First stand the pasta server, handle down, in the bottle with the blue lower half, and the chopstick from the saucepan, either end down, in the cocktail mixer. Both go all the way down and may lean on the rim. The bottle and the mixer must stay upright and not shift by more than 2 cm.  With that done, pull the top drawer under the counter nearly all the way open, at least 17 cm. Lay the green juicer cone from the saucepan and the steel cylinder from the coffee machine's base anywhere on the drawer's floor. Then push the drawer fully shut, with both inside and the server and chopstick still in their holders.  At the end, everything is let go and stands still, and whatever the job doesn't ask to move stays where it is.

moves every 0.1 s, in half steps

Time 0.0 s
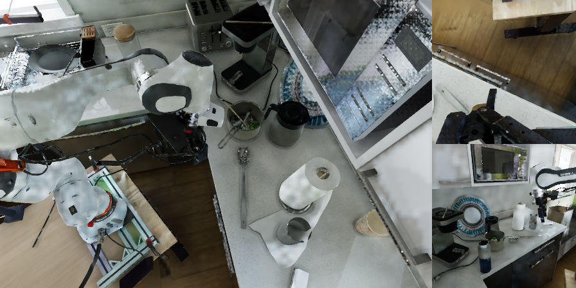C562 R476675332486596477439509578088e376608303

R523518509500490502500
R547534516502480502500
R570550523502470502500
R561544520500474502500
R567544519501472504500
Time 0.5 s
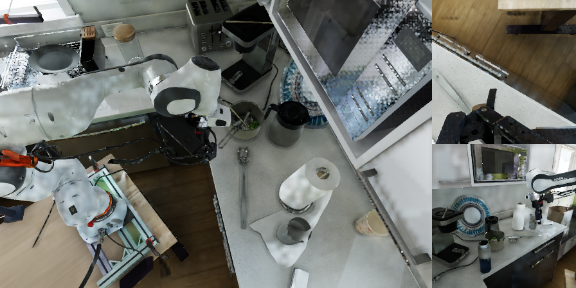C562 R482682335487596477430508571088e381608306

R573542520500470502500
R584544523502466502500
R569534517500472502500
R571536519500472502500
R576538522500470502500
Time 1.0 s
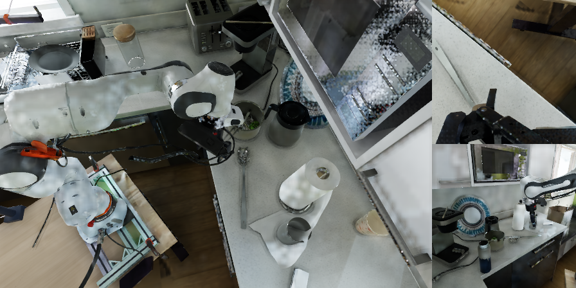C562 R493690339489596476419505558088e390609311

R584544525502466502500
R569536519500472502500
R571538521500472502500
R576540524502470502500
R584546527502466502500
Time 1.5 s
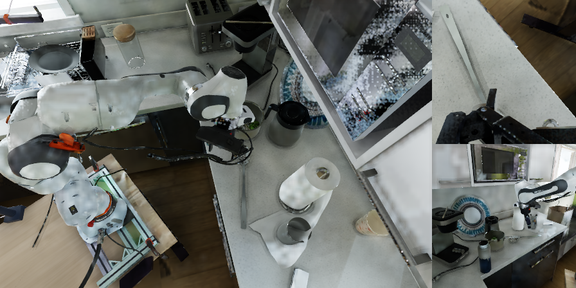C562 R505698343492596475409504542088e399612317

R567536521502472502500
R570540523502472502500
R576542524504470503500
R580544526504468503500
R569538521504474503500
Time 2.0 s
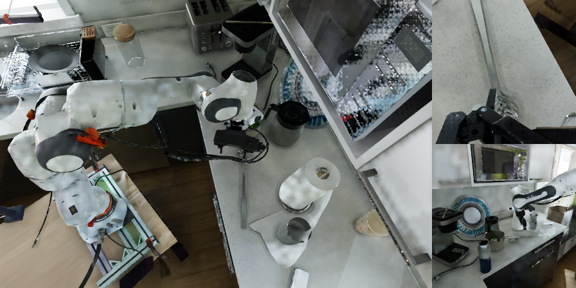C562 R516706346496596474403502525088e409616323

R565536519504478503500
R557530519504480501500
R553526519506482501500
R547522518506484501500
R541518517506486501500
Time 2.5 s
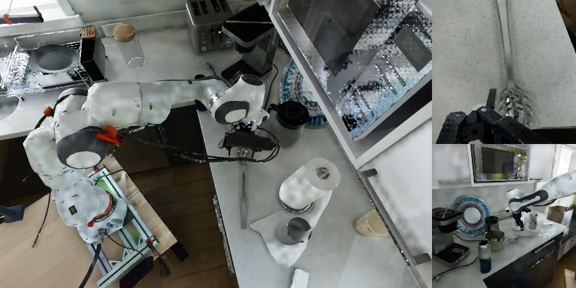C562 R524712349497596474401501514088e415620326

R534514514504488501500
R530512514504490501500
R528512514506490501500
R528512512506490501500
R528514512506490501500
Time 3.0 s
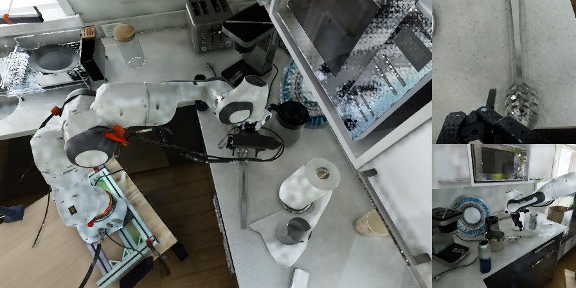C562 R528714350498596473400500508088e418622328

R522510511506492501500
R517508510506496501500
R513504510506496501500
R511502509
R509500509
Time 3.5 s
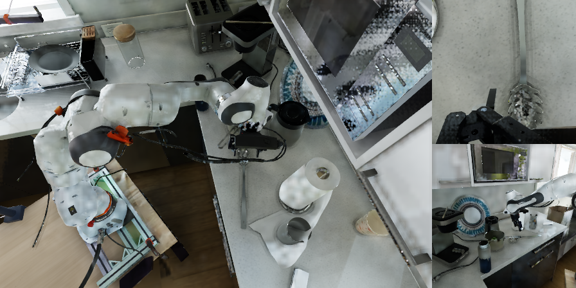C562 R529715350498597474400500506088e420623328

R509500509
R509500507
R506502503
R502502502
hold
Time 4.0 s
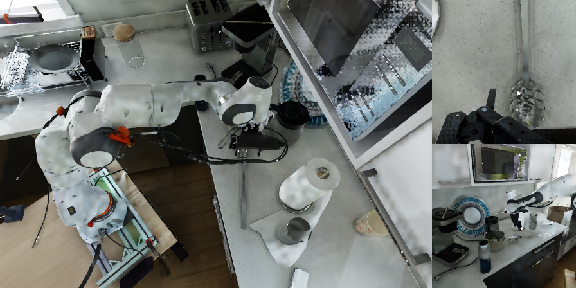C562 R530715351498597476400500505088e421624328

hold
hold
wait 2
R496526486488500500460
R495552474478500501460
R493574465470500500460
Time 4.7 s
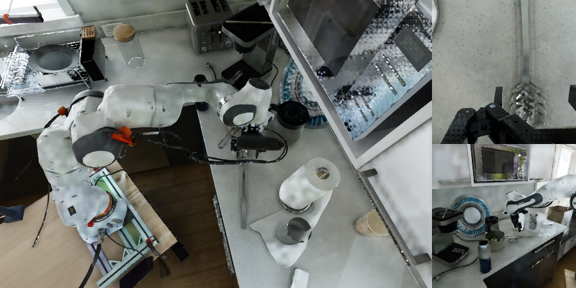C562 R530719350497596473400499504071e422625329

R493584461467502498460
R494564469475502497468
R494552469479502497478
R495540466483502494487
R495534466485502494500
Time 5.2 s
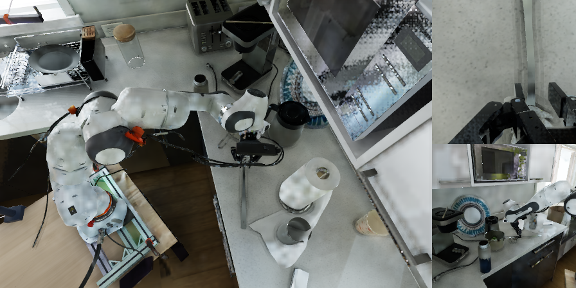C562 R530732345496593463400497504034e426629332

R494524473487502494500
R495522474489502495500
R495518476489502495500
R495518478491502495500
R495516478491502495500
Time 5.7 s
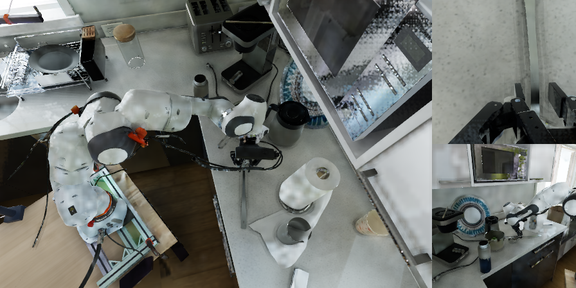C562 R529736343496592461400497504034e427630332

R495516478491502495500
R495516478491502495500
R495516478491502495500
R495512480493502495500
R496506482493502495500
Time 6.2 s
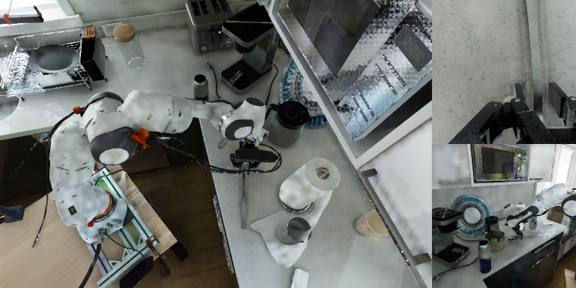C562 R529740342496592460400497504034e427631333

R496500484493502495500
R496498486493502495500
R496498486493502495500
R496498486493502495500
R494498489493502495500
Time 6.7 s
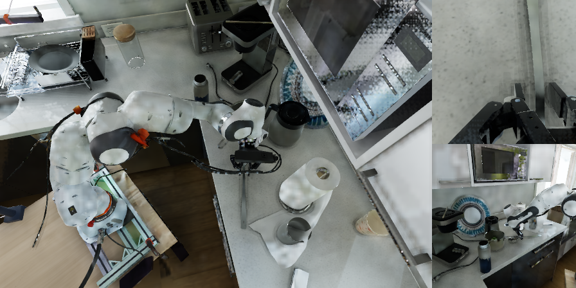C562 R530740340497591459400499505034e427631333

R493496493496500497466
R494494499498500498466
R494492501500500500469
R496492501500500500478
R496492499500500500488
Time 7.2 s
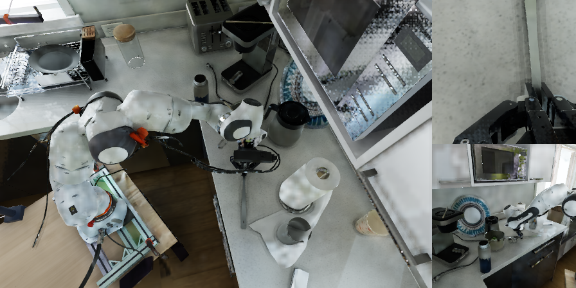C562 R529740340498591458400500505011e427630333

R498494498500500500490
R498496498500500500490
R500498500500500500490
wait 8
R501464506502498502490
R502430512506498501490
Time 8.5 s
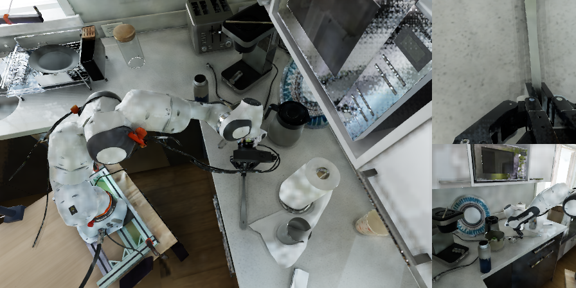C562 R529738340498591458400501505010e425629332

R501390522515496504490
R496362529521492509490
R487350540532490512490
R480350549538488515490
R470358561543486516490
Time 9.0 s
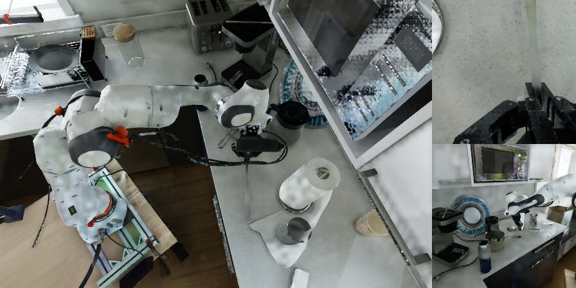C562 R529714346499596471400499501010e419623328

R463366570543486516490
R452376581543484516490
R445382588543484516490
R440386593543484516490
R438388595542484514490
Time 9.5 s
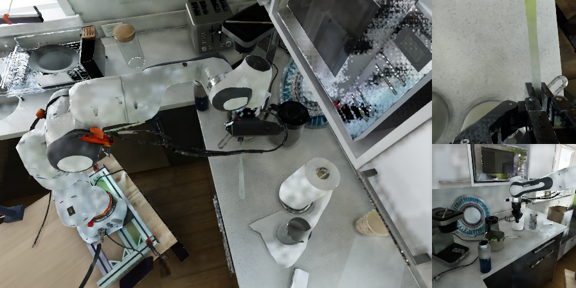C562 R520691360494600494400494494010e412618323

R436388595542482514490
R434390596542482514490
R434390598542482514490
R437390599542482513490
R437390601542482513490
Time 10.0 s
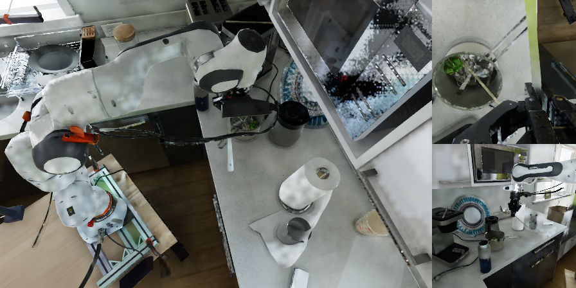C562 R508670378488598518402491485010e406615321

R439392601542482513490
R439392603544480512490
R441392603544480512490
R441392603544480512490
R441392603542480511490
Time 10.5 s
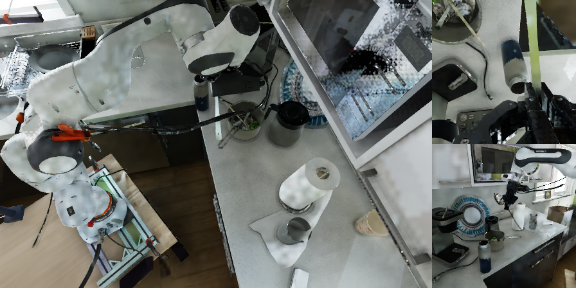C562 R496651397481590540404490475010e404614320

R439394603542480511490
R435394604542482511490
R455424571531486508490
R473452540519490506490
R490474517511492505490
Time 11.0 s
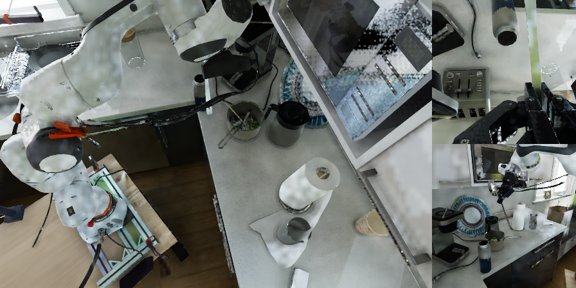C562 R488638411475581553406493467010e403613321

R495484511509494505490
R497486508509494505490
R497486508509494505490
R501490504506494503490
R504494503504494501490
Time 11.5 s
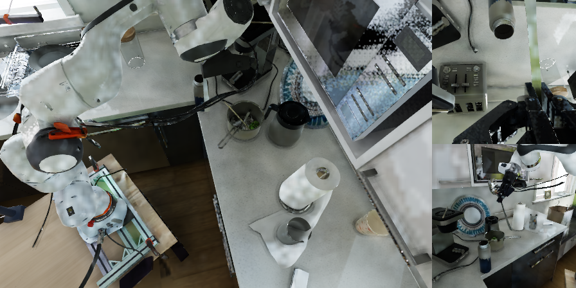C562 R487636411473579555406492466010e403614321

R506498503
R506500503
R504502503
hold
hold
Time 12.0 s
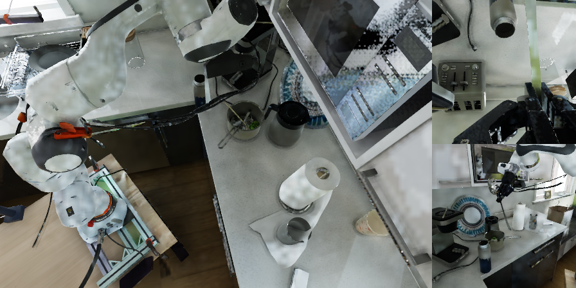C562 R488636412472578555407492464010e405614321

hold
hold
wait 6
R489490526508498503490
R481480555519494506490
R479474571525494505490
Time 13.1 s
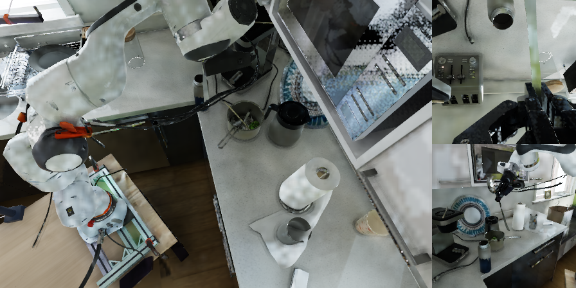C562 R485634415469575558408492462010e405615322

R481480585529492506490
R488490590531494504490
R494496590531494504490
R501504566522498501490
R502510558518498502490
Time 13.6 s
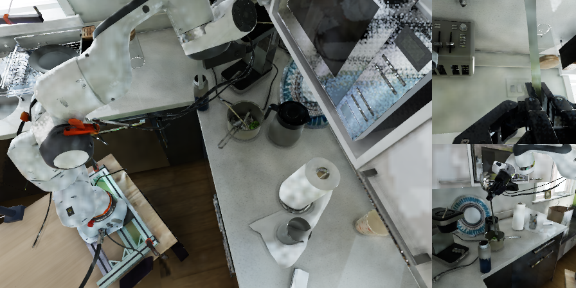C562 R481631428462563568411494455010e407615324

R501510552518500500490
R499510551516500500490
R498512547514502500490
R499512540512502500490
R501512536512502500490
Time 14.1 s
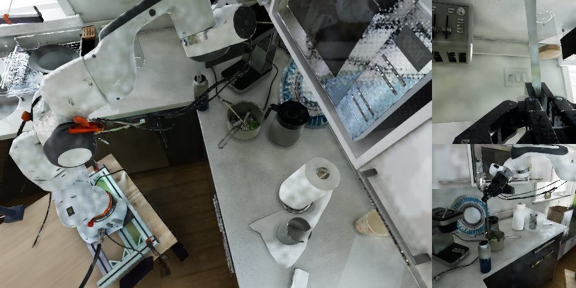C562 R479631435459557572412496452010e407616325

R503512534512502498490
R503512534510502499490
R503512534510502499490
R504510530508504499490
R505510526506504499490
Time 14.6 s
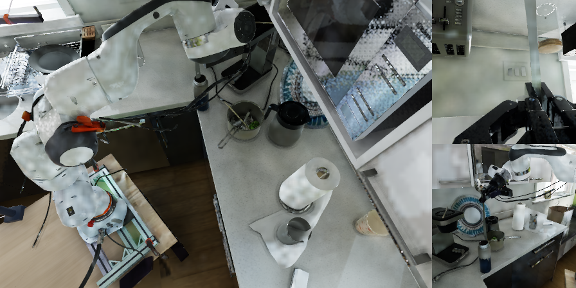C562 R479632438457553574413498451010e408616325

R507510519504504499490
R506508517
R508508515
R508508515504504497490
R506508513
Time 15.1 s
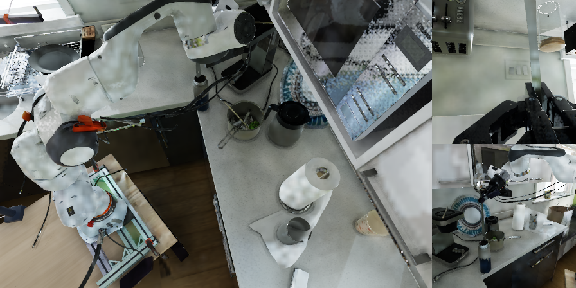C562 R479632439458552575412499452010e408616326

R503506510
R501504504
hold
R501498496
R501498496
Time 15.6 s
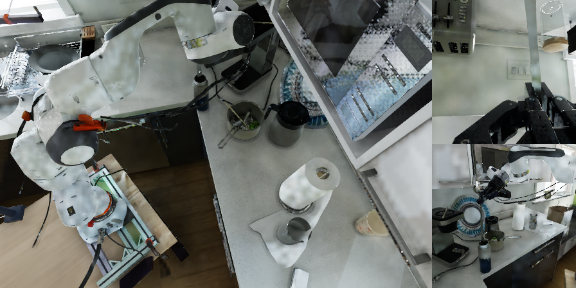C562 R480633440459552575412500452010e408616326

R499498496
R498498498
R496498499
R496498499
R498498498
R498498498
R498498498
R498516498
R498534498
R498560498
R498578500
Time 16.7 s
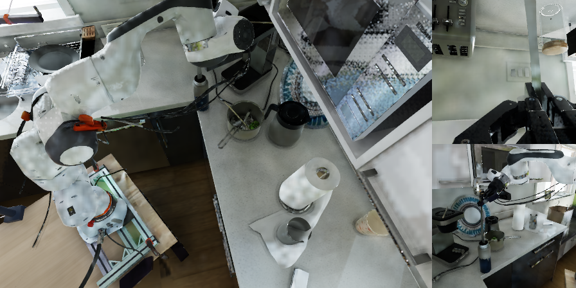C562 R480638440459552575412499452010e407616326

R496592503498502498490
R494596503
R492584501
R490584501497502496490
R490584501496502497490
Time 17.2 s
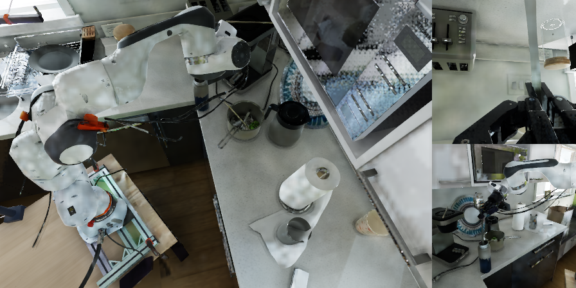C562 R480655441459553574412499452010e407616326

R488584504496502497490
R487590506495500495490
R489592506493500493490
R489586508493500493490
R491564505493500495490
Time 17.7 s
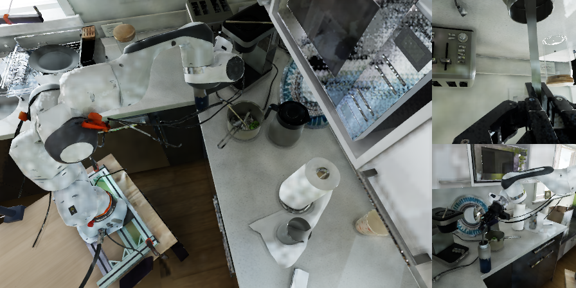C562 R478671442461556573412499453010e406616327

R493556505493500495490
R497548506493498495490
R497546506495498493490
R499544506495498493490
R499540506493498495490
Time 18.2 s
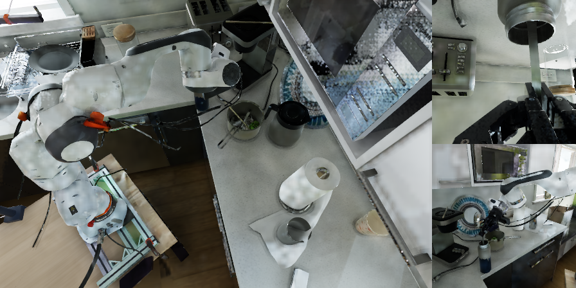C562 R477679442462558572411500454010e406616327

R499536506493498495490
R501532508493498495490
R501532508495498495490
R501532508495498495490
R503530508495496495490
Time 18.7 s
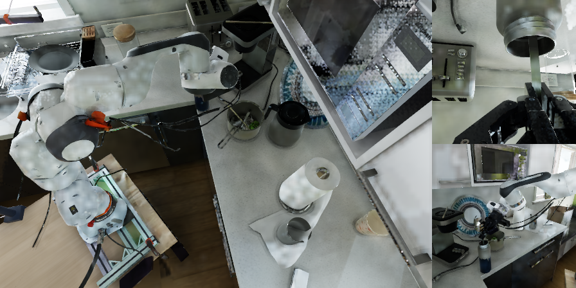C562 R477683443463559572411500454010e406616328

R503522508496496497490
R503516508496496497490
R505512505496498497490
R505510505496498497490
R503510506496498497490
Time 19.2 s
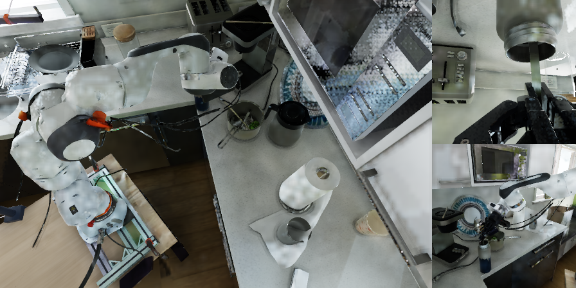C562 R476684443463560571411501453010e406616328

R503508508
R505506505
R506502503
R508498501
R506496501
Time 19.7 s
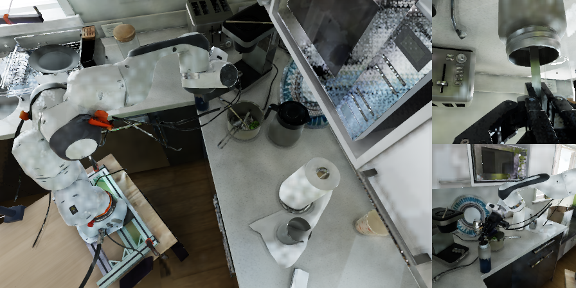C562 R477686443463561570412502453010e406617329

R504496499
hold
hold
hold
R496500501
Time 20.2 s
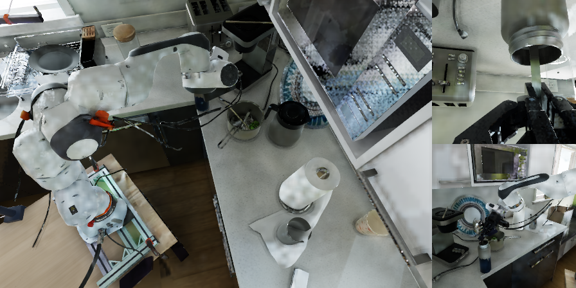C562 R477685444464561570412501453010e407617329

hold
hold
hold
hold
R498500498500498500540
R498500498500498500540
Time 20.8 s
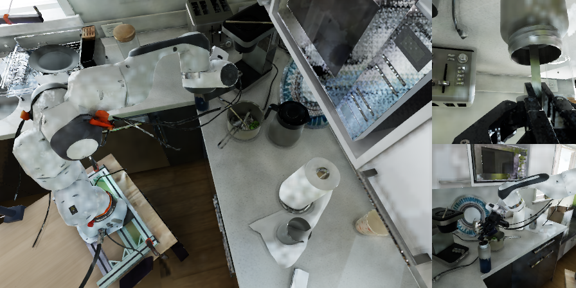C562 R477685444463561570412501453016e407617329

R498500498500498500538
R498500498500498500529
R498502498500498500521
R498502498500498500512
hold
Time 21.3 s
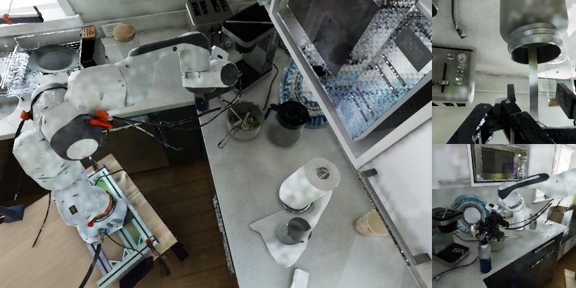C562 R477685444463561570412501453051e407617329

hold
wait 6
R513480476
R526462452498498498500
R540456436491494491500
R545456431486492486500
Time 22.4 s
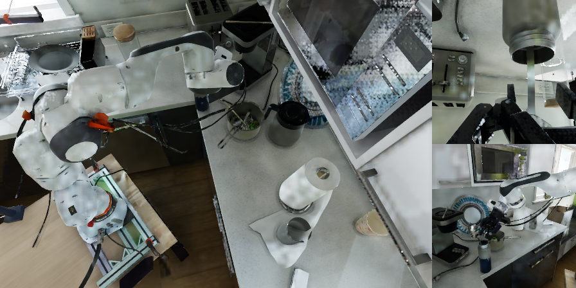C562 R481682437463564567413502450051e408617328

R543474442477488481500
R540490454473486477500
R542508466468484474500
R547520476468484474500
R550528481466482474500
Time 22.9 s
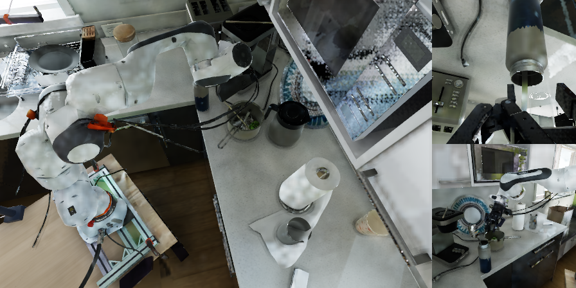C562 R490682426468581550421506440051e410618328

R552532485466482474500
R553534489466482472500
R555532491466482472500
R553532491468482472500
R553532491468480472500
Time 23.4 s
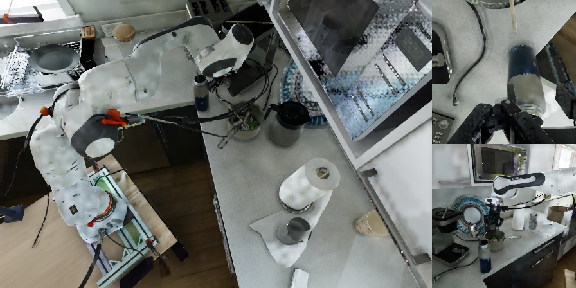C562 R500689420480594526430505429051e415622334

R549530491470480472500
R542526496474482475500
R534520499479484479500
R523510505488488485500
R519508506490490487500
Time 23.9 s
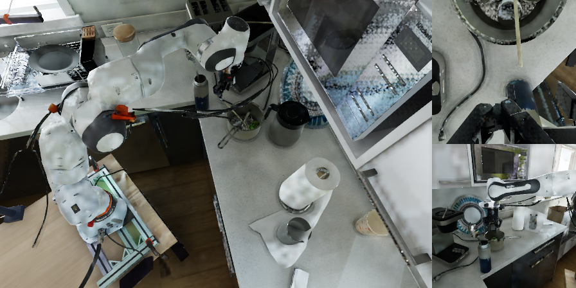C562 R507695417491599509438501422051e418626338

R517506506490490489500
R515506506490490489500
R513508510492490489500
R513508510492490489500
R513508510492492489500
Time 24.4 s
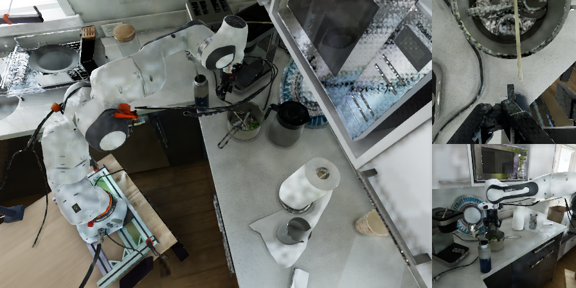C562 R510697415496600501441499419051e418627340

R512504513495492491500
R508502515499494492500
R504500518501496494500
R502498518501496496500
R502496518503496496500
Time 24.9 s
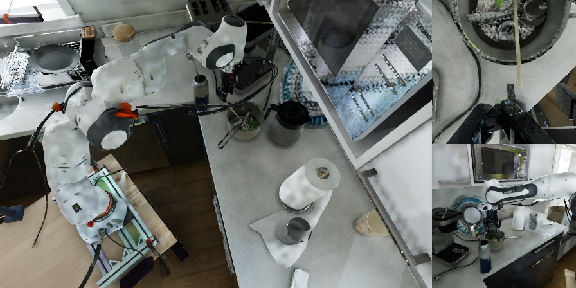C562 R511697414498600498443498418051e418628341

R501496520503496496500
R500498518
R502500514
R501500508
hold
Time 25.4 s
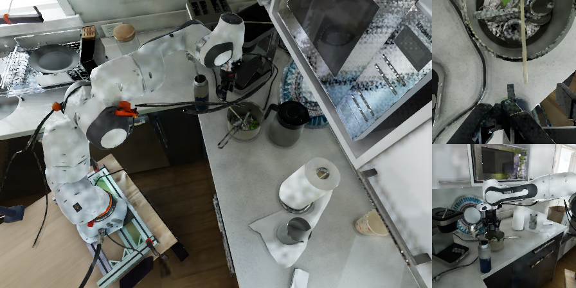C562 R511697416500600499444499417051e418628341

hold
hold
hold
R496502501
R496502501
R496502501
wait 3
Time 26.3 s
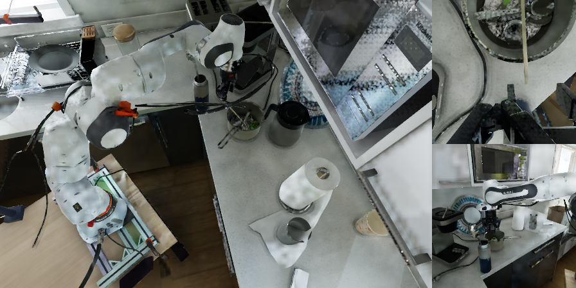C562 R511697416500600500444500417051e418628341

hold
hold
hold
R498524500500502500481
R496548501500502500481
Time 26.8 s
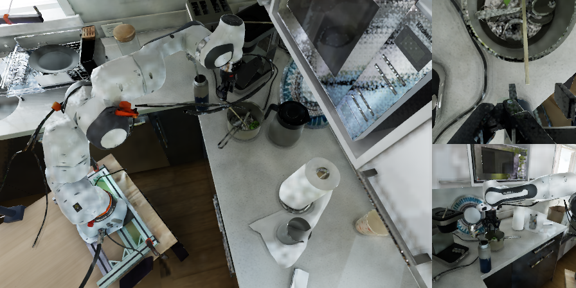C562 R511699417500600500444500417043e418628341

R494548499500502500485
R494552499498502500494
R494548501
R494544503
R496534503
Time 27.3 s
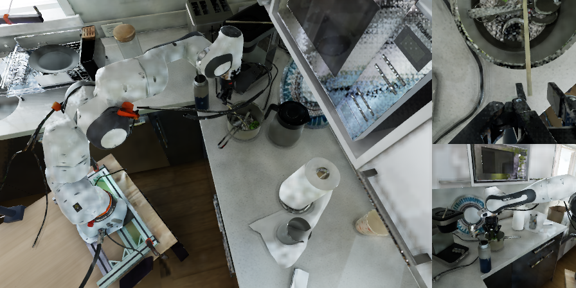C562 R511708416500600500444500417032e418628341

R497528504
R497524504
R499524506
R499524506
R499522506
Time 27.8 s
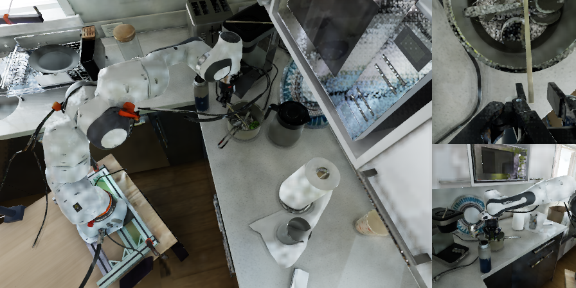C562 R510712416500600500444500417032e418628341

R499522506
R499522506
R501516506
R501510506
R501504506
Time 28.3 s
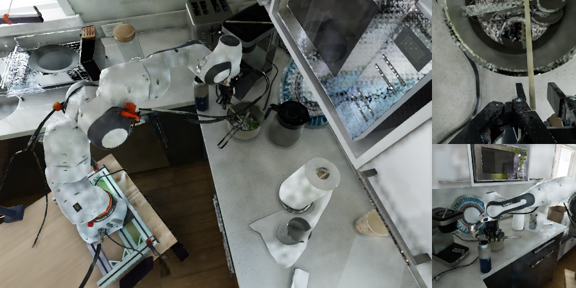C562 R510715416500600500444500417032e418628342

R501502508
R501502506
R501502506
R503502504
R503500504
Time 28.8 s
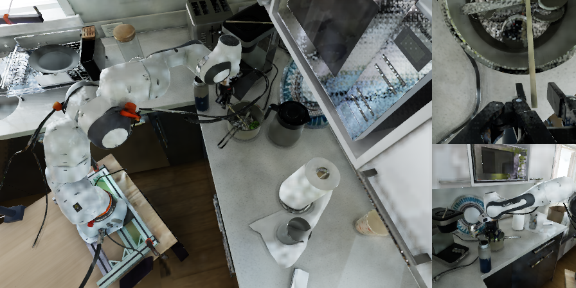C562 R510716416499600500444500417032e418628342

R504500501500502500468
R504498501500502500468
R504498499500500500471
R504498499500500500481
R504498499500500500490
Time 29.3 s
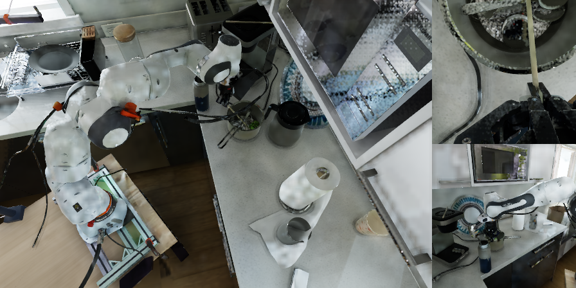C562 R510716417500600500443500418006e418628342

R504500499500500500495
R502500498500500500495
R502500498500500500495
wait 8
R483470510
R466442521
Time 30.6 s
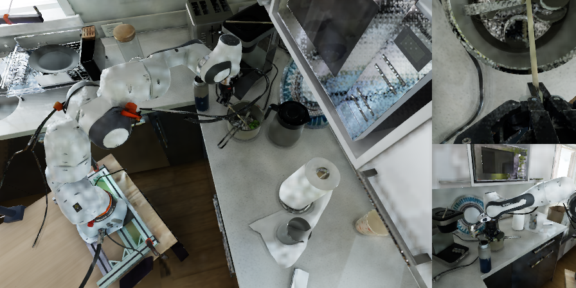C562 R510715418500600501443501418006e418628342

R457404526
R448376519498504500495
R457354498500512502495
R469346480503520504495
R488360443507530505495
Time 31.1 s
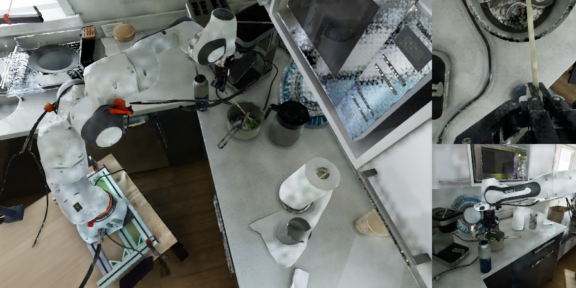C562 R506692421501600503439503421006e414625340

R503378417513538506495
R509412402515538508494
R506440396515534508495
R499462399513532510495
R484480425511524509495
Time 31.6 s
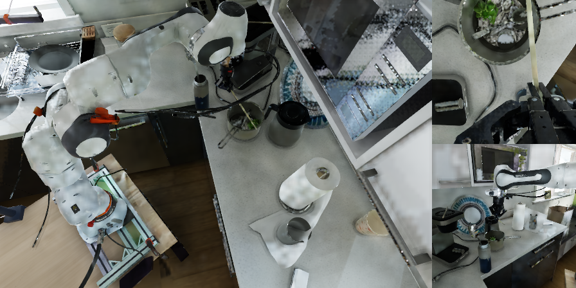C562 R512676405503599510423509436006e411620331

R482486428511524509495
R484486425513524508495
R491484416515528506495
R493486430515522504495
R494486426517524504495
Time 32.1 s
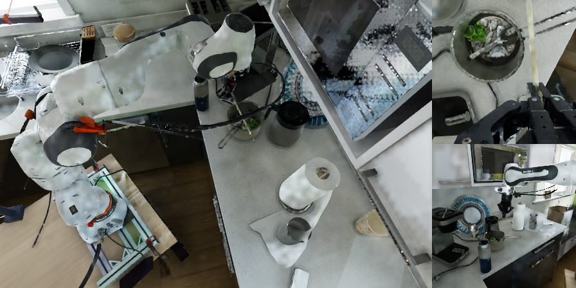C562 R515673390502599515415509449006e408616325

R494488426517526504495
R497488418519528504495
R493490432516524502495
R495488430516524502494
R494488428516526502495
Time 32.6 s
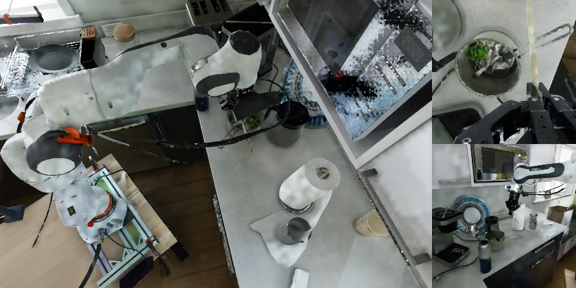C562 R518671376503598520408511462006e404614319

R498486422518530502495
R495488436516524502495
R497488434516524502495
R499486432518526502495
R502486423518530502495
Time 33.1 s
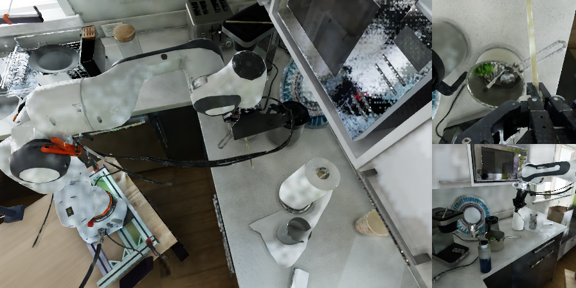C562 R521669361506596526403512478006e401612315

R497488436516524502494
R499488434516524502495
R501486433518526502495
R504484425520530501494
R500486439518524502494
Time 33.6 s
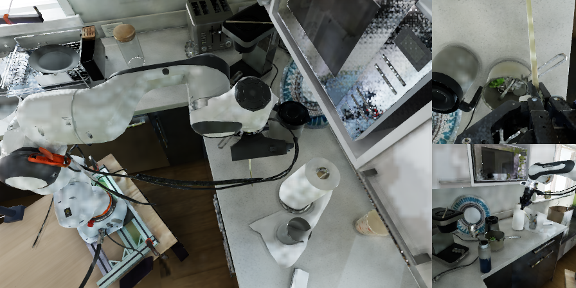C562 R525667346510595531401512495006e399611311

R502486437518526500494
R503484435518526502494
R506482427518530502495
R502484441516524500495
R504482439516524500495
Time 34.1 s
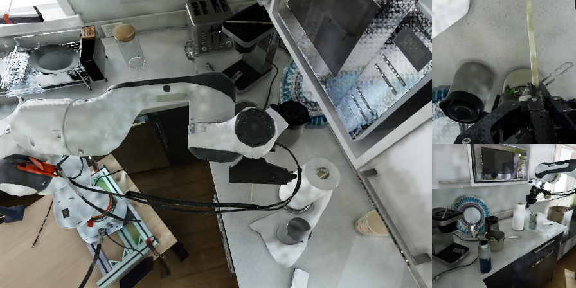C562 R528665331515593535401511511006e399611308

R506480437518526500494
R511478428520530501494
R508480440518524500495
R512478438516526500495
R516476437516526500495
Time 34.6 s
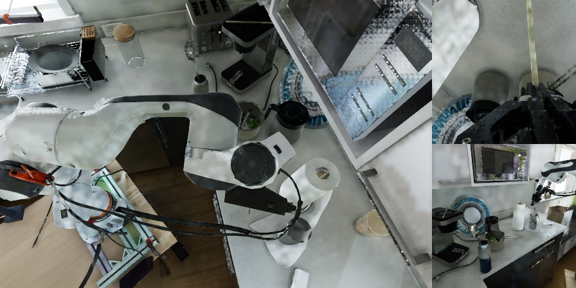C562 R531662318520590538404509528006e398611306

R521472429518530500494
R518476441516524500495
R522478437516524500495
R525480434516526502494
R527480428516528502494
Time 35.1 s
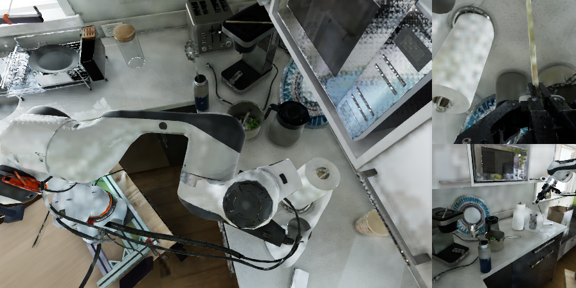C562 R534659304527587541410507544006e399611304

R524482440514524502495
R521482447514520502494
R518484457513518504495
R515484462513516504495
R512486468513512504494
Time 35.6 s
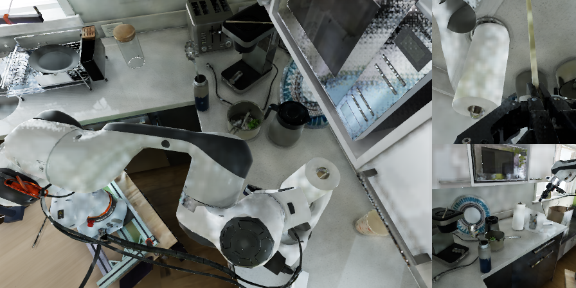C562 R538657292533585541417505556006e402612302

R509486475510510503495
R506488481510508503495
R504488485508506503494
R502488488508506503495
R502488488508506503495
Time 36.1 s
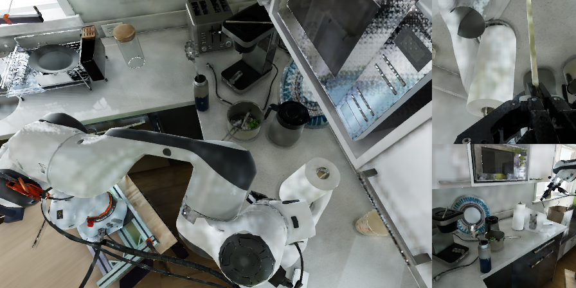C562 R539656287535584541421503561006e404613302

R502490488510506503494
R501490492508504503495
R500492498508502503495
R498492502506500503495
R499492506506500503494
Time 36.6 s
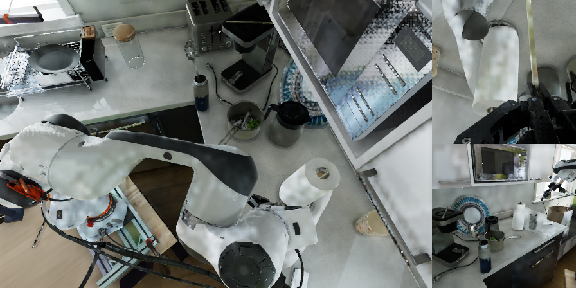C562 R540655285536584541422502563006e405613301

R497492506506500503494
R497494504506498501495
R498494502
R498496502
hold
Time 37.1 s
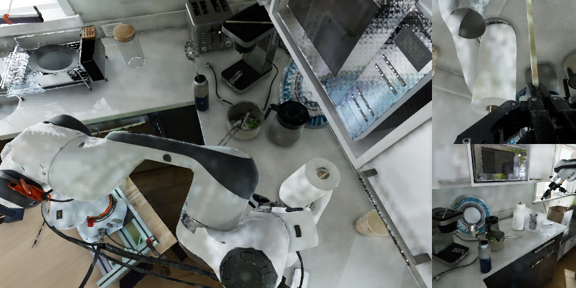C562 R539654286535583544422500563006e406614301

hold
hold
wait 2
R528490496509500493495
R555478491517500488494
R576472482522500483494
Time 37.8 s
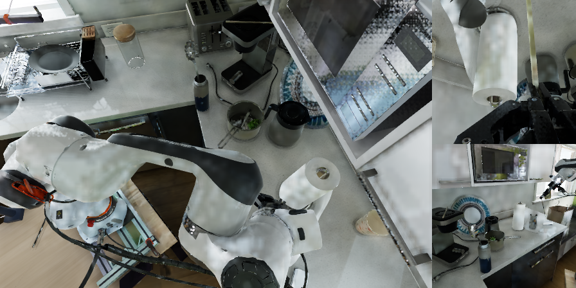C562 R543651287538578549422499563006e408615301

R589474472522500481495
R596478467522500481494
R587484470518500483495
R589492472518498485495
R593494473518498483494
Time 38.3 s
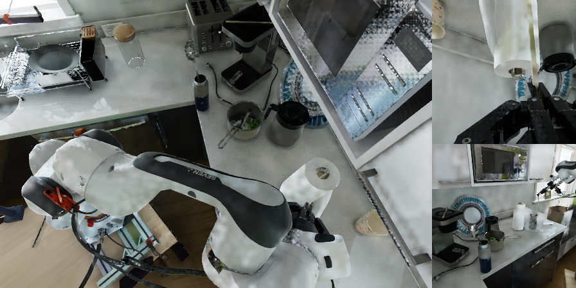C562 R559647283547565560422499562006e421622297

R572498478513498488494
R562510478511500490494
R554516481511500492494
R540528484509500493495
R528542484505500495495
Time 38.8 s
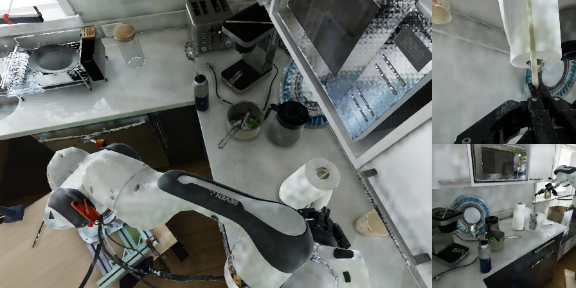C562 R569650281550557565421499562006e430630293

R516558486
R510568487
R505580489
R505590489504506497495
R503586492504506497495
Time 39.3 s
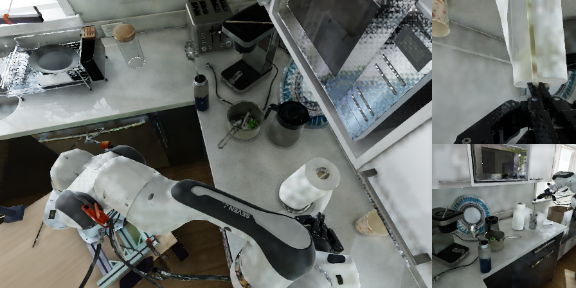C562 R571664280549557566420499560006e433632293

R501588494502506498495
R499592494501508496495
R499590496501508496494
R497572496502508498494
R498564498500506498494
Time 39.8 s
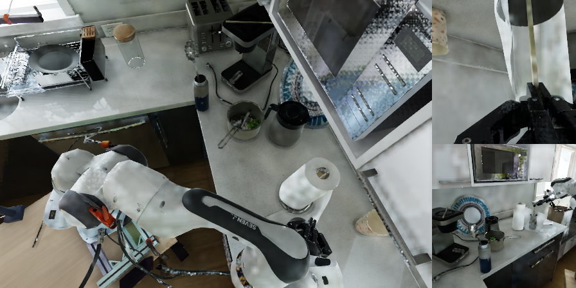C562 R571680280549556567420499560006e433633294

R497554496500506498494
R500548498500506498495
R499544496500508498495
R501540496500508498495
R499534496500506498494
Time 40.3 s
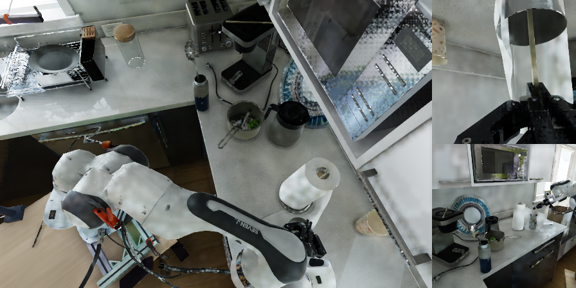C562 R571687280549556567420499560006e434633294

R499530496500506498495
R499528496498506498495
R501528496498508498494
R501528496500508498495
R500522498500506498495
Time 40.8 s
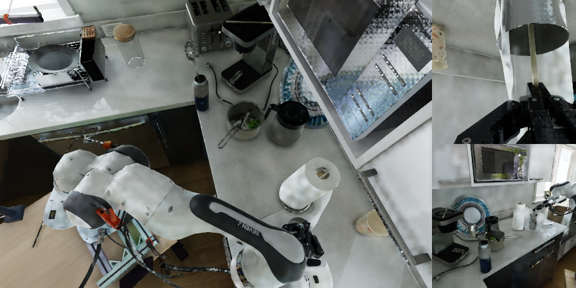C562 R571691280549556567420499560006e435634294

R500518498500506498495
R499512496498506498495
R499510496498506498494
R499508496498506498533
R499508496498506500533
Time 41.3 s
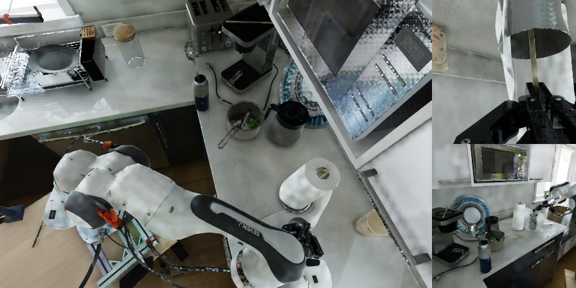C562 R571692280550556566420499561013e435634294

R498506498500506500530
R494502499500504500521
R492496499500502500512
R492492501
R494492501
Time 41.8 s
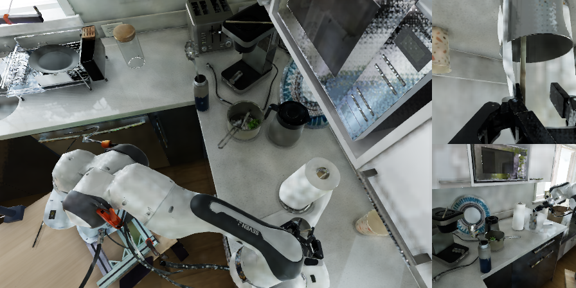C562 R571693280551556565422500562038e434633294

R496496499
hold
R498504498
R500504498
R500504498
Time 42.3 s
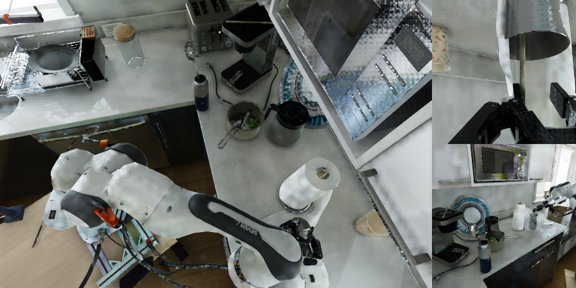C562 R570692280552556565422500562038e434632294

hold
hold
hold
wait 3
R483480476502502502500
R461462451504504501500
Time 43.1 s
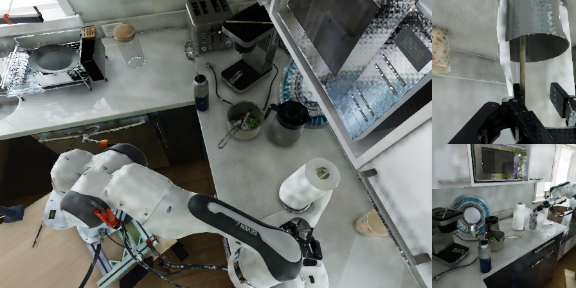C562 R570692278552556565422500563038e433632294

R441454435511510507500
R422454434518516512500
R432468461518512514500
R426488474523518519500
R418502475529524522500
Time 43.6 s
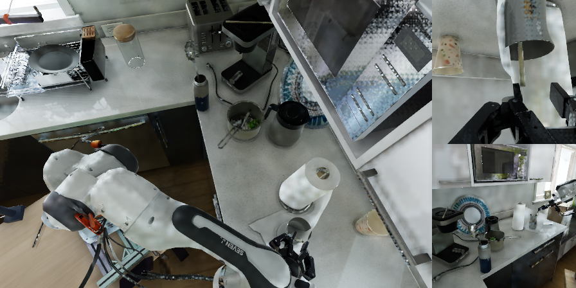C562 R562688269554555564427492568038e428628292

R402514461534532526500
R500500500500500500500
R500500500500500500500
R512490500
R510492499
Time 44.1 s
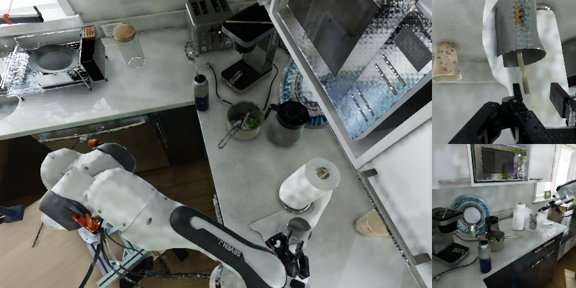C562 R560690270554555564429489569038e427627292

R508496497
R505498495
R505498495
R502482518505502495500
R499466538511504490500
R493458553517510488500
R482454563521514489500
R466466559524524497500
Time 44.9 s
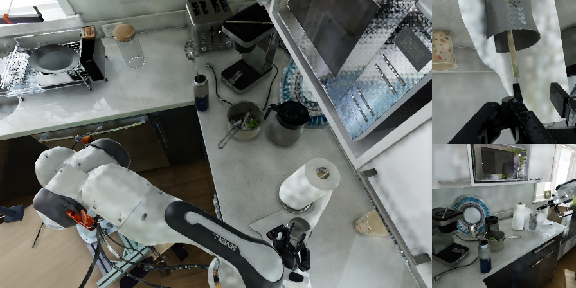C562 R561685276558549565430488571038e423624294

R451480553527532502500
R437496541532540512500
R424508534537544517500
R414524518539544523500
R406536505540542525500
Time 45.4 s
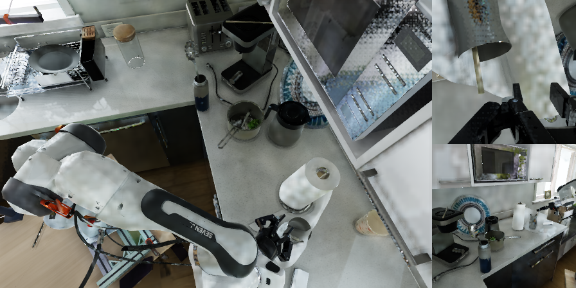C562 R553687281568545558449472581038e412617298

R423528500533532518500
R428534493531530518500
R431540485533530518500
R439540482531528518500
R438546474533528518500
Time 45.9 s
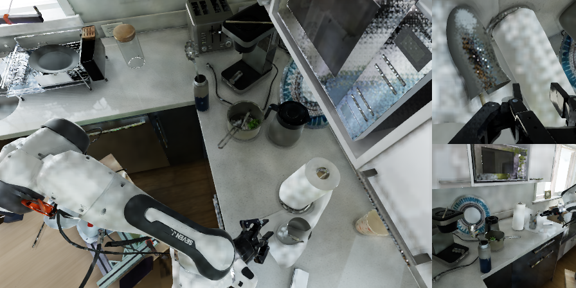C562 R541697278571545554466454582038e404613298

R437548470535530520500
R446542471532528516500
R443544469533530518500
R443546467533532518500
R450538470530530516500
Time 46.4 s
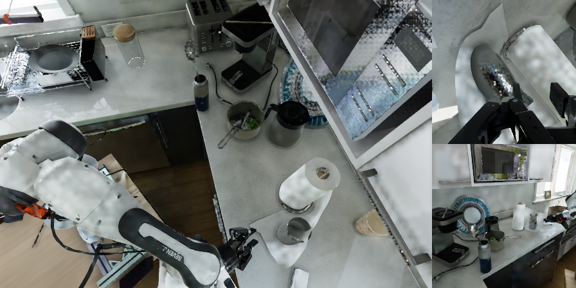C562 R531708273573546550485439578038e403613297

R447540467532530516500
R445542465533532518500
R449538466530530516500
R449542464533530518500
R447546463535532518500
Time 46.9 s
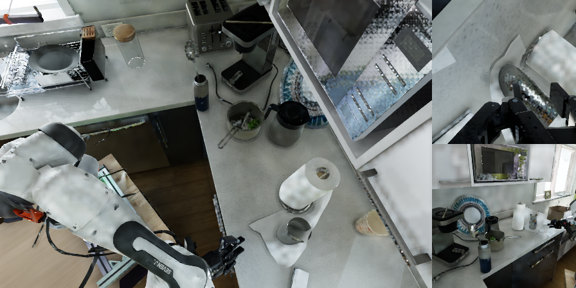C562 R521719267574548547504427568038e402613296

R453540466532530516500
R454548462532530516500
R454552460533532518500
R463550463530530516500
R462556461532530516500
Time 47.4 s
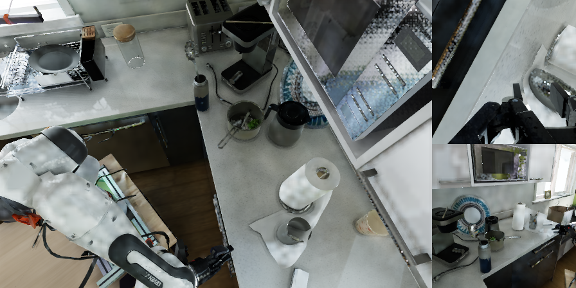C562 R511730261575551542523420555038e403613294

R464562458535532518500
R471556462532528516500
R477562463534530516500
R483568462536530515500
R487562465532528514500
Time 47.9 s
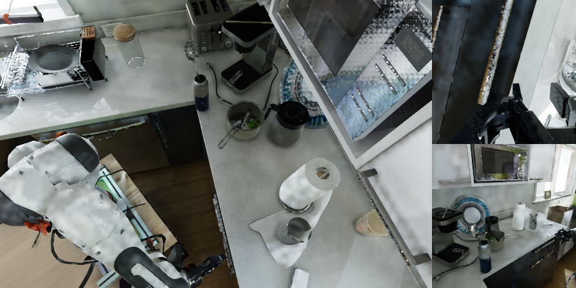C562 R504743256575554538541417537038e409616292

R499570466532528514500
R514576468532530514500
R522560471528526510500
R540558483523520507500
R551550491519516506500
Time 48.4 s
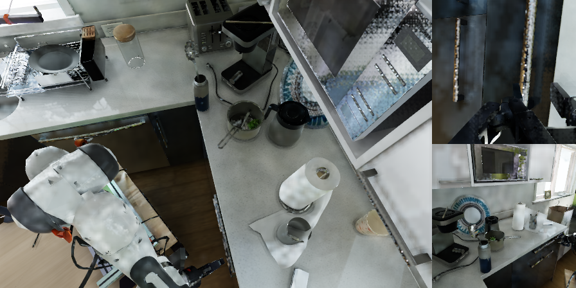C562 R504755254574557536553418521038e418622289

R558544494517514504500
R546530494512512500500
R543524492510510499500
R539518493508510499500
R540514495508508497500
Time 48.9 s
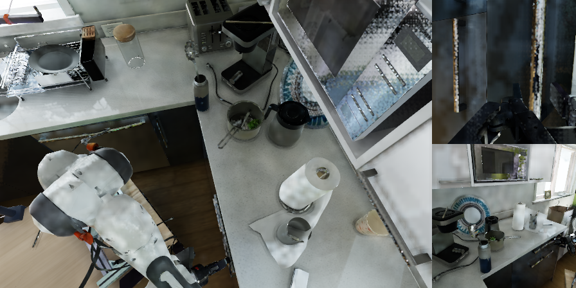C562 R510761255574557537555418517038e425627289

R538512497508508497500
R536510495506508497500
R534510495506508497500
R532510496506508497500
R532510496506508499500
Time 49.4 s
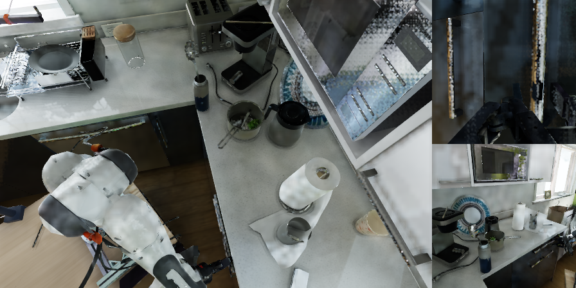C562 R513764257574556537554418516038e428629289

R527508492506508499500
R523506491504508499500
R520504487504508499500
R517502488504508499500
R517500488504508499500
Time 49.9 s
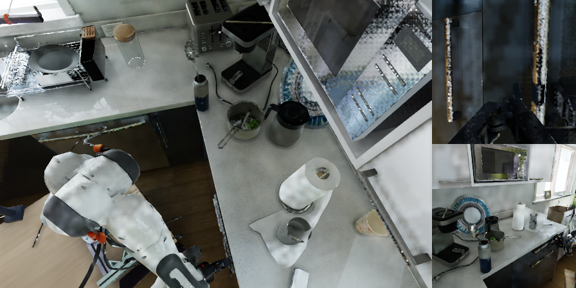C562 R515765257574556537554418517038e429630289

R515500488506508499500
R515500488506508499500
R513500490504506499500
R509500493
R503500496502502498462
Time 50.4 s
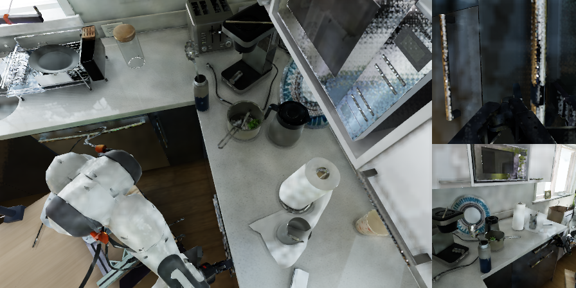C562 R516765256575556536555418513037e430630289

R504498497502502498462
R502496500502500498465
R498498502500500498475
R498498500500500500483
R498498500500500500483
R498498500500500500483
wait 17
R475498495
R452498490
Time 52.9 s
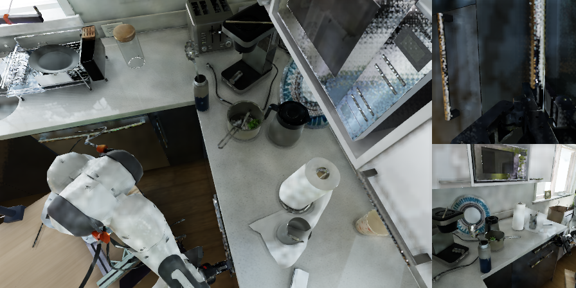C562 R516765256576555535555417512017e430631289

R423498484
R400498479
R400498479
R394498476
R392498476
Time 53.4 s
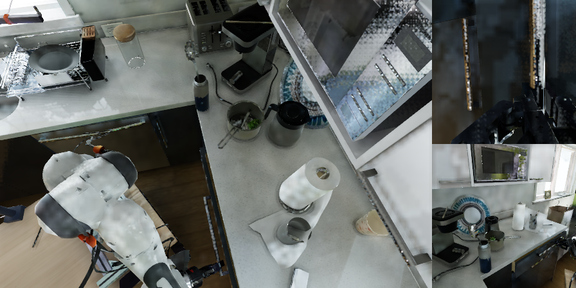C562 R503765252576555535555417512017e426628287

R390498476
R388498475
R386498475
R392498476
R417498483
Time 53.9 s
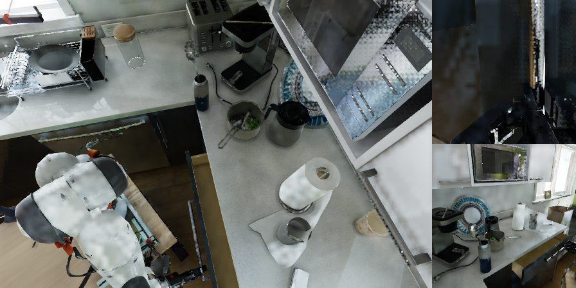C562 R485765248576555535555417511017e421625284

R427498486
R440498488
R446498489
R452498490
R457498492
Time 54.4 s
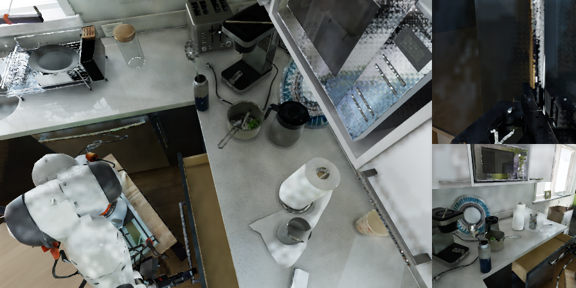C562 R477765246576555535555417511017e418624282

R461498493
R463498493
R465498495
R465498495
R465498495
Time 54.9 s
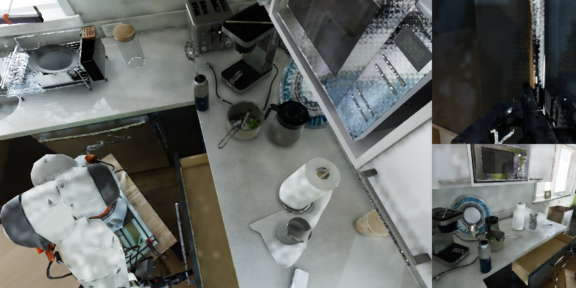C562 R473765245576555535555417511017e417624281

R471498496
R475498497
R482500498
R484498498
R486498500
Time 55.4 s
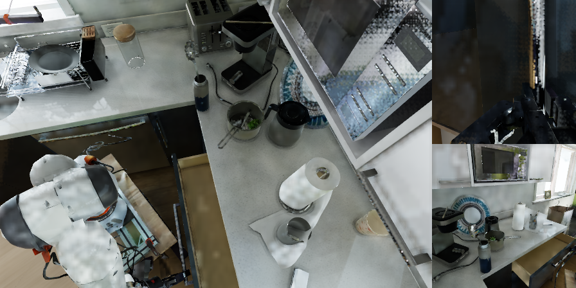C562 R470765245576555535555417511017e416624280

R490500499
hold
hold
R506498503
R506500503
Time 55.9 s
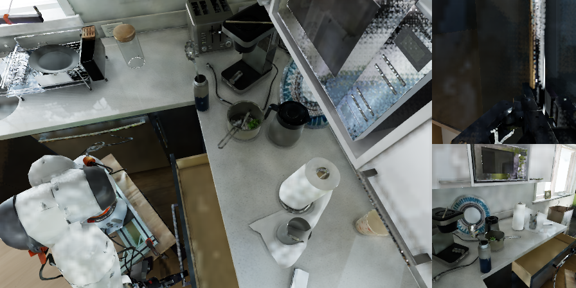C562 R468765244576555535555417512017e416624279

R506500503
R506500503
R506500503
R506500503
R506500503
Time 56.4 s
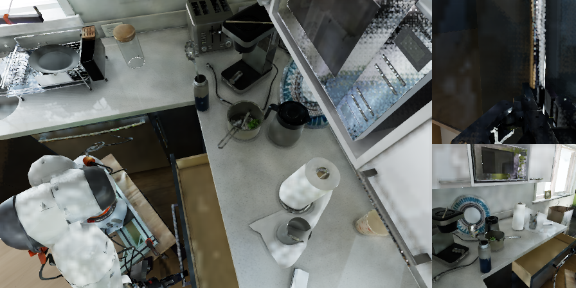C562 R468765244576555535555417513017e415623279

R506500503500498500523
R506500503500500500523
R506500503502500500523
R499500494502502500515
R499500492502502500506
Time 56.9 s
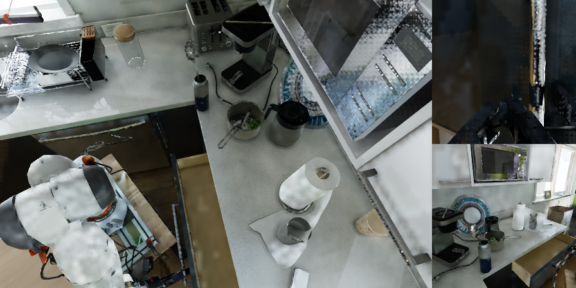C562 R469765246575555536554417514041e415623280

R499498492
R499498492
R499498492
R499498492
R499500492
R499500494
R499502496
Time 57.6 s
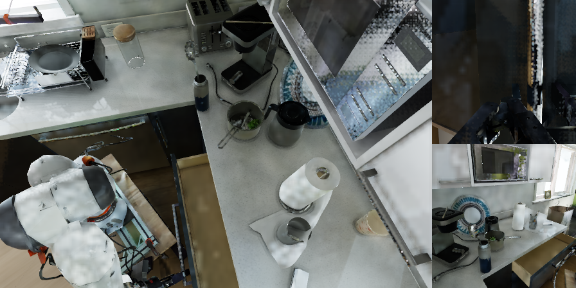C562 R469764245576555536554417513041e414623280

R481474491498500502522
R462446485494496503522
R467412498488492504519
R484384516482492502510
R519376552476490503500
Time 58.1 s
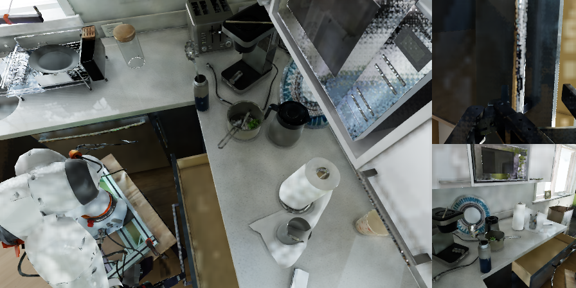C562 R465754242573558537555419519063e405617284

R545374583474488503500
R555394597474488501500
R553414598476488501500
R544432591478490501500
R523458564484494502500
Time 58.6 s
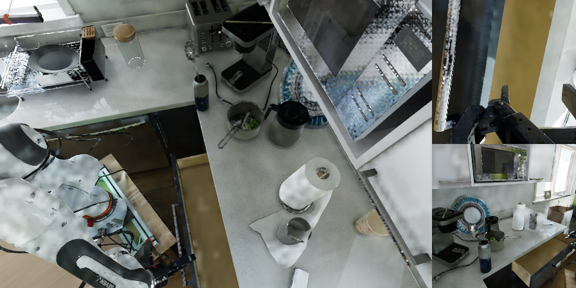C562 R477736257570563535553422534063e380609295

R522468560482494504500
R526470561482494504500
R536468570480492505500
R526474557482494504500
R526476559482494504500
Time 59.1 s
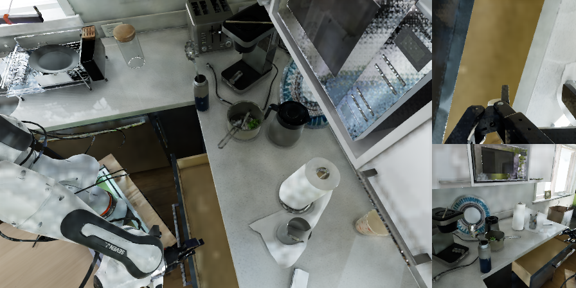C562 R484730267567567533552426543063e373609299

R527476563482494504500
R534472572480492505500
R526480559482494504500
R526480561482494504500
R527480563482492502500
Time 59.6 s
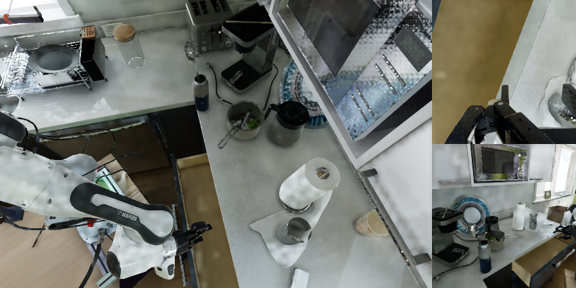C562 R491725279564570531551431551063e370609302

R532478570480492503500
R524482555482494502500
R528480559482494502500
R531480562482492502500
R538476572480492503500
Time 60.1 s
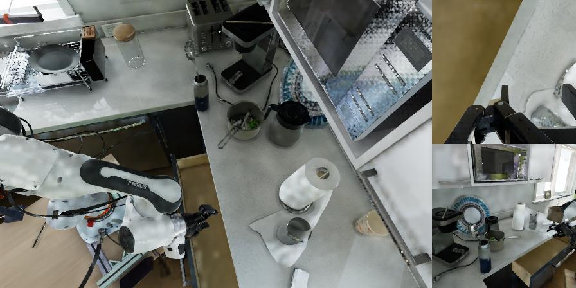C562 R497721291561574528549436559063e369609304

R530482557482494502500
R532484560482494502500
R533486564482492502500
R538484574480492503500
R532492558482494502500
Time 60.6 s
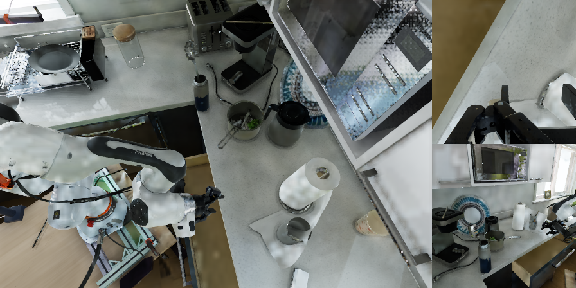C562 R503716304559577525547442567063e370608307

R533494562482494502500
R535498566482492504500
R541496577480492505500
R536500560484494502500
R536500560484494502500
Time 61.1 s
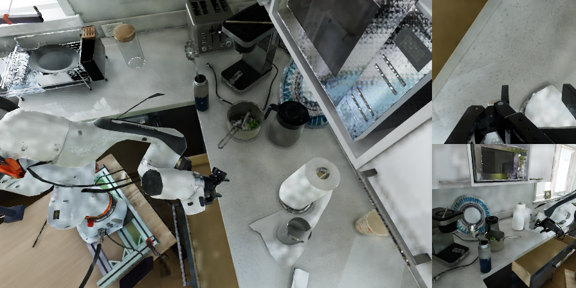C562 R507713318557580521544449574063e372608310

R539500561484494502500
R542496573482492502500
R536498560486494502500
R535498564486494502500
R537498568484492502500
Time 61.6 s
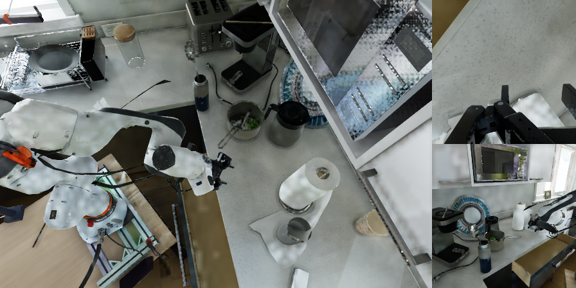C562 R512710330555582516541457581063e375608315

R541496581484490502500
R533500568488492502500
R532502572490492503500
R532500576489492506500
R536498588487490506500
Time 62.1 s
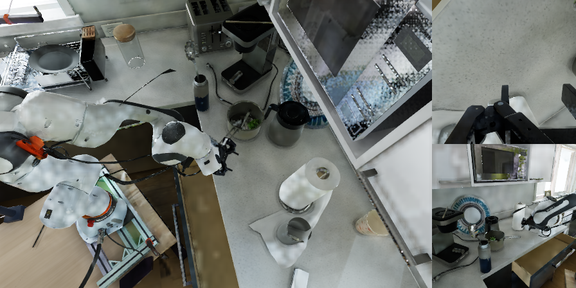C562 R518708342554583510537465586063e379609318

R528500573491492507500
R528500577491490507500
R531500581489490508500
R535498594487488508500
R528500577493492507500
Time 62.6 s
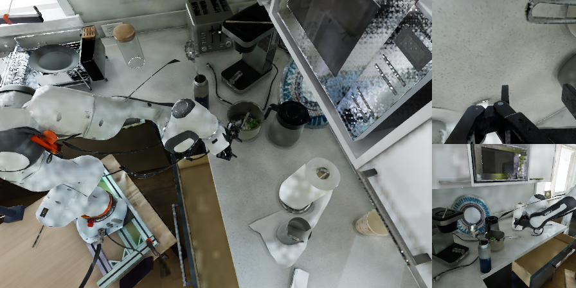C562 R522706356552585505533474591063e386610320

R529498581493490507500
R532500585491490507500
R533498598489488506500
R528500585495492507500
R530502589495490507500
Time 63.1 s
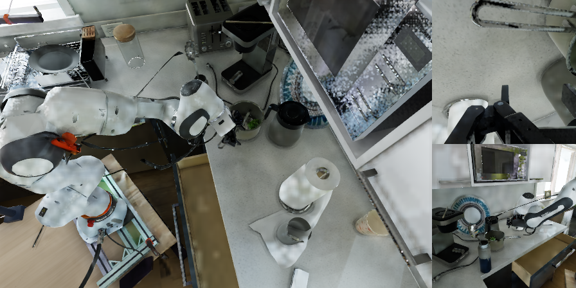C562 R526705368551586501529482594063e395611317

R531506593493490507500
R531508609491488507500
R523510596495490509500
R523516598495490509500
R525522599493488509500
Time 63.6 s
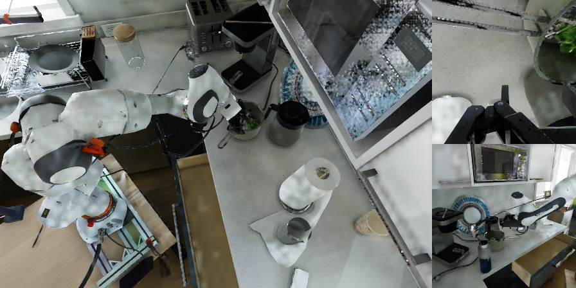C562 R530705381550586497525489596063e408615315

R526526603491488507500
R520528592493490509500
R519532582493492509500
R516532573493492507500
R515532567495492507500
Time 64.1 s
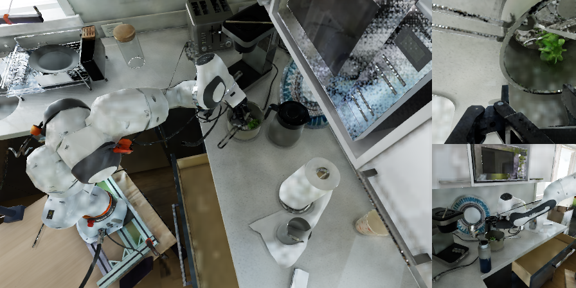C562 R534708393549587493521495598063e419620317

R510530561495492507500
R507528554497494506500
R504526548497494504500
R502524544497494504500
R499522540497494504500
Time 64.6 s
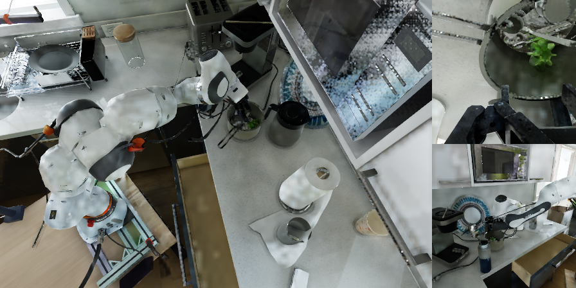C562 R535710399548587492519498598063e424624319

R499522540497494504500
R497522541497494504500
R497520535497496504500
R496518529499496504500
R495516525
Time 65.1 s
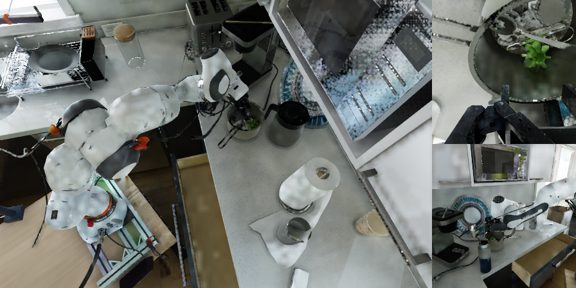C562 R536711401548587492518499598063e427626321

R495514521
R493514521
R491516521499496504500
R492514519
R496510513
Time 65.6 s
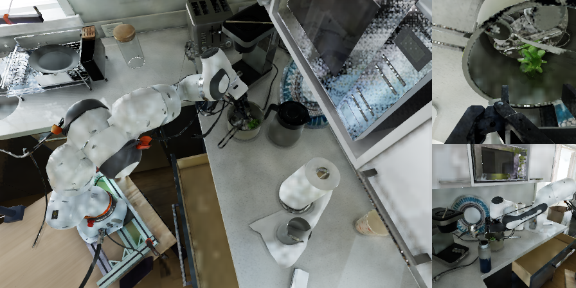C562 R535713404547588492518500598063e427627322

R501504506
hold
hold
hold
hold
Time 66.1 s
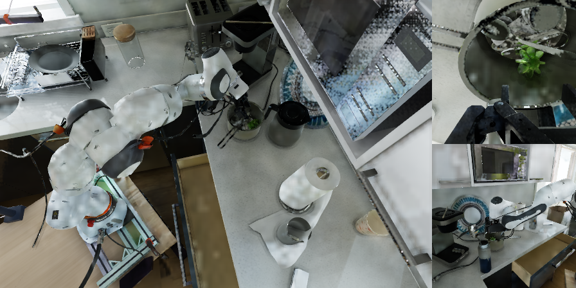C562 R536713404547588492517500599063e428628322

hold
hold
hold
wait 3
R500516502501486504500
R505534505501472508500
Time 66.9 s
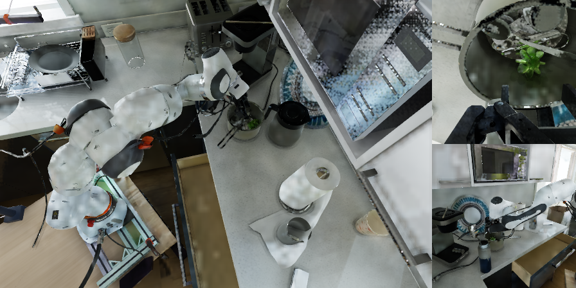C562 R536714404546588492514502599063e429628322

R515556506503470508500
R523574509507472509500
R530582510509480507500
R532580512508488503500
R534566514508492499500
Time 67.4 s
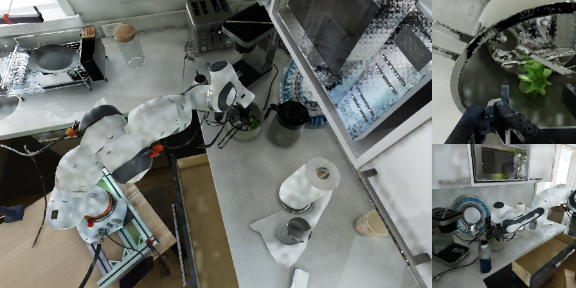C562 R539726403542591497501503600063e434633321

R528542516508494497500
R525532519506496497500
R525524519506498497500
R525524519505498495500
R522524517505498495500
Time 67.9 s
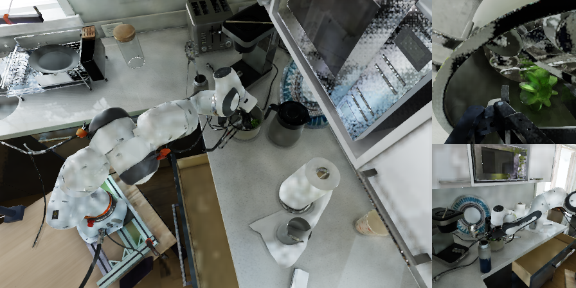C562 R542732403542591497501503600063e438637321

R521524517505498495500
R518522516506498497500
R518522516506498497500
R518520516507498495500
R516518516507498495500
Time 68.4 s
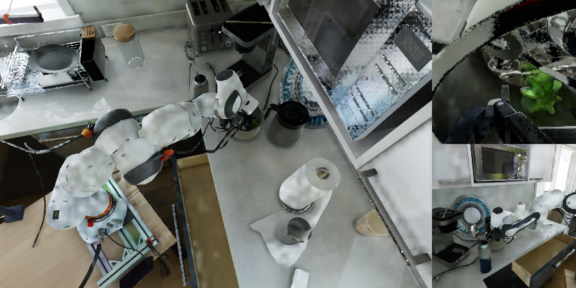C562 R544736403542591497500503600063e439639322

R514512516505498495500
R512506517506498497500
R510504517506498497500
R508502515506498497500
R508504513506498497500
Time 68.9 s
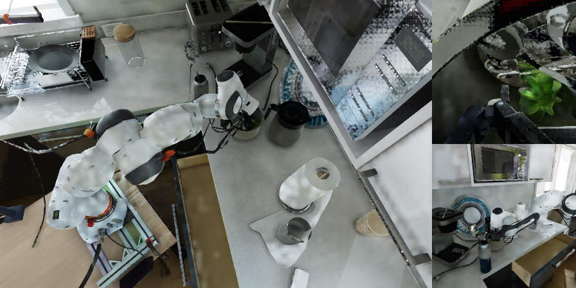C562 R545737404542591498500502600063e440640322

R508504511506498497500
R505504507
R503502504
R500500502500502498460
R498498502500502498460
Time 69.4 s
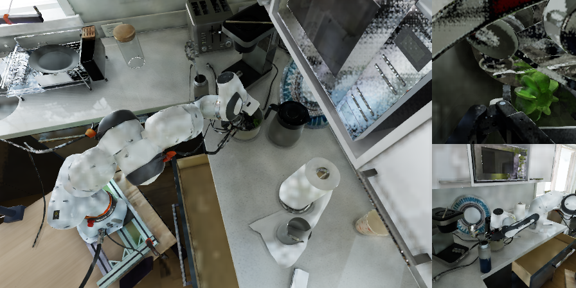C562 R546737405543590501498500600055e441641322

R498498500500502500460
R500498498500502500460
R499498496500502500460
R499498496500502500460
hold
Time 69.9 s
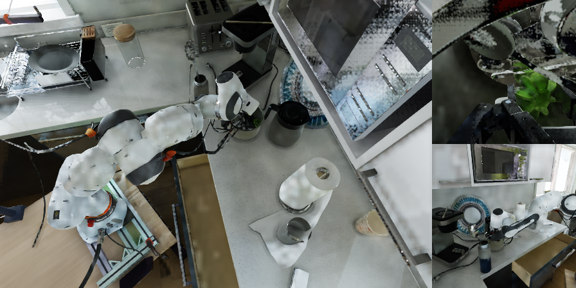C562 R545737406543590501499500600050e441641323

hold
hold
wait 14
R494472497
R488446498
R475416497
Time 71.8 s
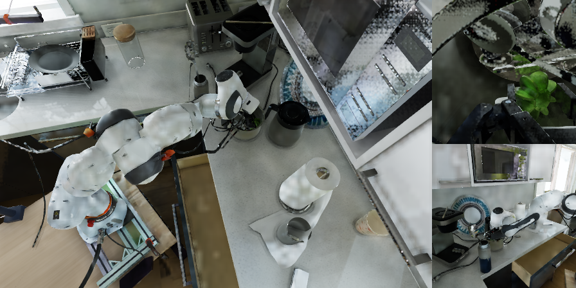C562 R546733405545589501500500600050e439639322

R462398499
R441386494499498506490
R424382488497496508490
R399394471496494513490
R381406457494492515490
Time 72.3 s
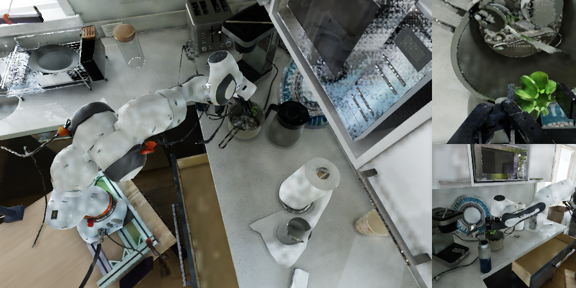C562 R538711406543590502500498600050e428628320

R376436448494490515490
R379460444492490515490
R385478443492490515490
R413490455493492511490
R415496455495492511490
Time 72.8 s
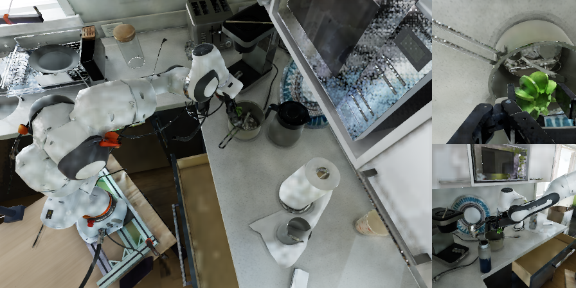C562 R519703398535594501497500600050e411616317

R414500457497490510490
R407500456499490510490
R429496465499490506490
R430500463499490504490
R428510461501490504490
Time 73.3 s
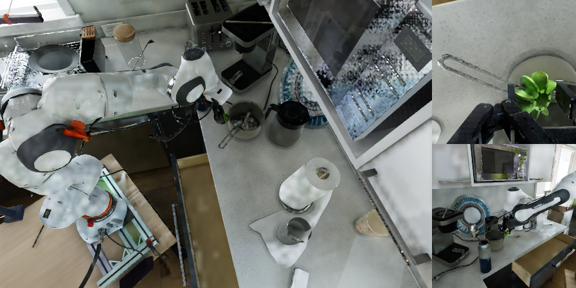C562 R505705390527596500494502600050e395611320

R422518458501490504490
R441512464500490502490
R446518461500490500490
R446524461500488502490
R440536460503488504490
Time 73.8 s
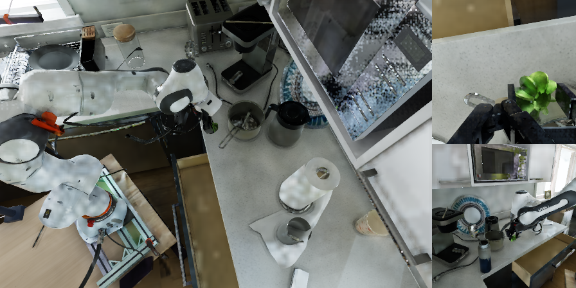C562 R493710381521598499492503600050e381610323

R452528472503488504490
R458534469503488504490
R459540467503488504490
R458550459503488506490
R466540472504488503490
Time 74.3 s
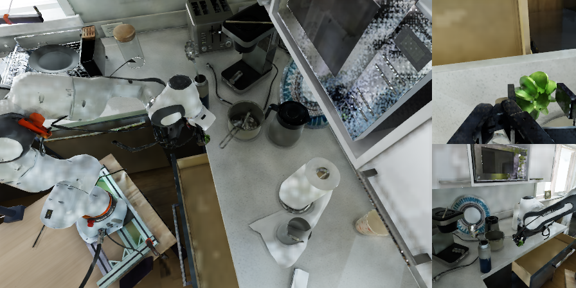C562 R485719371515599499489503599050e375610323

R470542470504488503490
R473546465503488506490
R472552457503486506490
R480542470504488503490
R482544468505488505490
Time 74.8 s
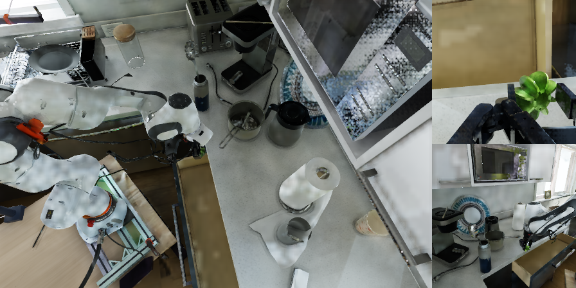C562 R480728360510600498486503599050e374610322

R483546464505486505490
R484554456503486508490
R490544469505488505490
R494552471505488505490
R498560470505486507490
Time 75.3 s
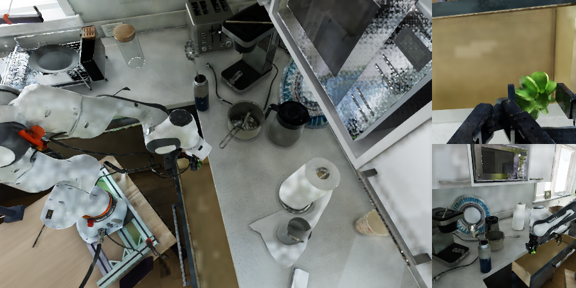C562 R476736349505600498483503599050e376609321

R497570464505486509490
R503558475505488507490
R508568483505488505490
R511578490503488504490
R511592490502488502490
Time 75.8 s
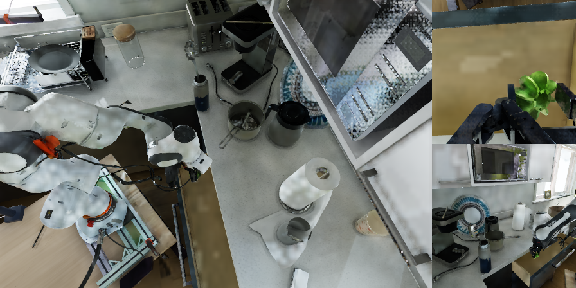C562 R474748342501600498480502598050e384609318

R510574501502490502490
R512580511504494501490
R515586518504496499490
R515594520504496499490
R511586523506496501490
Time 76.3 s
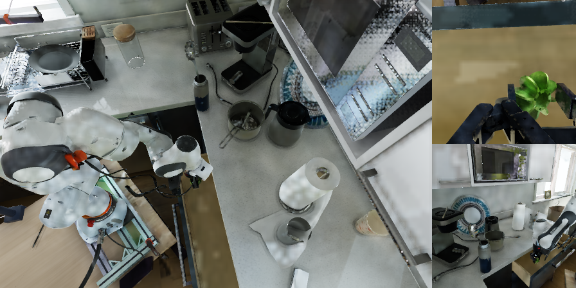C562 R474762339500600497478503598050e398611314

R511580525508496501490
R514570528508498501490
R516562530506498499490
R518554532506496499490
R517546534506496499490
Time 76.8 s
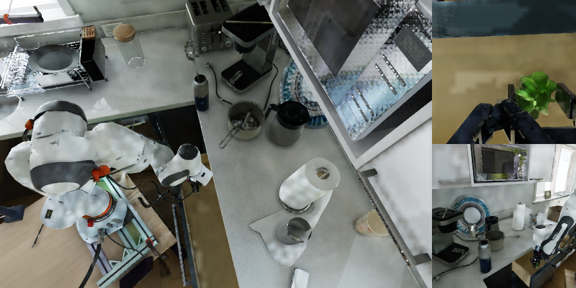C562 R473772338499600498479502598050e411616310

R516538532506496499490
R516534530506496497490
R516530530
R516530528
R514530528
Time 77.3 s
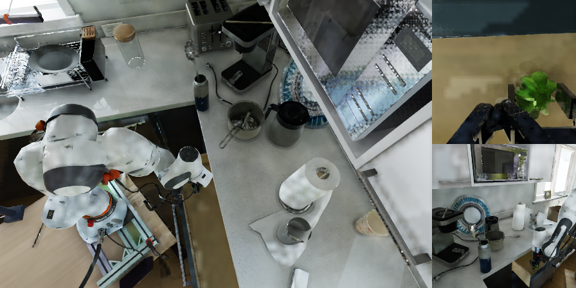C562 R473777339499600498478502598050e416618310

R514526528
R514520528
R514516528
R514512526
R514510526
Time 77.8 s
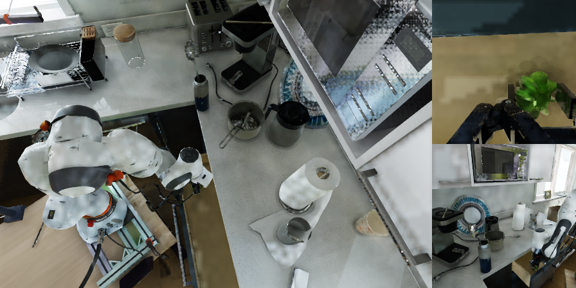C562 R474779339499600499478501598050e418619310

R513510524504496499522
R511510521502498500522
R508508515502498500522
R503506510502500500515
R500502502500500500506
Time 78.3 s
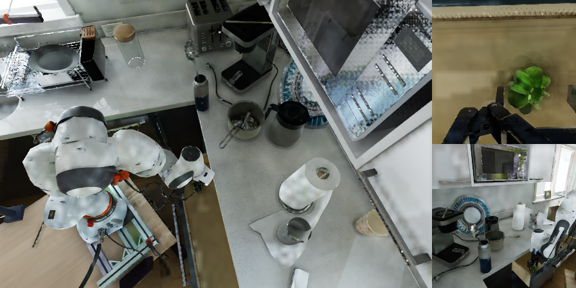C562 R475780343500600500477500597072e420621310

hold
R499498496
R500496498
R500496498
R498496498
R498496498
R498496498
R498496498
R499496496
R499496496
R499496496
R498496498
R498496498
R498498498
R496498499
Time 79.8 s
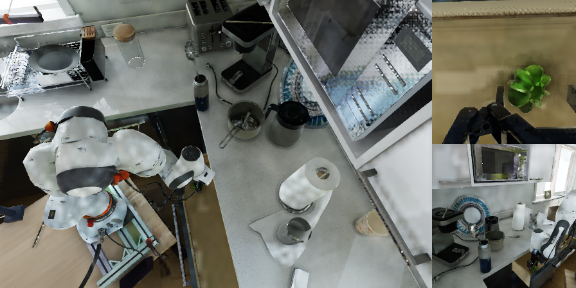C562 R476780343500600500477500597072e421621310

R496500499
R496500497
R496500497
R496500499
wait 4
R500452500
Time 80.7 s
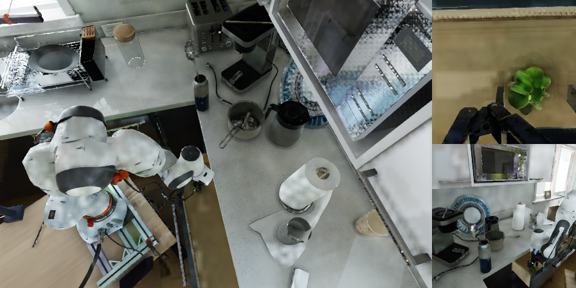C562 R475780342500600500477500597072e418620311

R500406500
R500364500
R497338494500494498500
R488336502501488494500
R482340513505482491500
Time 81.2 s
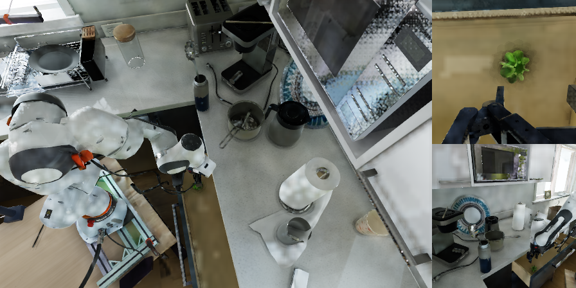C562 R476757345499600502478498597072e397611315

R479352539509474489500
R478362561513468488500
R485374583517466488500
R493382596519464489500
R510390606521464489500
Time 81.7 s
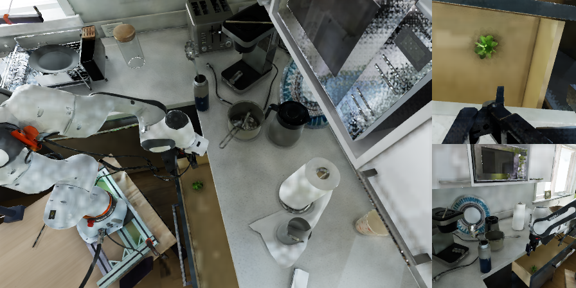C562 R472732359505599509460493592072e371609320

R525394614521464491500
R542404619523464491500
R555410622523462493500
R561428611522466495500
R566444602520470497500
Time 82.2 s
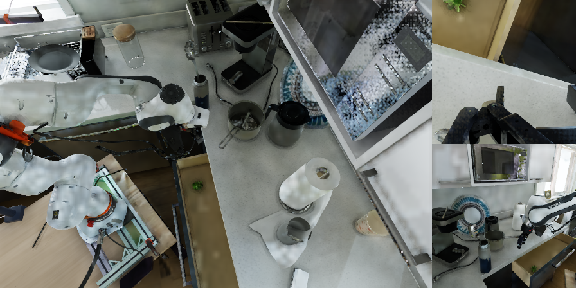C562 R476713379510597520442489581072e368609319

R569460594518472500500
R558478571516478502500
R562484570516480502500
R568484574516478502500
R576478583516476500500
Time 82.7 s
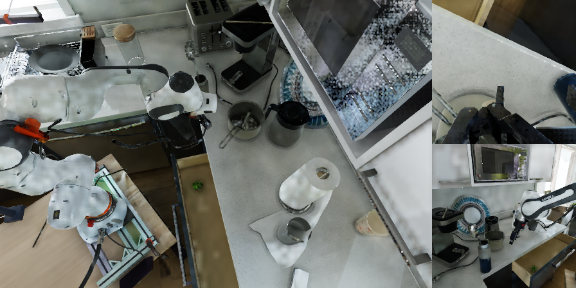C562 R483707391509596528432486572072e377609319

R568484568514480500500
R572488569514480500500
R578492570514478500500
R585492577514476498500
R575498563512480498500
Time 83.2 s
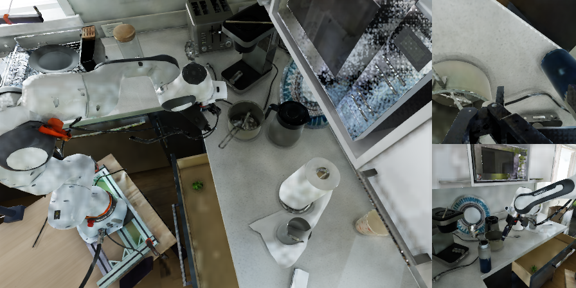C562 R492702403508593536424482563072e388610319

R579504564512478498500
R584506567514478496500
R593504576514476496500
R581508564512480496500
R586514567514480496500
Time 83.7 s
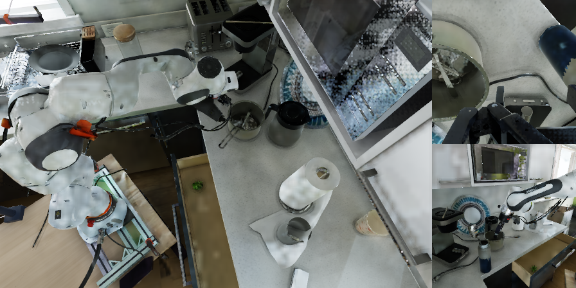C562 R500700414506591541417481553072e401613321

R588520571514478496500
R594520580515476494500
R583522565514482496500
R584528567514482496500
R586532571516480496500
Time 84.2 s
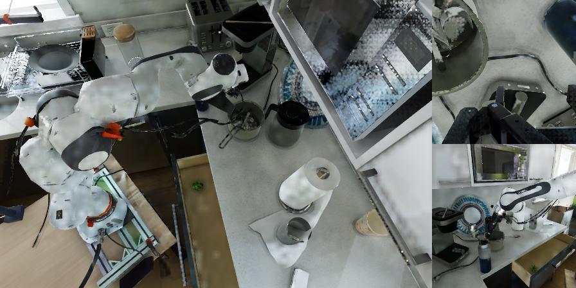C562 R509701426503588547411481542072e414619324

R590536581515478494500
R579534564514482496500
R578542568514482496500
R576546571516480496500
R577550580515478494500
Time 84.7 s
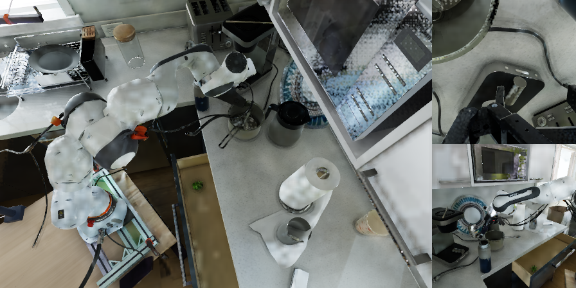C562 R516704439500585553406481530072e426628328

R569546561514482496500
R563552566514482496500
R560556569516482496500
R558558575516480496500
R557554561514484496500
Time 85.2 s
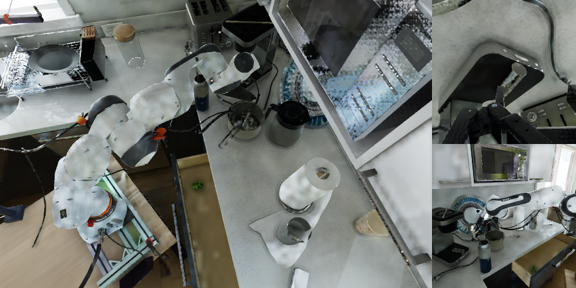C562 R519709452496582558403482518072e435639334

R554552553514486496500
R551548546512488496500
R546544538512488496500
R545542532510490497500
R544540524508492497500
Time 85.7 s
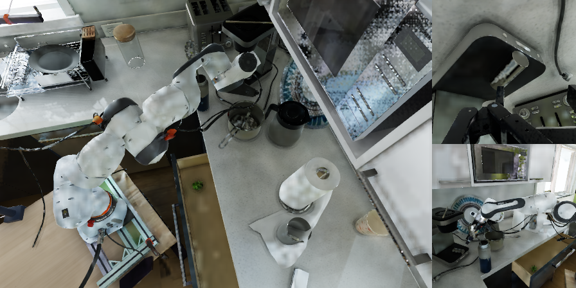C562 R520712462492579561402484509072e439648340

R543540518508494497500
R542538513508496497500
R542538511506496499500
R541540507506496499500
R541540507506496499500
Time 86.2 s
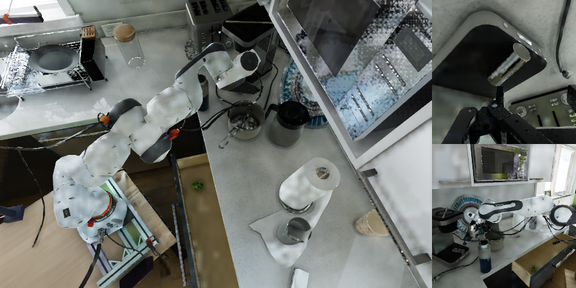C562 R521713467491578562401484505072e440653343

R541540503506498497500
R542538496
R539536491
R541534488
R539534487
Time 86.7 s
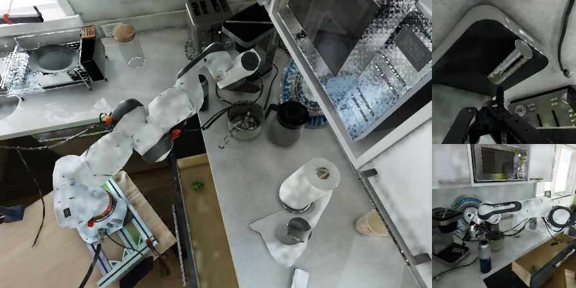C562 R521714468490577563401485504072e441655344

R539536487
R533534488
R525528491
R513516494
R504502499
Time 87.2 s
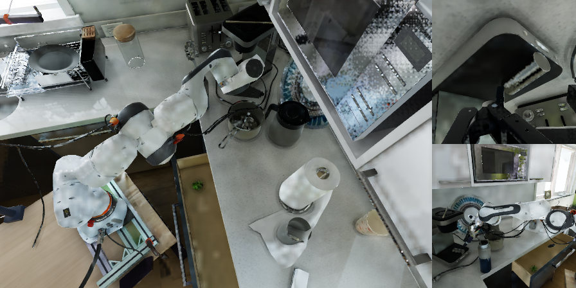C562 R526719466491576564401485504072e443659344

R496494503
R494492503
R496496501
R497498496
R499500496
R499500496
R499500496
R499500496
R499500496
R497516510497510504500
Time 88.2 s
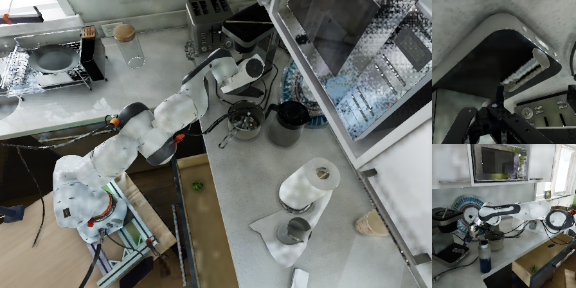C562 R526718467491576564401485504072e443660345

R497534525493520507500
R495546537493522507500
R496550547495520505500
R498548547497518504500
R507536535500514502500
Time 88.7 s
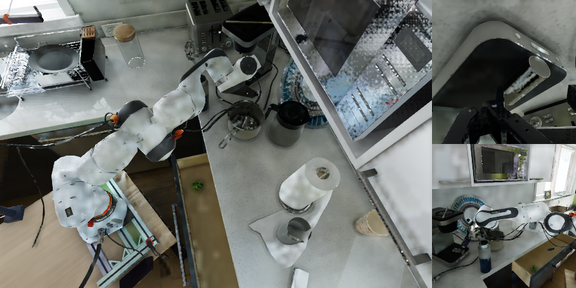C562 R523725471493579561403482513072e442662348

R512530531502510502500
R516526528502508502500
R516524526502506500500
R512526529
R508526529
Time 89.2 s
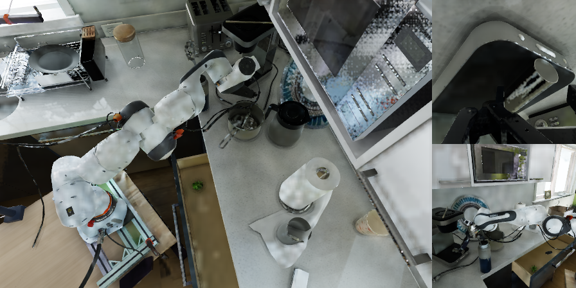C562 R524728474495579561403482515072e442666351

R508526529
R508526527
R507522521
R506518517
R506514513
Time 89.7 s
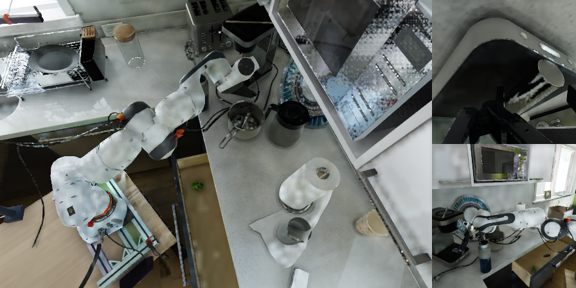C562 R524730476495579562403482515072e441669353

R506512511
R505512509
R503512510
R503510508
R503508506
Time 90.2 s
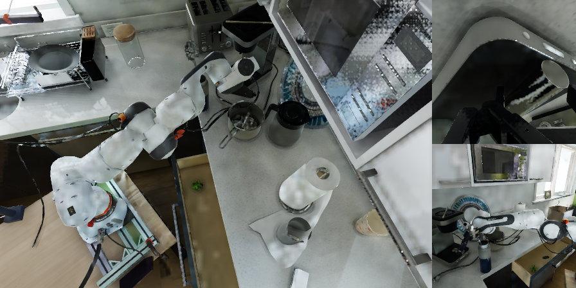C562 R525731478496578562403482517072e441671354

hold
R500498500500500502460
R500496498500500502460
R497496496500500502460
R498498498500500500460
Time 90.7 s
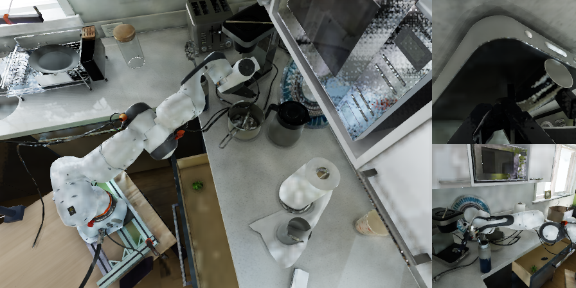C562 R525732478496578562403481517046e441673355

R496500499500500500460
R496500499500500500460
R496500499500500500468
R496500499500500500468
R496500499500500500468
R496500499
R496500499
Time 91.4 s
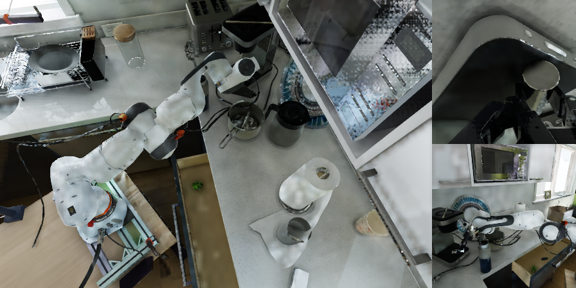C562 R525732478496578562403481517032e441673355

hold
hold
hold
hold
hold
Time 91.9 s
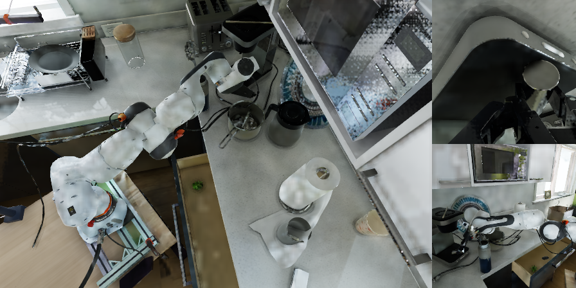C562 R525732478496578562403481517032e441672355

hold
hold
hold
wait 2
R504470481
R505440463
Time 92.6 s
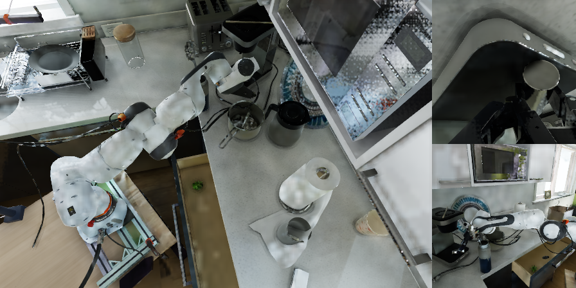C562 R525731477496578562403481518032e441669353

R505414433
R502392411500502502490
R489400403496504501490
R477416402494504501490
R465432406492506501490
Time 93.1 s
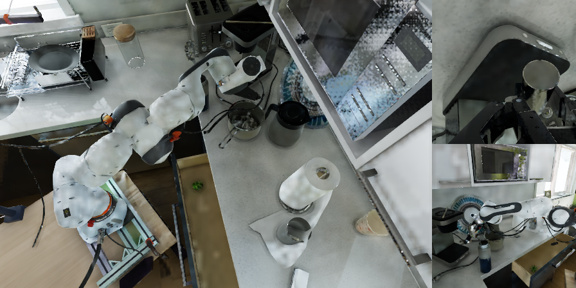C562 R528716461497579561405479522032e441653342

R467456436496504499490
R459464437494508499490
R455466435494510501490
R450460428494514501490
R458460443496512501490
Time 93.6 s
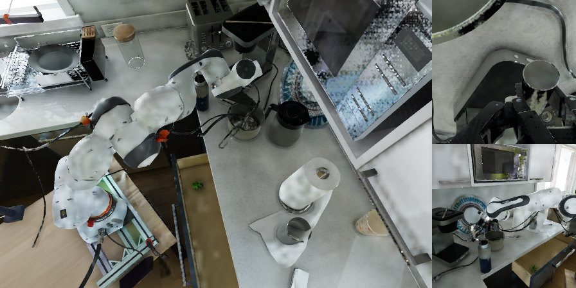C562 R523712448499582558407478529032e435638333

R453458438494512499490
R447460436494514499490
R442460431494516499490
R453462448496512499490
R450464444496512499490
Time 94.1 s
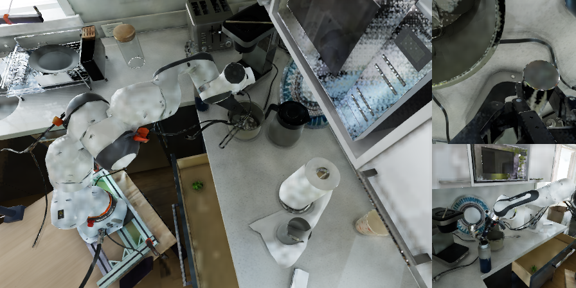C562 R515710435502584553410478538032e424626327

R448464442496514499490
R443466437496516499490
R454464456497512496490
R451464454496512497490
R451466450496512497490
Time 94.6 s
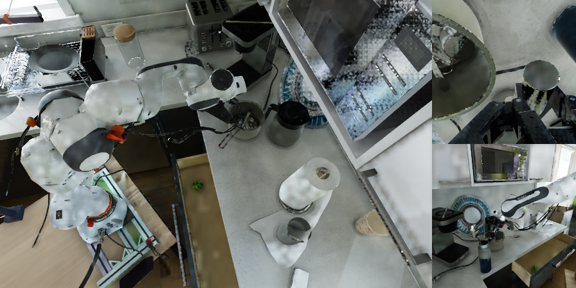C562 R507710421505587549414478547032e412618323

R446468443496514499490
R458466459497512496490
R458466457497512496490
R458468455497512496490
R454472446496514497490
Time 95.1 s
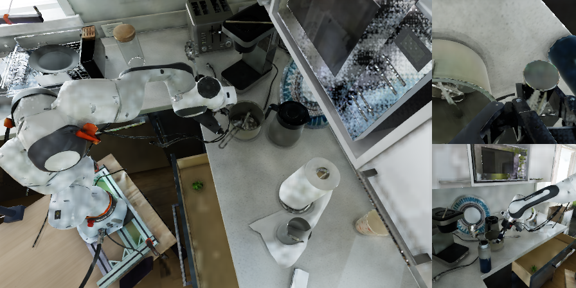C562 R498712408507589544420478556032e400613320

R465470462497510494490
R464470460497510494490
R462472459497512494490
R459476451496512497490
R469472468497508496490
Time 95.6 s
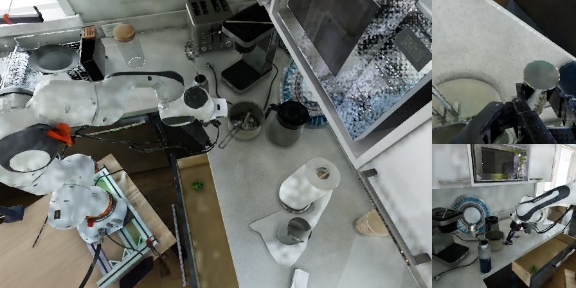C562 R491715394510592539426480564032e388610319

R469472466497510496490
R469476462497510496490
R463480452496512497490
R472476469497508496490
R473476467497508494490
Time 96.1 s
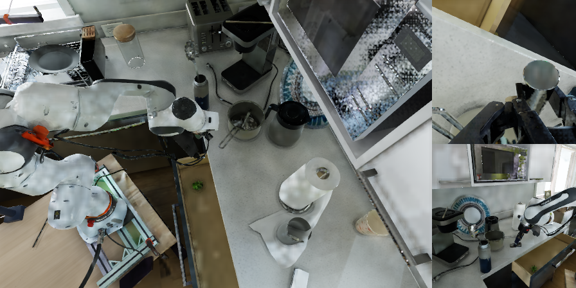C562 R484718381511594534433482572032e377609317

R475478465497508496490
R474484455497510496490
R482478472499506496490
R484480470497508494490
R485484466497508494490
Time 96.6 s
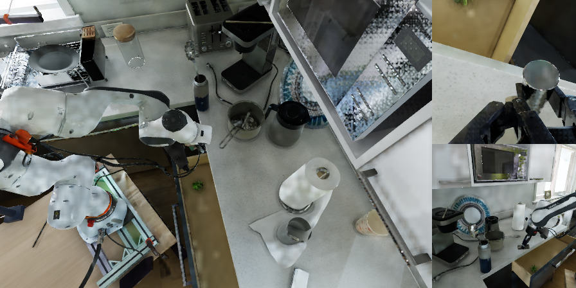C562 R479722368512595529440484578032e369609316

R486488455496510497490
R494482473497506494490
R500484468495506495490
R501488464495508495490
R502494453493510495490
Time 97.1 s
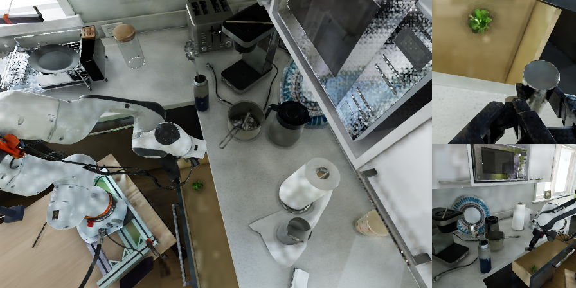C562 R474727355512596525448485584032e364610316

R508488467493506493490
R511490464493506493490
R515492460491506495490
R517498447491508495490
R521490463491504495490
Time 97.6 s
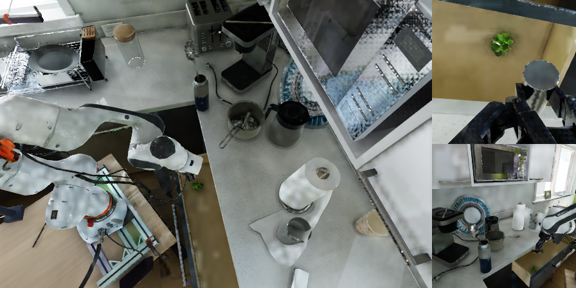C562 R471733342513597519457488590032e362610317

R527492462491504495490
R533496459491506495490
R537502449491508495490
R538498465493504495490
R546504464492504497490
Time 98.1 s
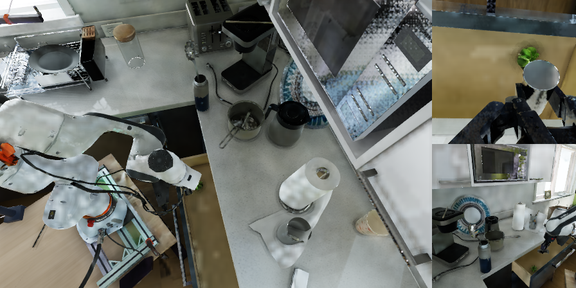C562 R470738329513598513465492594032e364610317

R553510461492504497490
R560516452492506497490
R556510468494504499490
R563518471494504499490
R569526473494504499490
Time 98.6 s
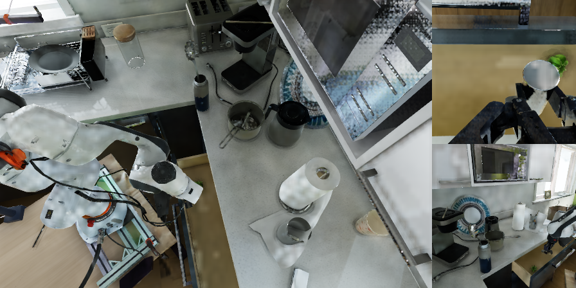C562 R472745317513599507474496596032e372609316

R577534470494506499490
R578550479494504499490
R579564489
R577570504498498498490
R573578516
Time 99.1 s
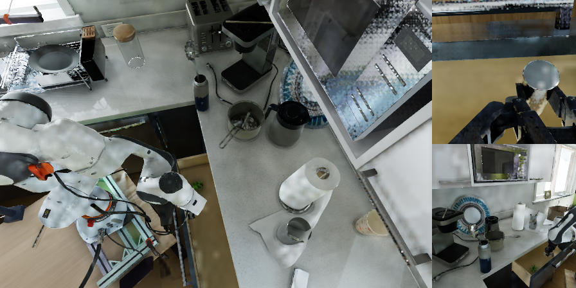C562 R474757308512599501480501598032e389609312

R568584525501496496490
R567584529503494496490
R564566528505494495490
R564558524505494495490
R566548523503494496490
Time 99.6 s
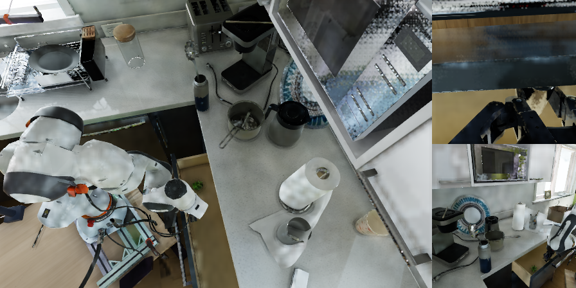C562 R475772308511599502481500598032e407614305

R564542526501494494490
R562536526501492494490
R560530526501492494490
R560524524501492494490
R559520520499492494490
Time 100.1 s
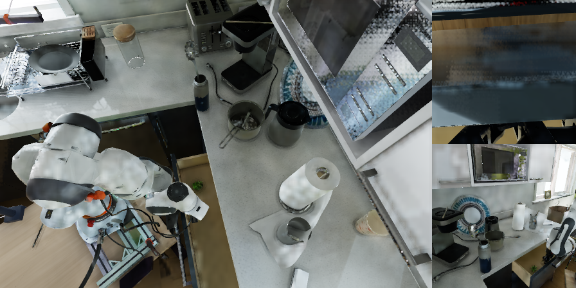C562 R475779309511599503481499598032e415618303

R559518520499492494490
R557518521499492494490
R553522521499492496490
R551522521500492498490
R549520522500492498490
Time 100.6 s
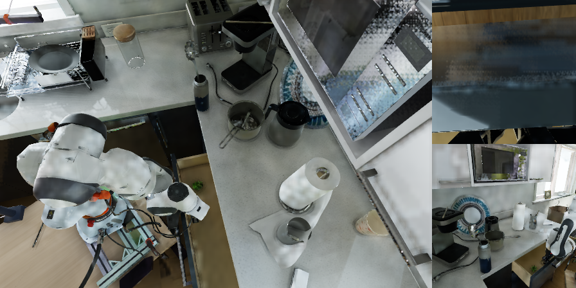C562 R477780308512599502481500598032e418619304

R549518522500492498490
R547516520500492498490
R547516520500492498490
R547514520502492498523
R545512518502494498523
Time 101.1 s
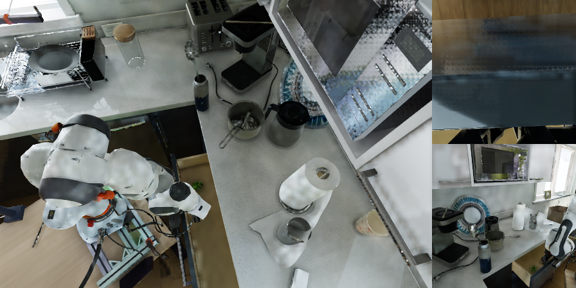C562 R478782310512599503479500598036e420620304

R538508513502496498523
R531500508500498498516
R523490505499500496507
R512486500
R502486498
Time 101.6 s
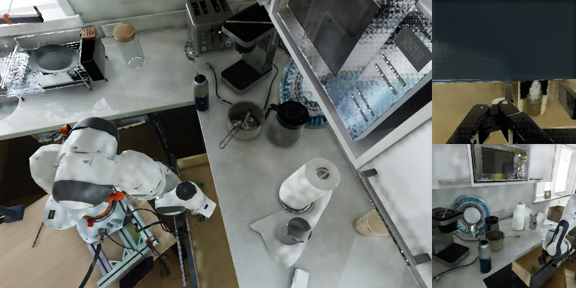C562 R483784312513599504477499597056e424623304

R495488495
R495488495
R493488495
R494490497
R492492497
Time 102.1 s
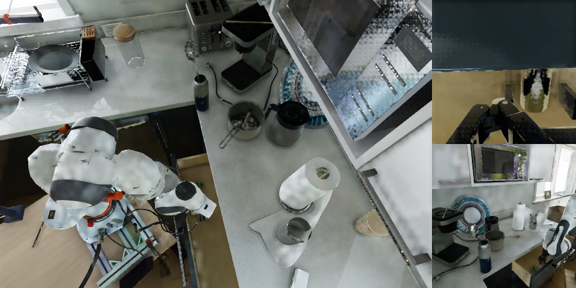C562 R484783311514599503478500598056e423622304

R492496499
R494498501
hold
hold
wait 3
R502458500
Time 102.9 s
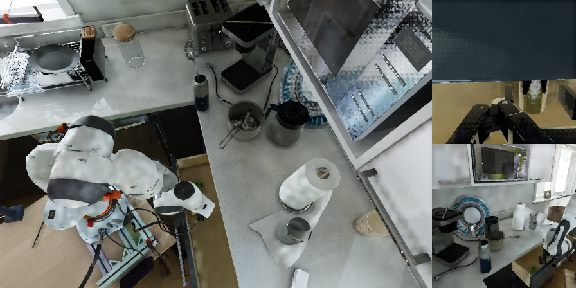C562 R483782311514599503478500597056e420621305

R502412500
R498372498
R492346489
R480348470
R468360458496494501500
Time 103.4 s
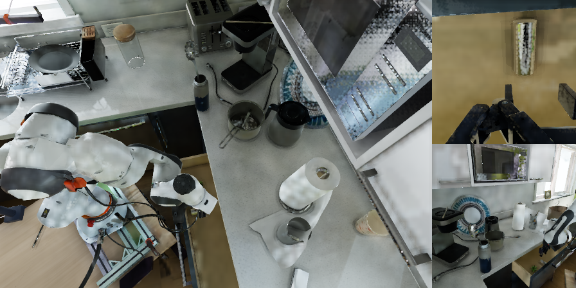C562 R485761311514599504480499598056e402612307

R458394439498494498500
R454424426
R456450425
R457470419502496498500
R461482417
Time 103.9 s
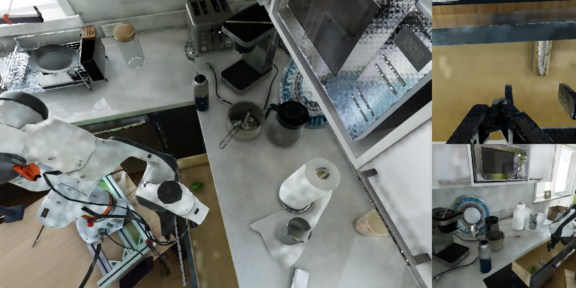C562 R478748298515599503479501598056e382608313

R460488413501496496500
R460492411
R458494413501496496500
R458494413503496496500
R456498413503496496500
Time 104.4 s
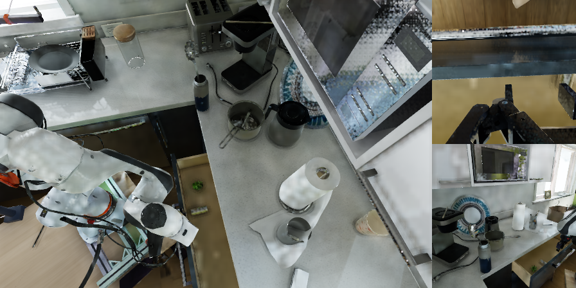C562 R470748281517599503479500598056e378608311

R456502413503496496500
R456506415501496496500
R458516415501496494500
R460524415501496494500
R462530414499496494500
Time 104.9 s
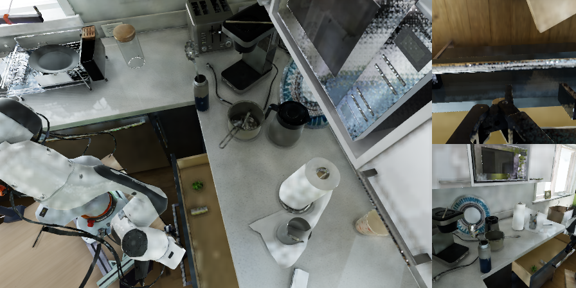C562 R461750267519598506479498598056e377608308

R470548415497496494500
R477562416497498494500
R483568422
R494558438
R505554447494496501500
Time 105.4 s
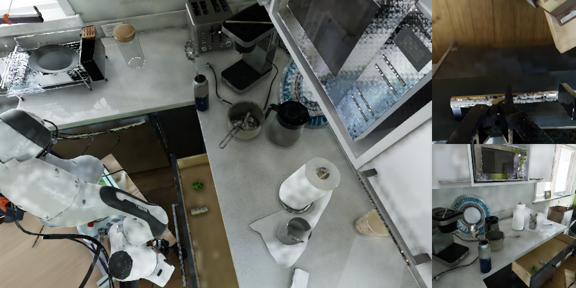C562 R455758257522597508479497598056e384609301

R514552454494496499500
R514550458494496499500
R513548458492496501500
R511544458492496501500
R509538460492496501500
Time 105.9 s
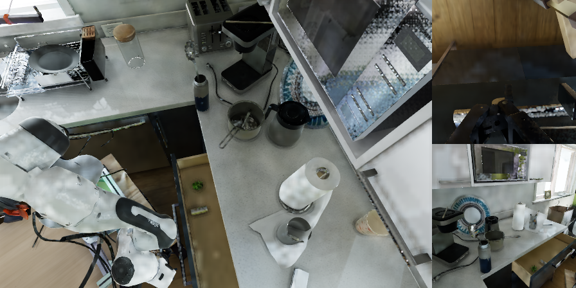C562 R456764255523597508478497598056e394611298

R507534463492498501500
R507532463492498501500
R507532465492498501500
R508530467492498501500
R506526471492498501500
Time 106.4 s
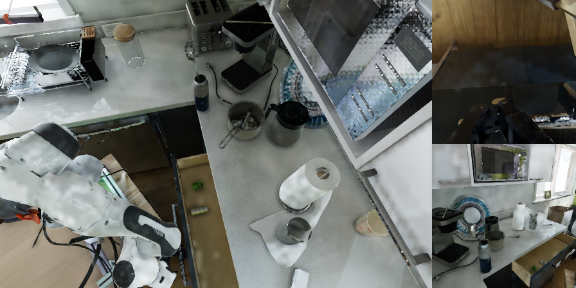C562 R456768253524597508479497598056e399612296

R504520473492498501500
R505516475492498503500
R505514475492498503500
R505512477492498501500
R503512477492498501500
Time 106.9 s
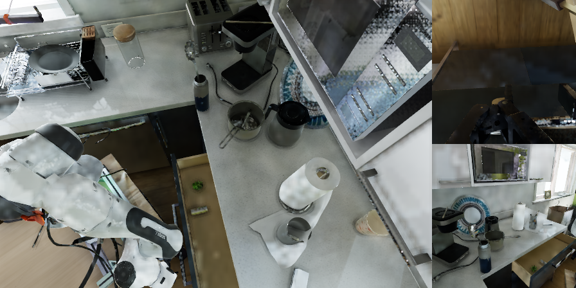C562 R456769252524597507478498598056e401613295

R502512482494498503500
R500510486
R501506490
R499502494
R497498496
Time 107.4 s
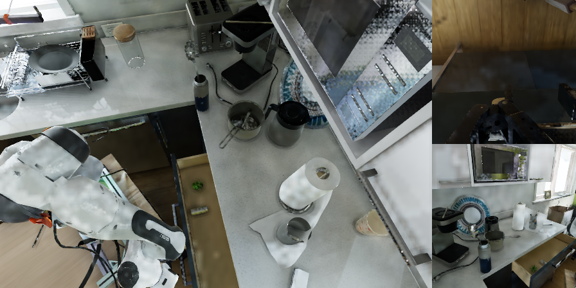C562 R457770249523597505478500598056e404614294

R498496500
R498496502
R501496504
R501496504
R500496502
R500496502
R498496502
R498496502
R498496502
R507496505
R515496506502500498500
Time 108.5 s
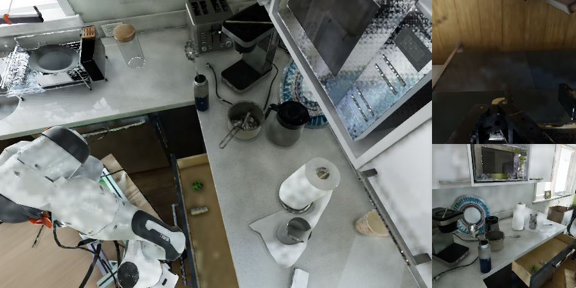C562 R457770249523597505477500597056e404614294

R523496509
R530498510501502496500
R538498513
R544500514503504494500
R561504518505504491500
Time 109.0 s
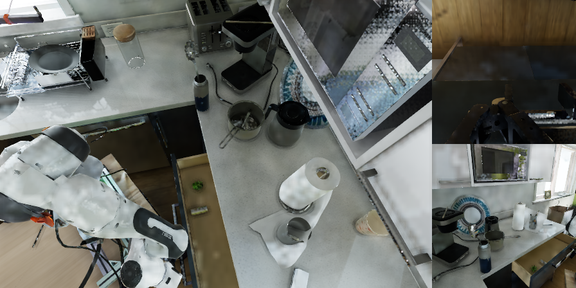C562 R461769250525597505477501597056e405614294

R576508522505504489500
R598508527506500485500
R619510530506500481500
R623510532508498481500
R628510533507498479500
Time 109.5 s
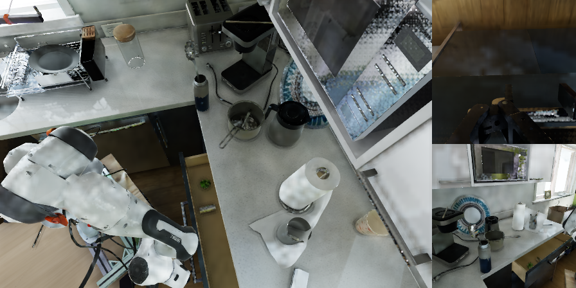C562 R473769253532594506478501598056e409616294

R630510533509498479500
R632510535509498479500
R634510534509498479500
R634512534507498479500
R625512532508498481500
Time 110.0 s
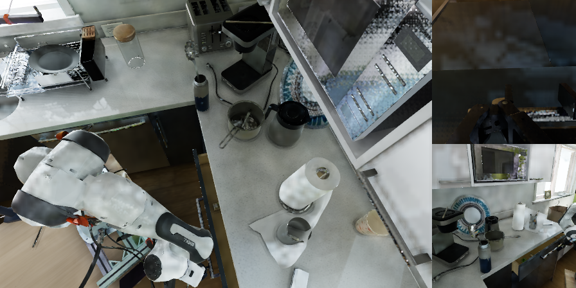C562 R491769257542590509478501598056e416620294

R619512530506498483500
R609512528506498487500
R596512525505500489500
R575512520505500491500
R565512519505502493500
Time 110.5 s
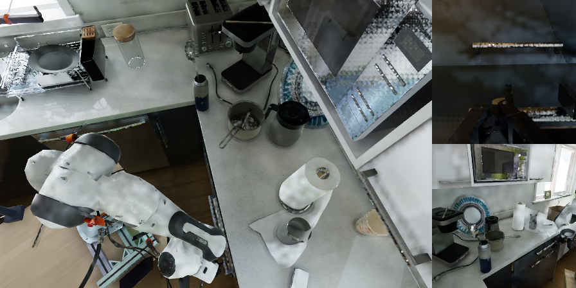C562 R504769260547588510477501597056e422623294

R559512518503502496500
R555512519
R551512519
R549512518
R547512518
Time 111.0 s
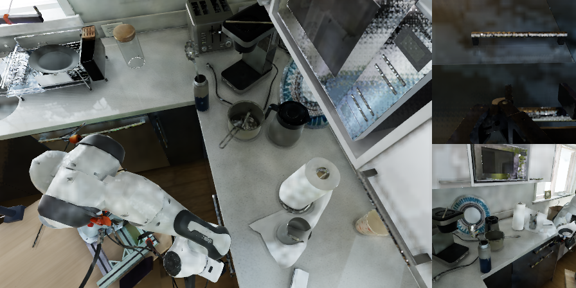C562 R509769261548587510477501597056e424625294

R547512518
R547512518
R541512517
R538510515
R536508515
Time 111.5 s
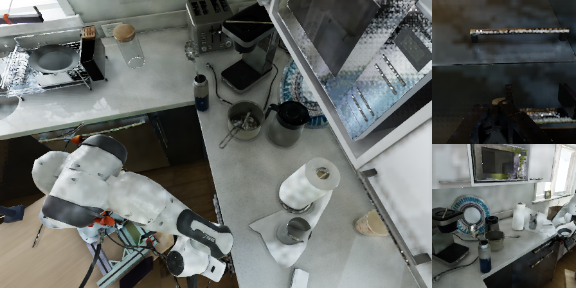C562 R511770261548587510478501597056e425626294

R536508515
R536506515
R536506515
R534506516
R534502516
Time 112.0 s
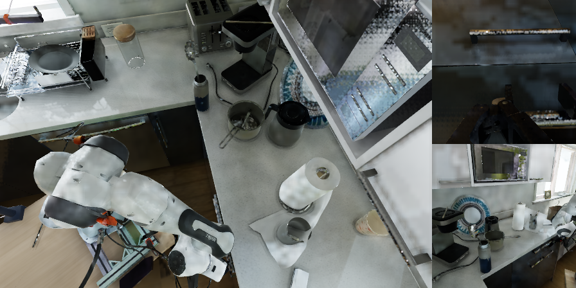C562 R511771262547587510478501598056e426626294

R532500516
R530498514
R530494514
R528492512
R528490512
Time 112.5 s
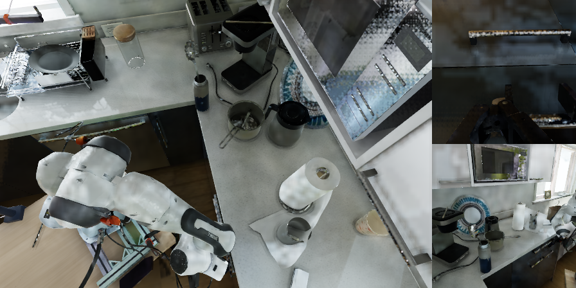C562 R512772262547588510478501598056e427627294

R528490512
R528490512
R528490512
R528490512
R528488512
R528488512
R528488512
R501478504
R473468496
R471468496
R446450489
R423436486
R405416486506498497500
R392404490506498499500
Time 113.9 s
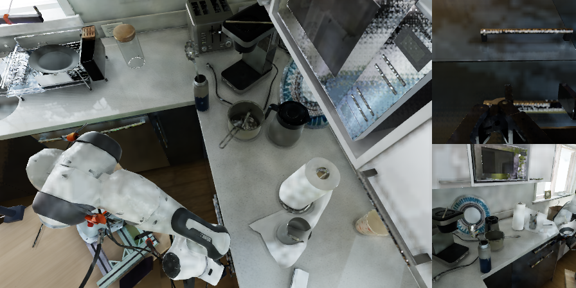C562 R508764257548587508478503597056e420622295

R387392497508498499500
R381390504508500501500
R397424512508500501500
R414458520508500503500
R430492521508500503500
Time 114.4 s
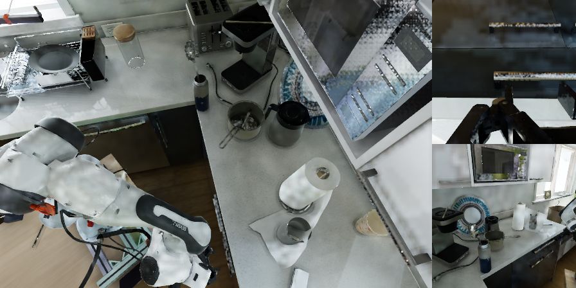C562 R499746255550586508478504597056e402613299

R442512518509500505500
R449520513507500505500
R453520510507500505500
R460512505504500503500
R474504503
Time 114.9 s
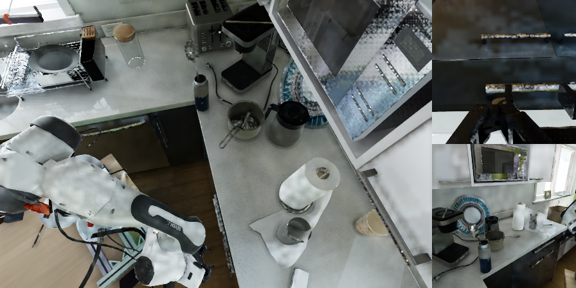C562 R493748257548587511478500598056e400612299

R488496502
R496494501
R502496500
hold
hold
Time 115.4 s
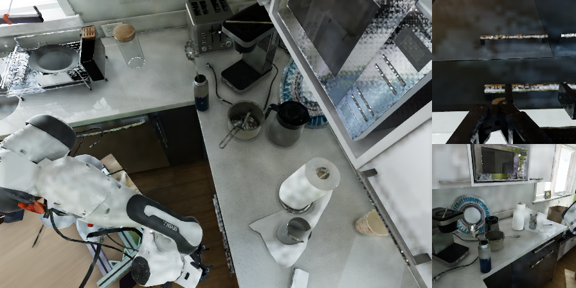C562 R492747257549587511478500598056e398611299

R502504498
R502504498
R502504498
R502504498
R502504498
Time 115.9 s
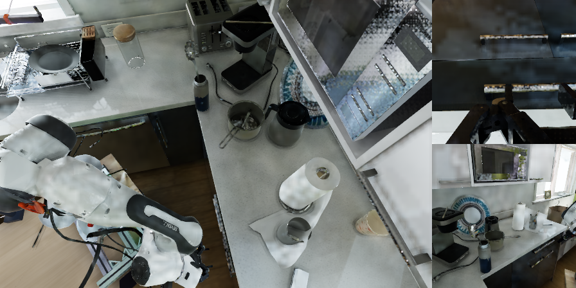C562 R492747257549587511477500597056e398611299

R502504498
R502504498
R502504498
R502504498
R502502498
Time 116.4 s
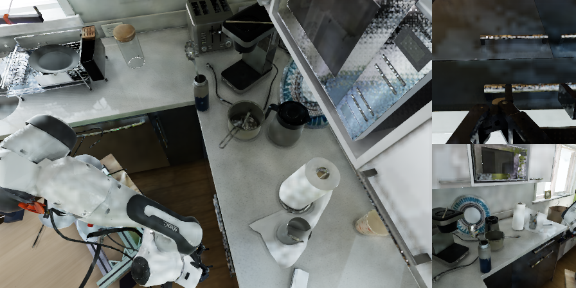C562 R492748257549587511477500597056e398611299

hold
hold
hold
hold
R504500497
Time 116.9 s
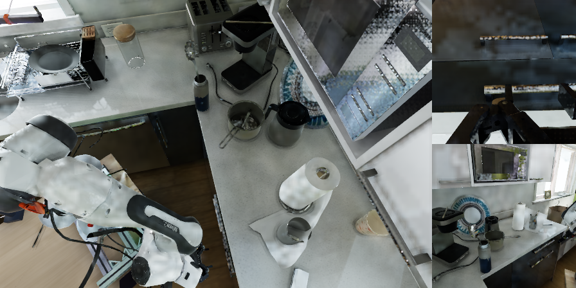C562 R492748257548587511477500597056e398611299

done
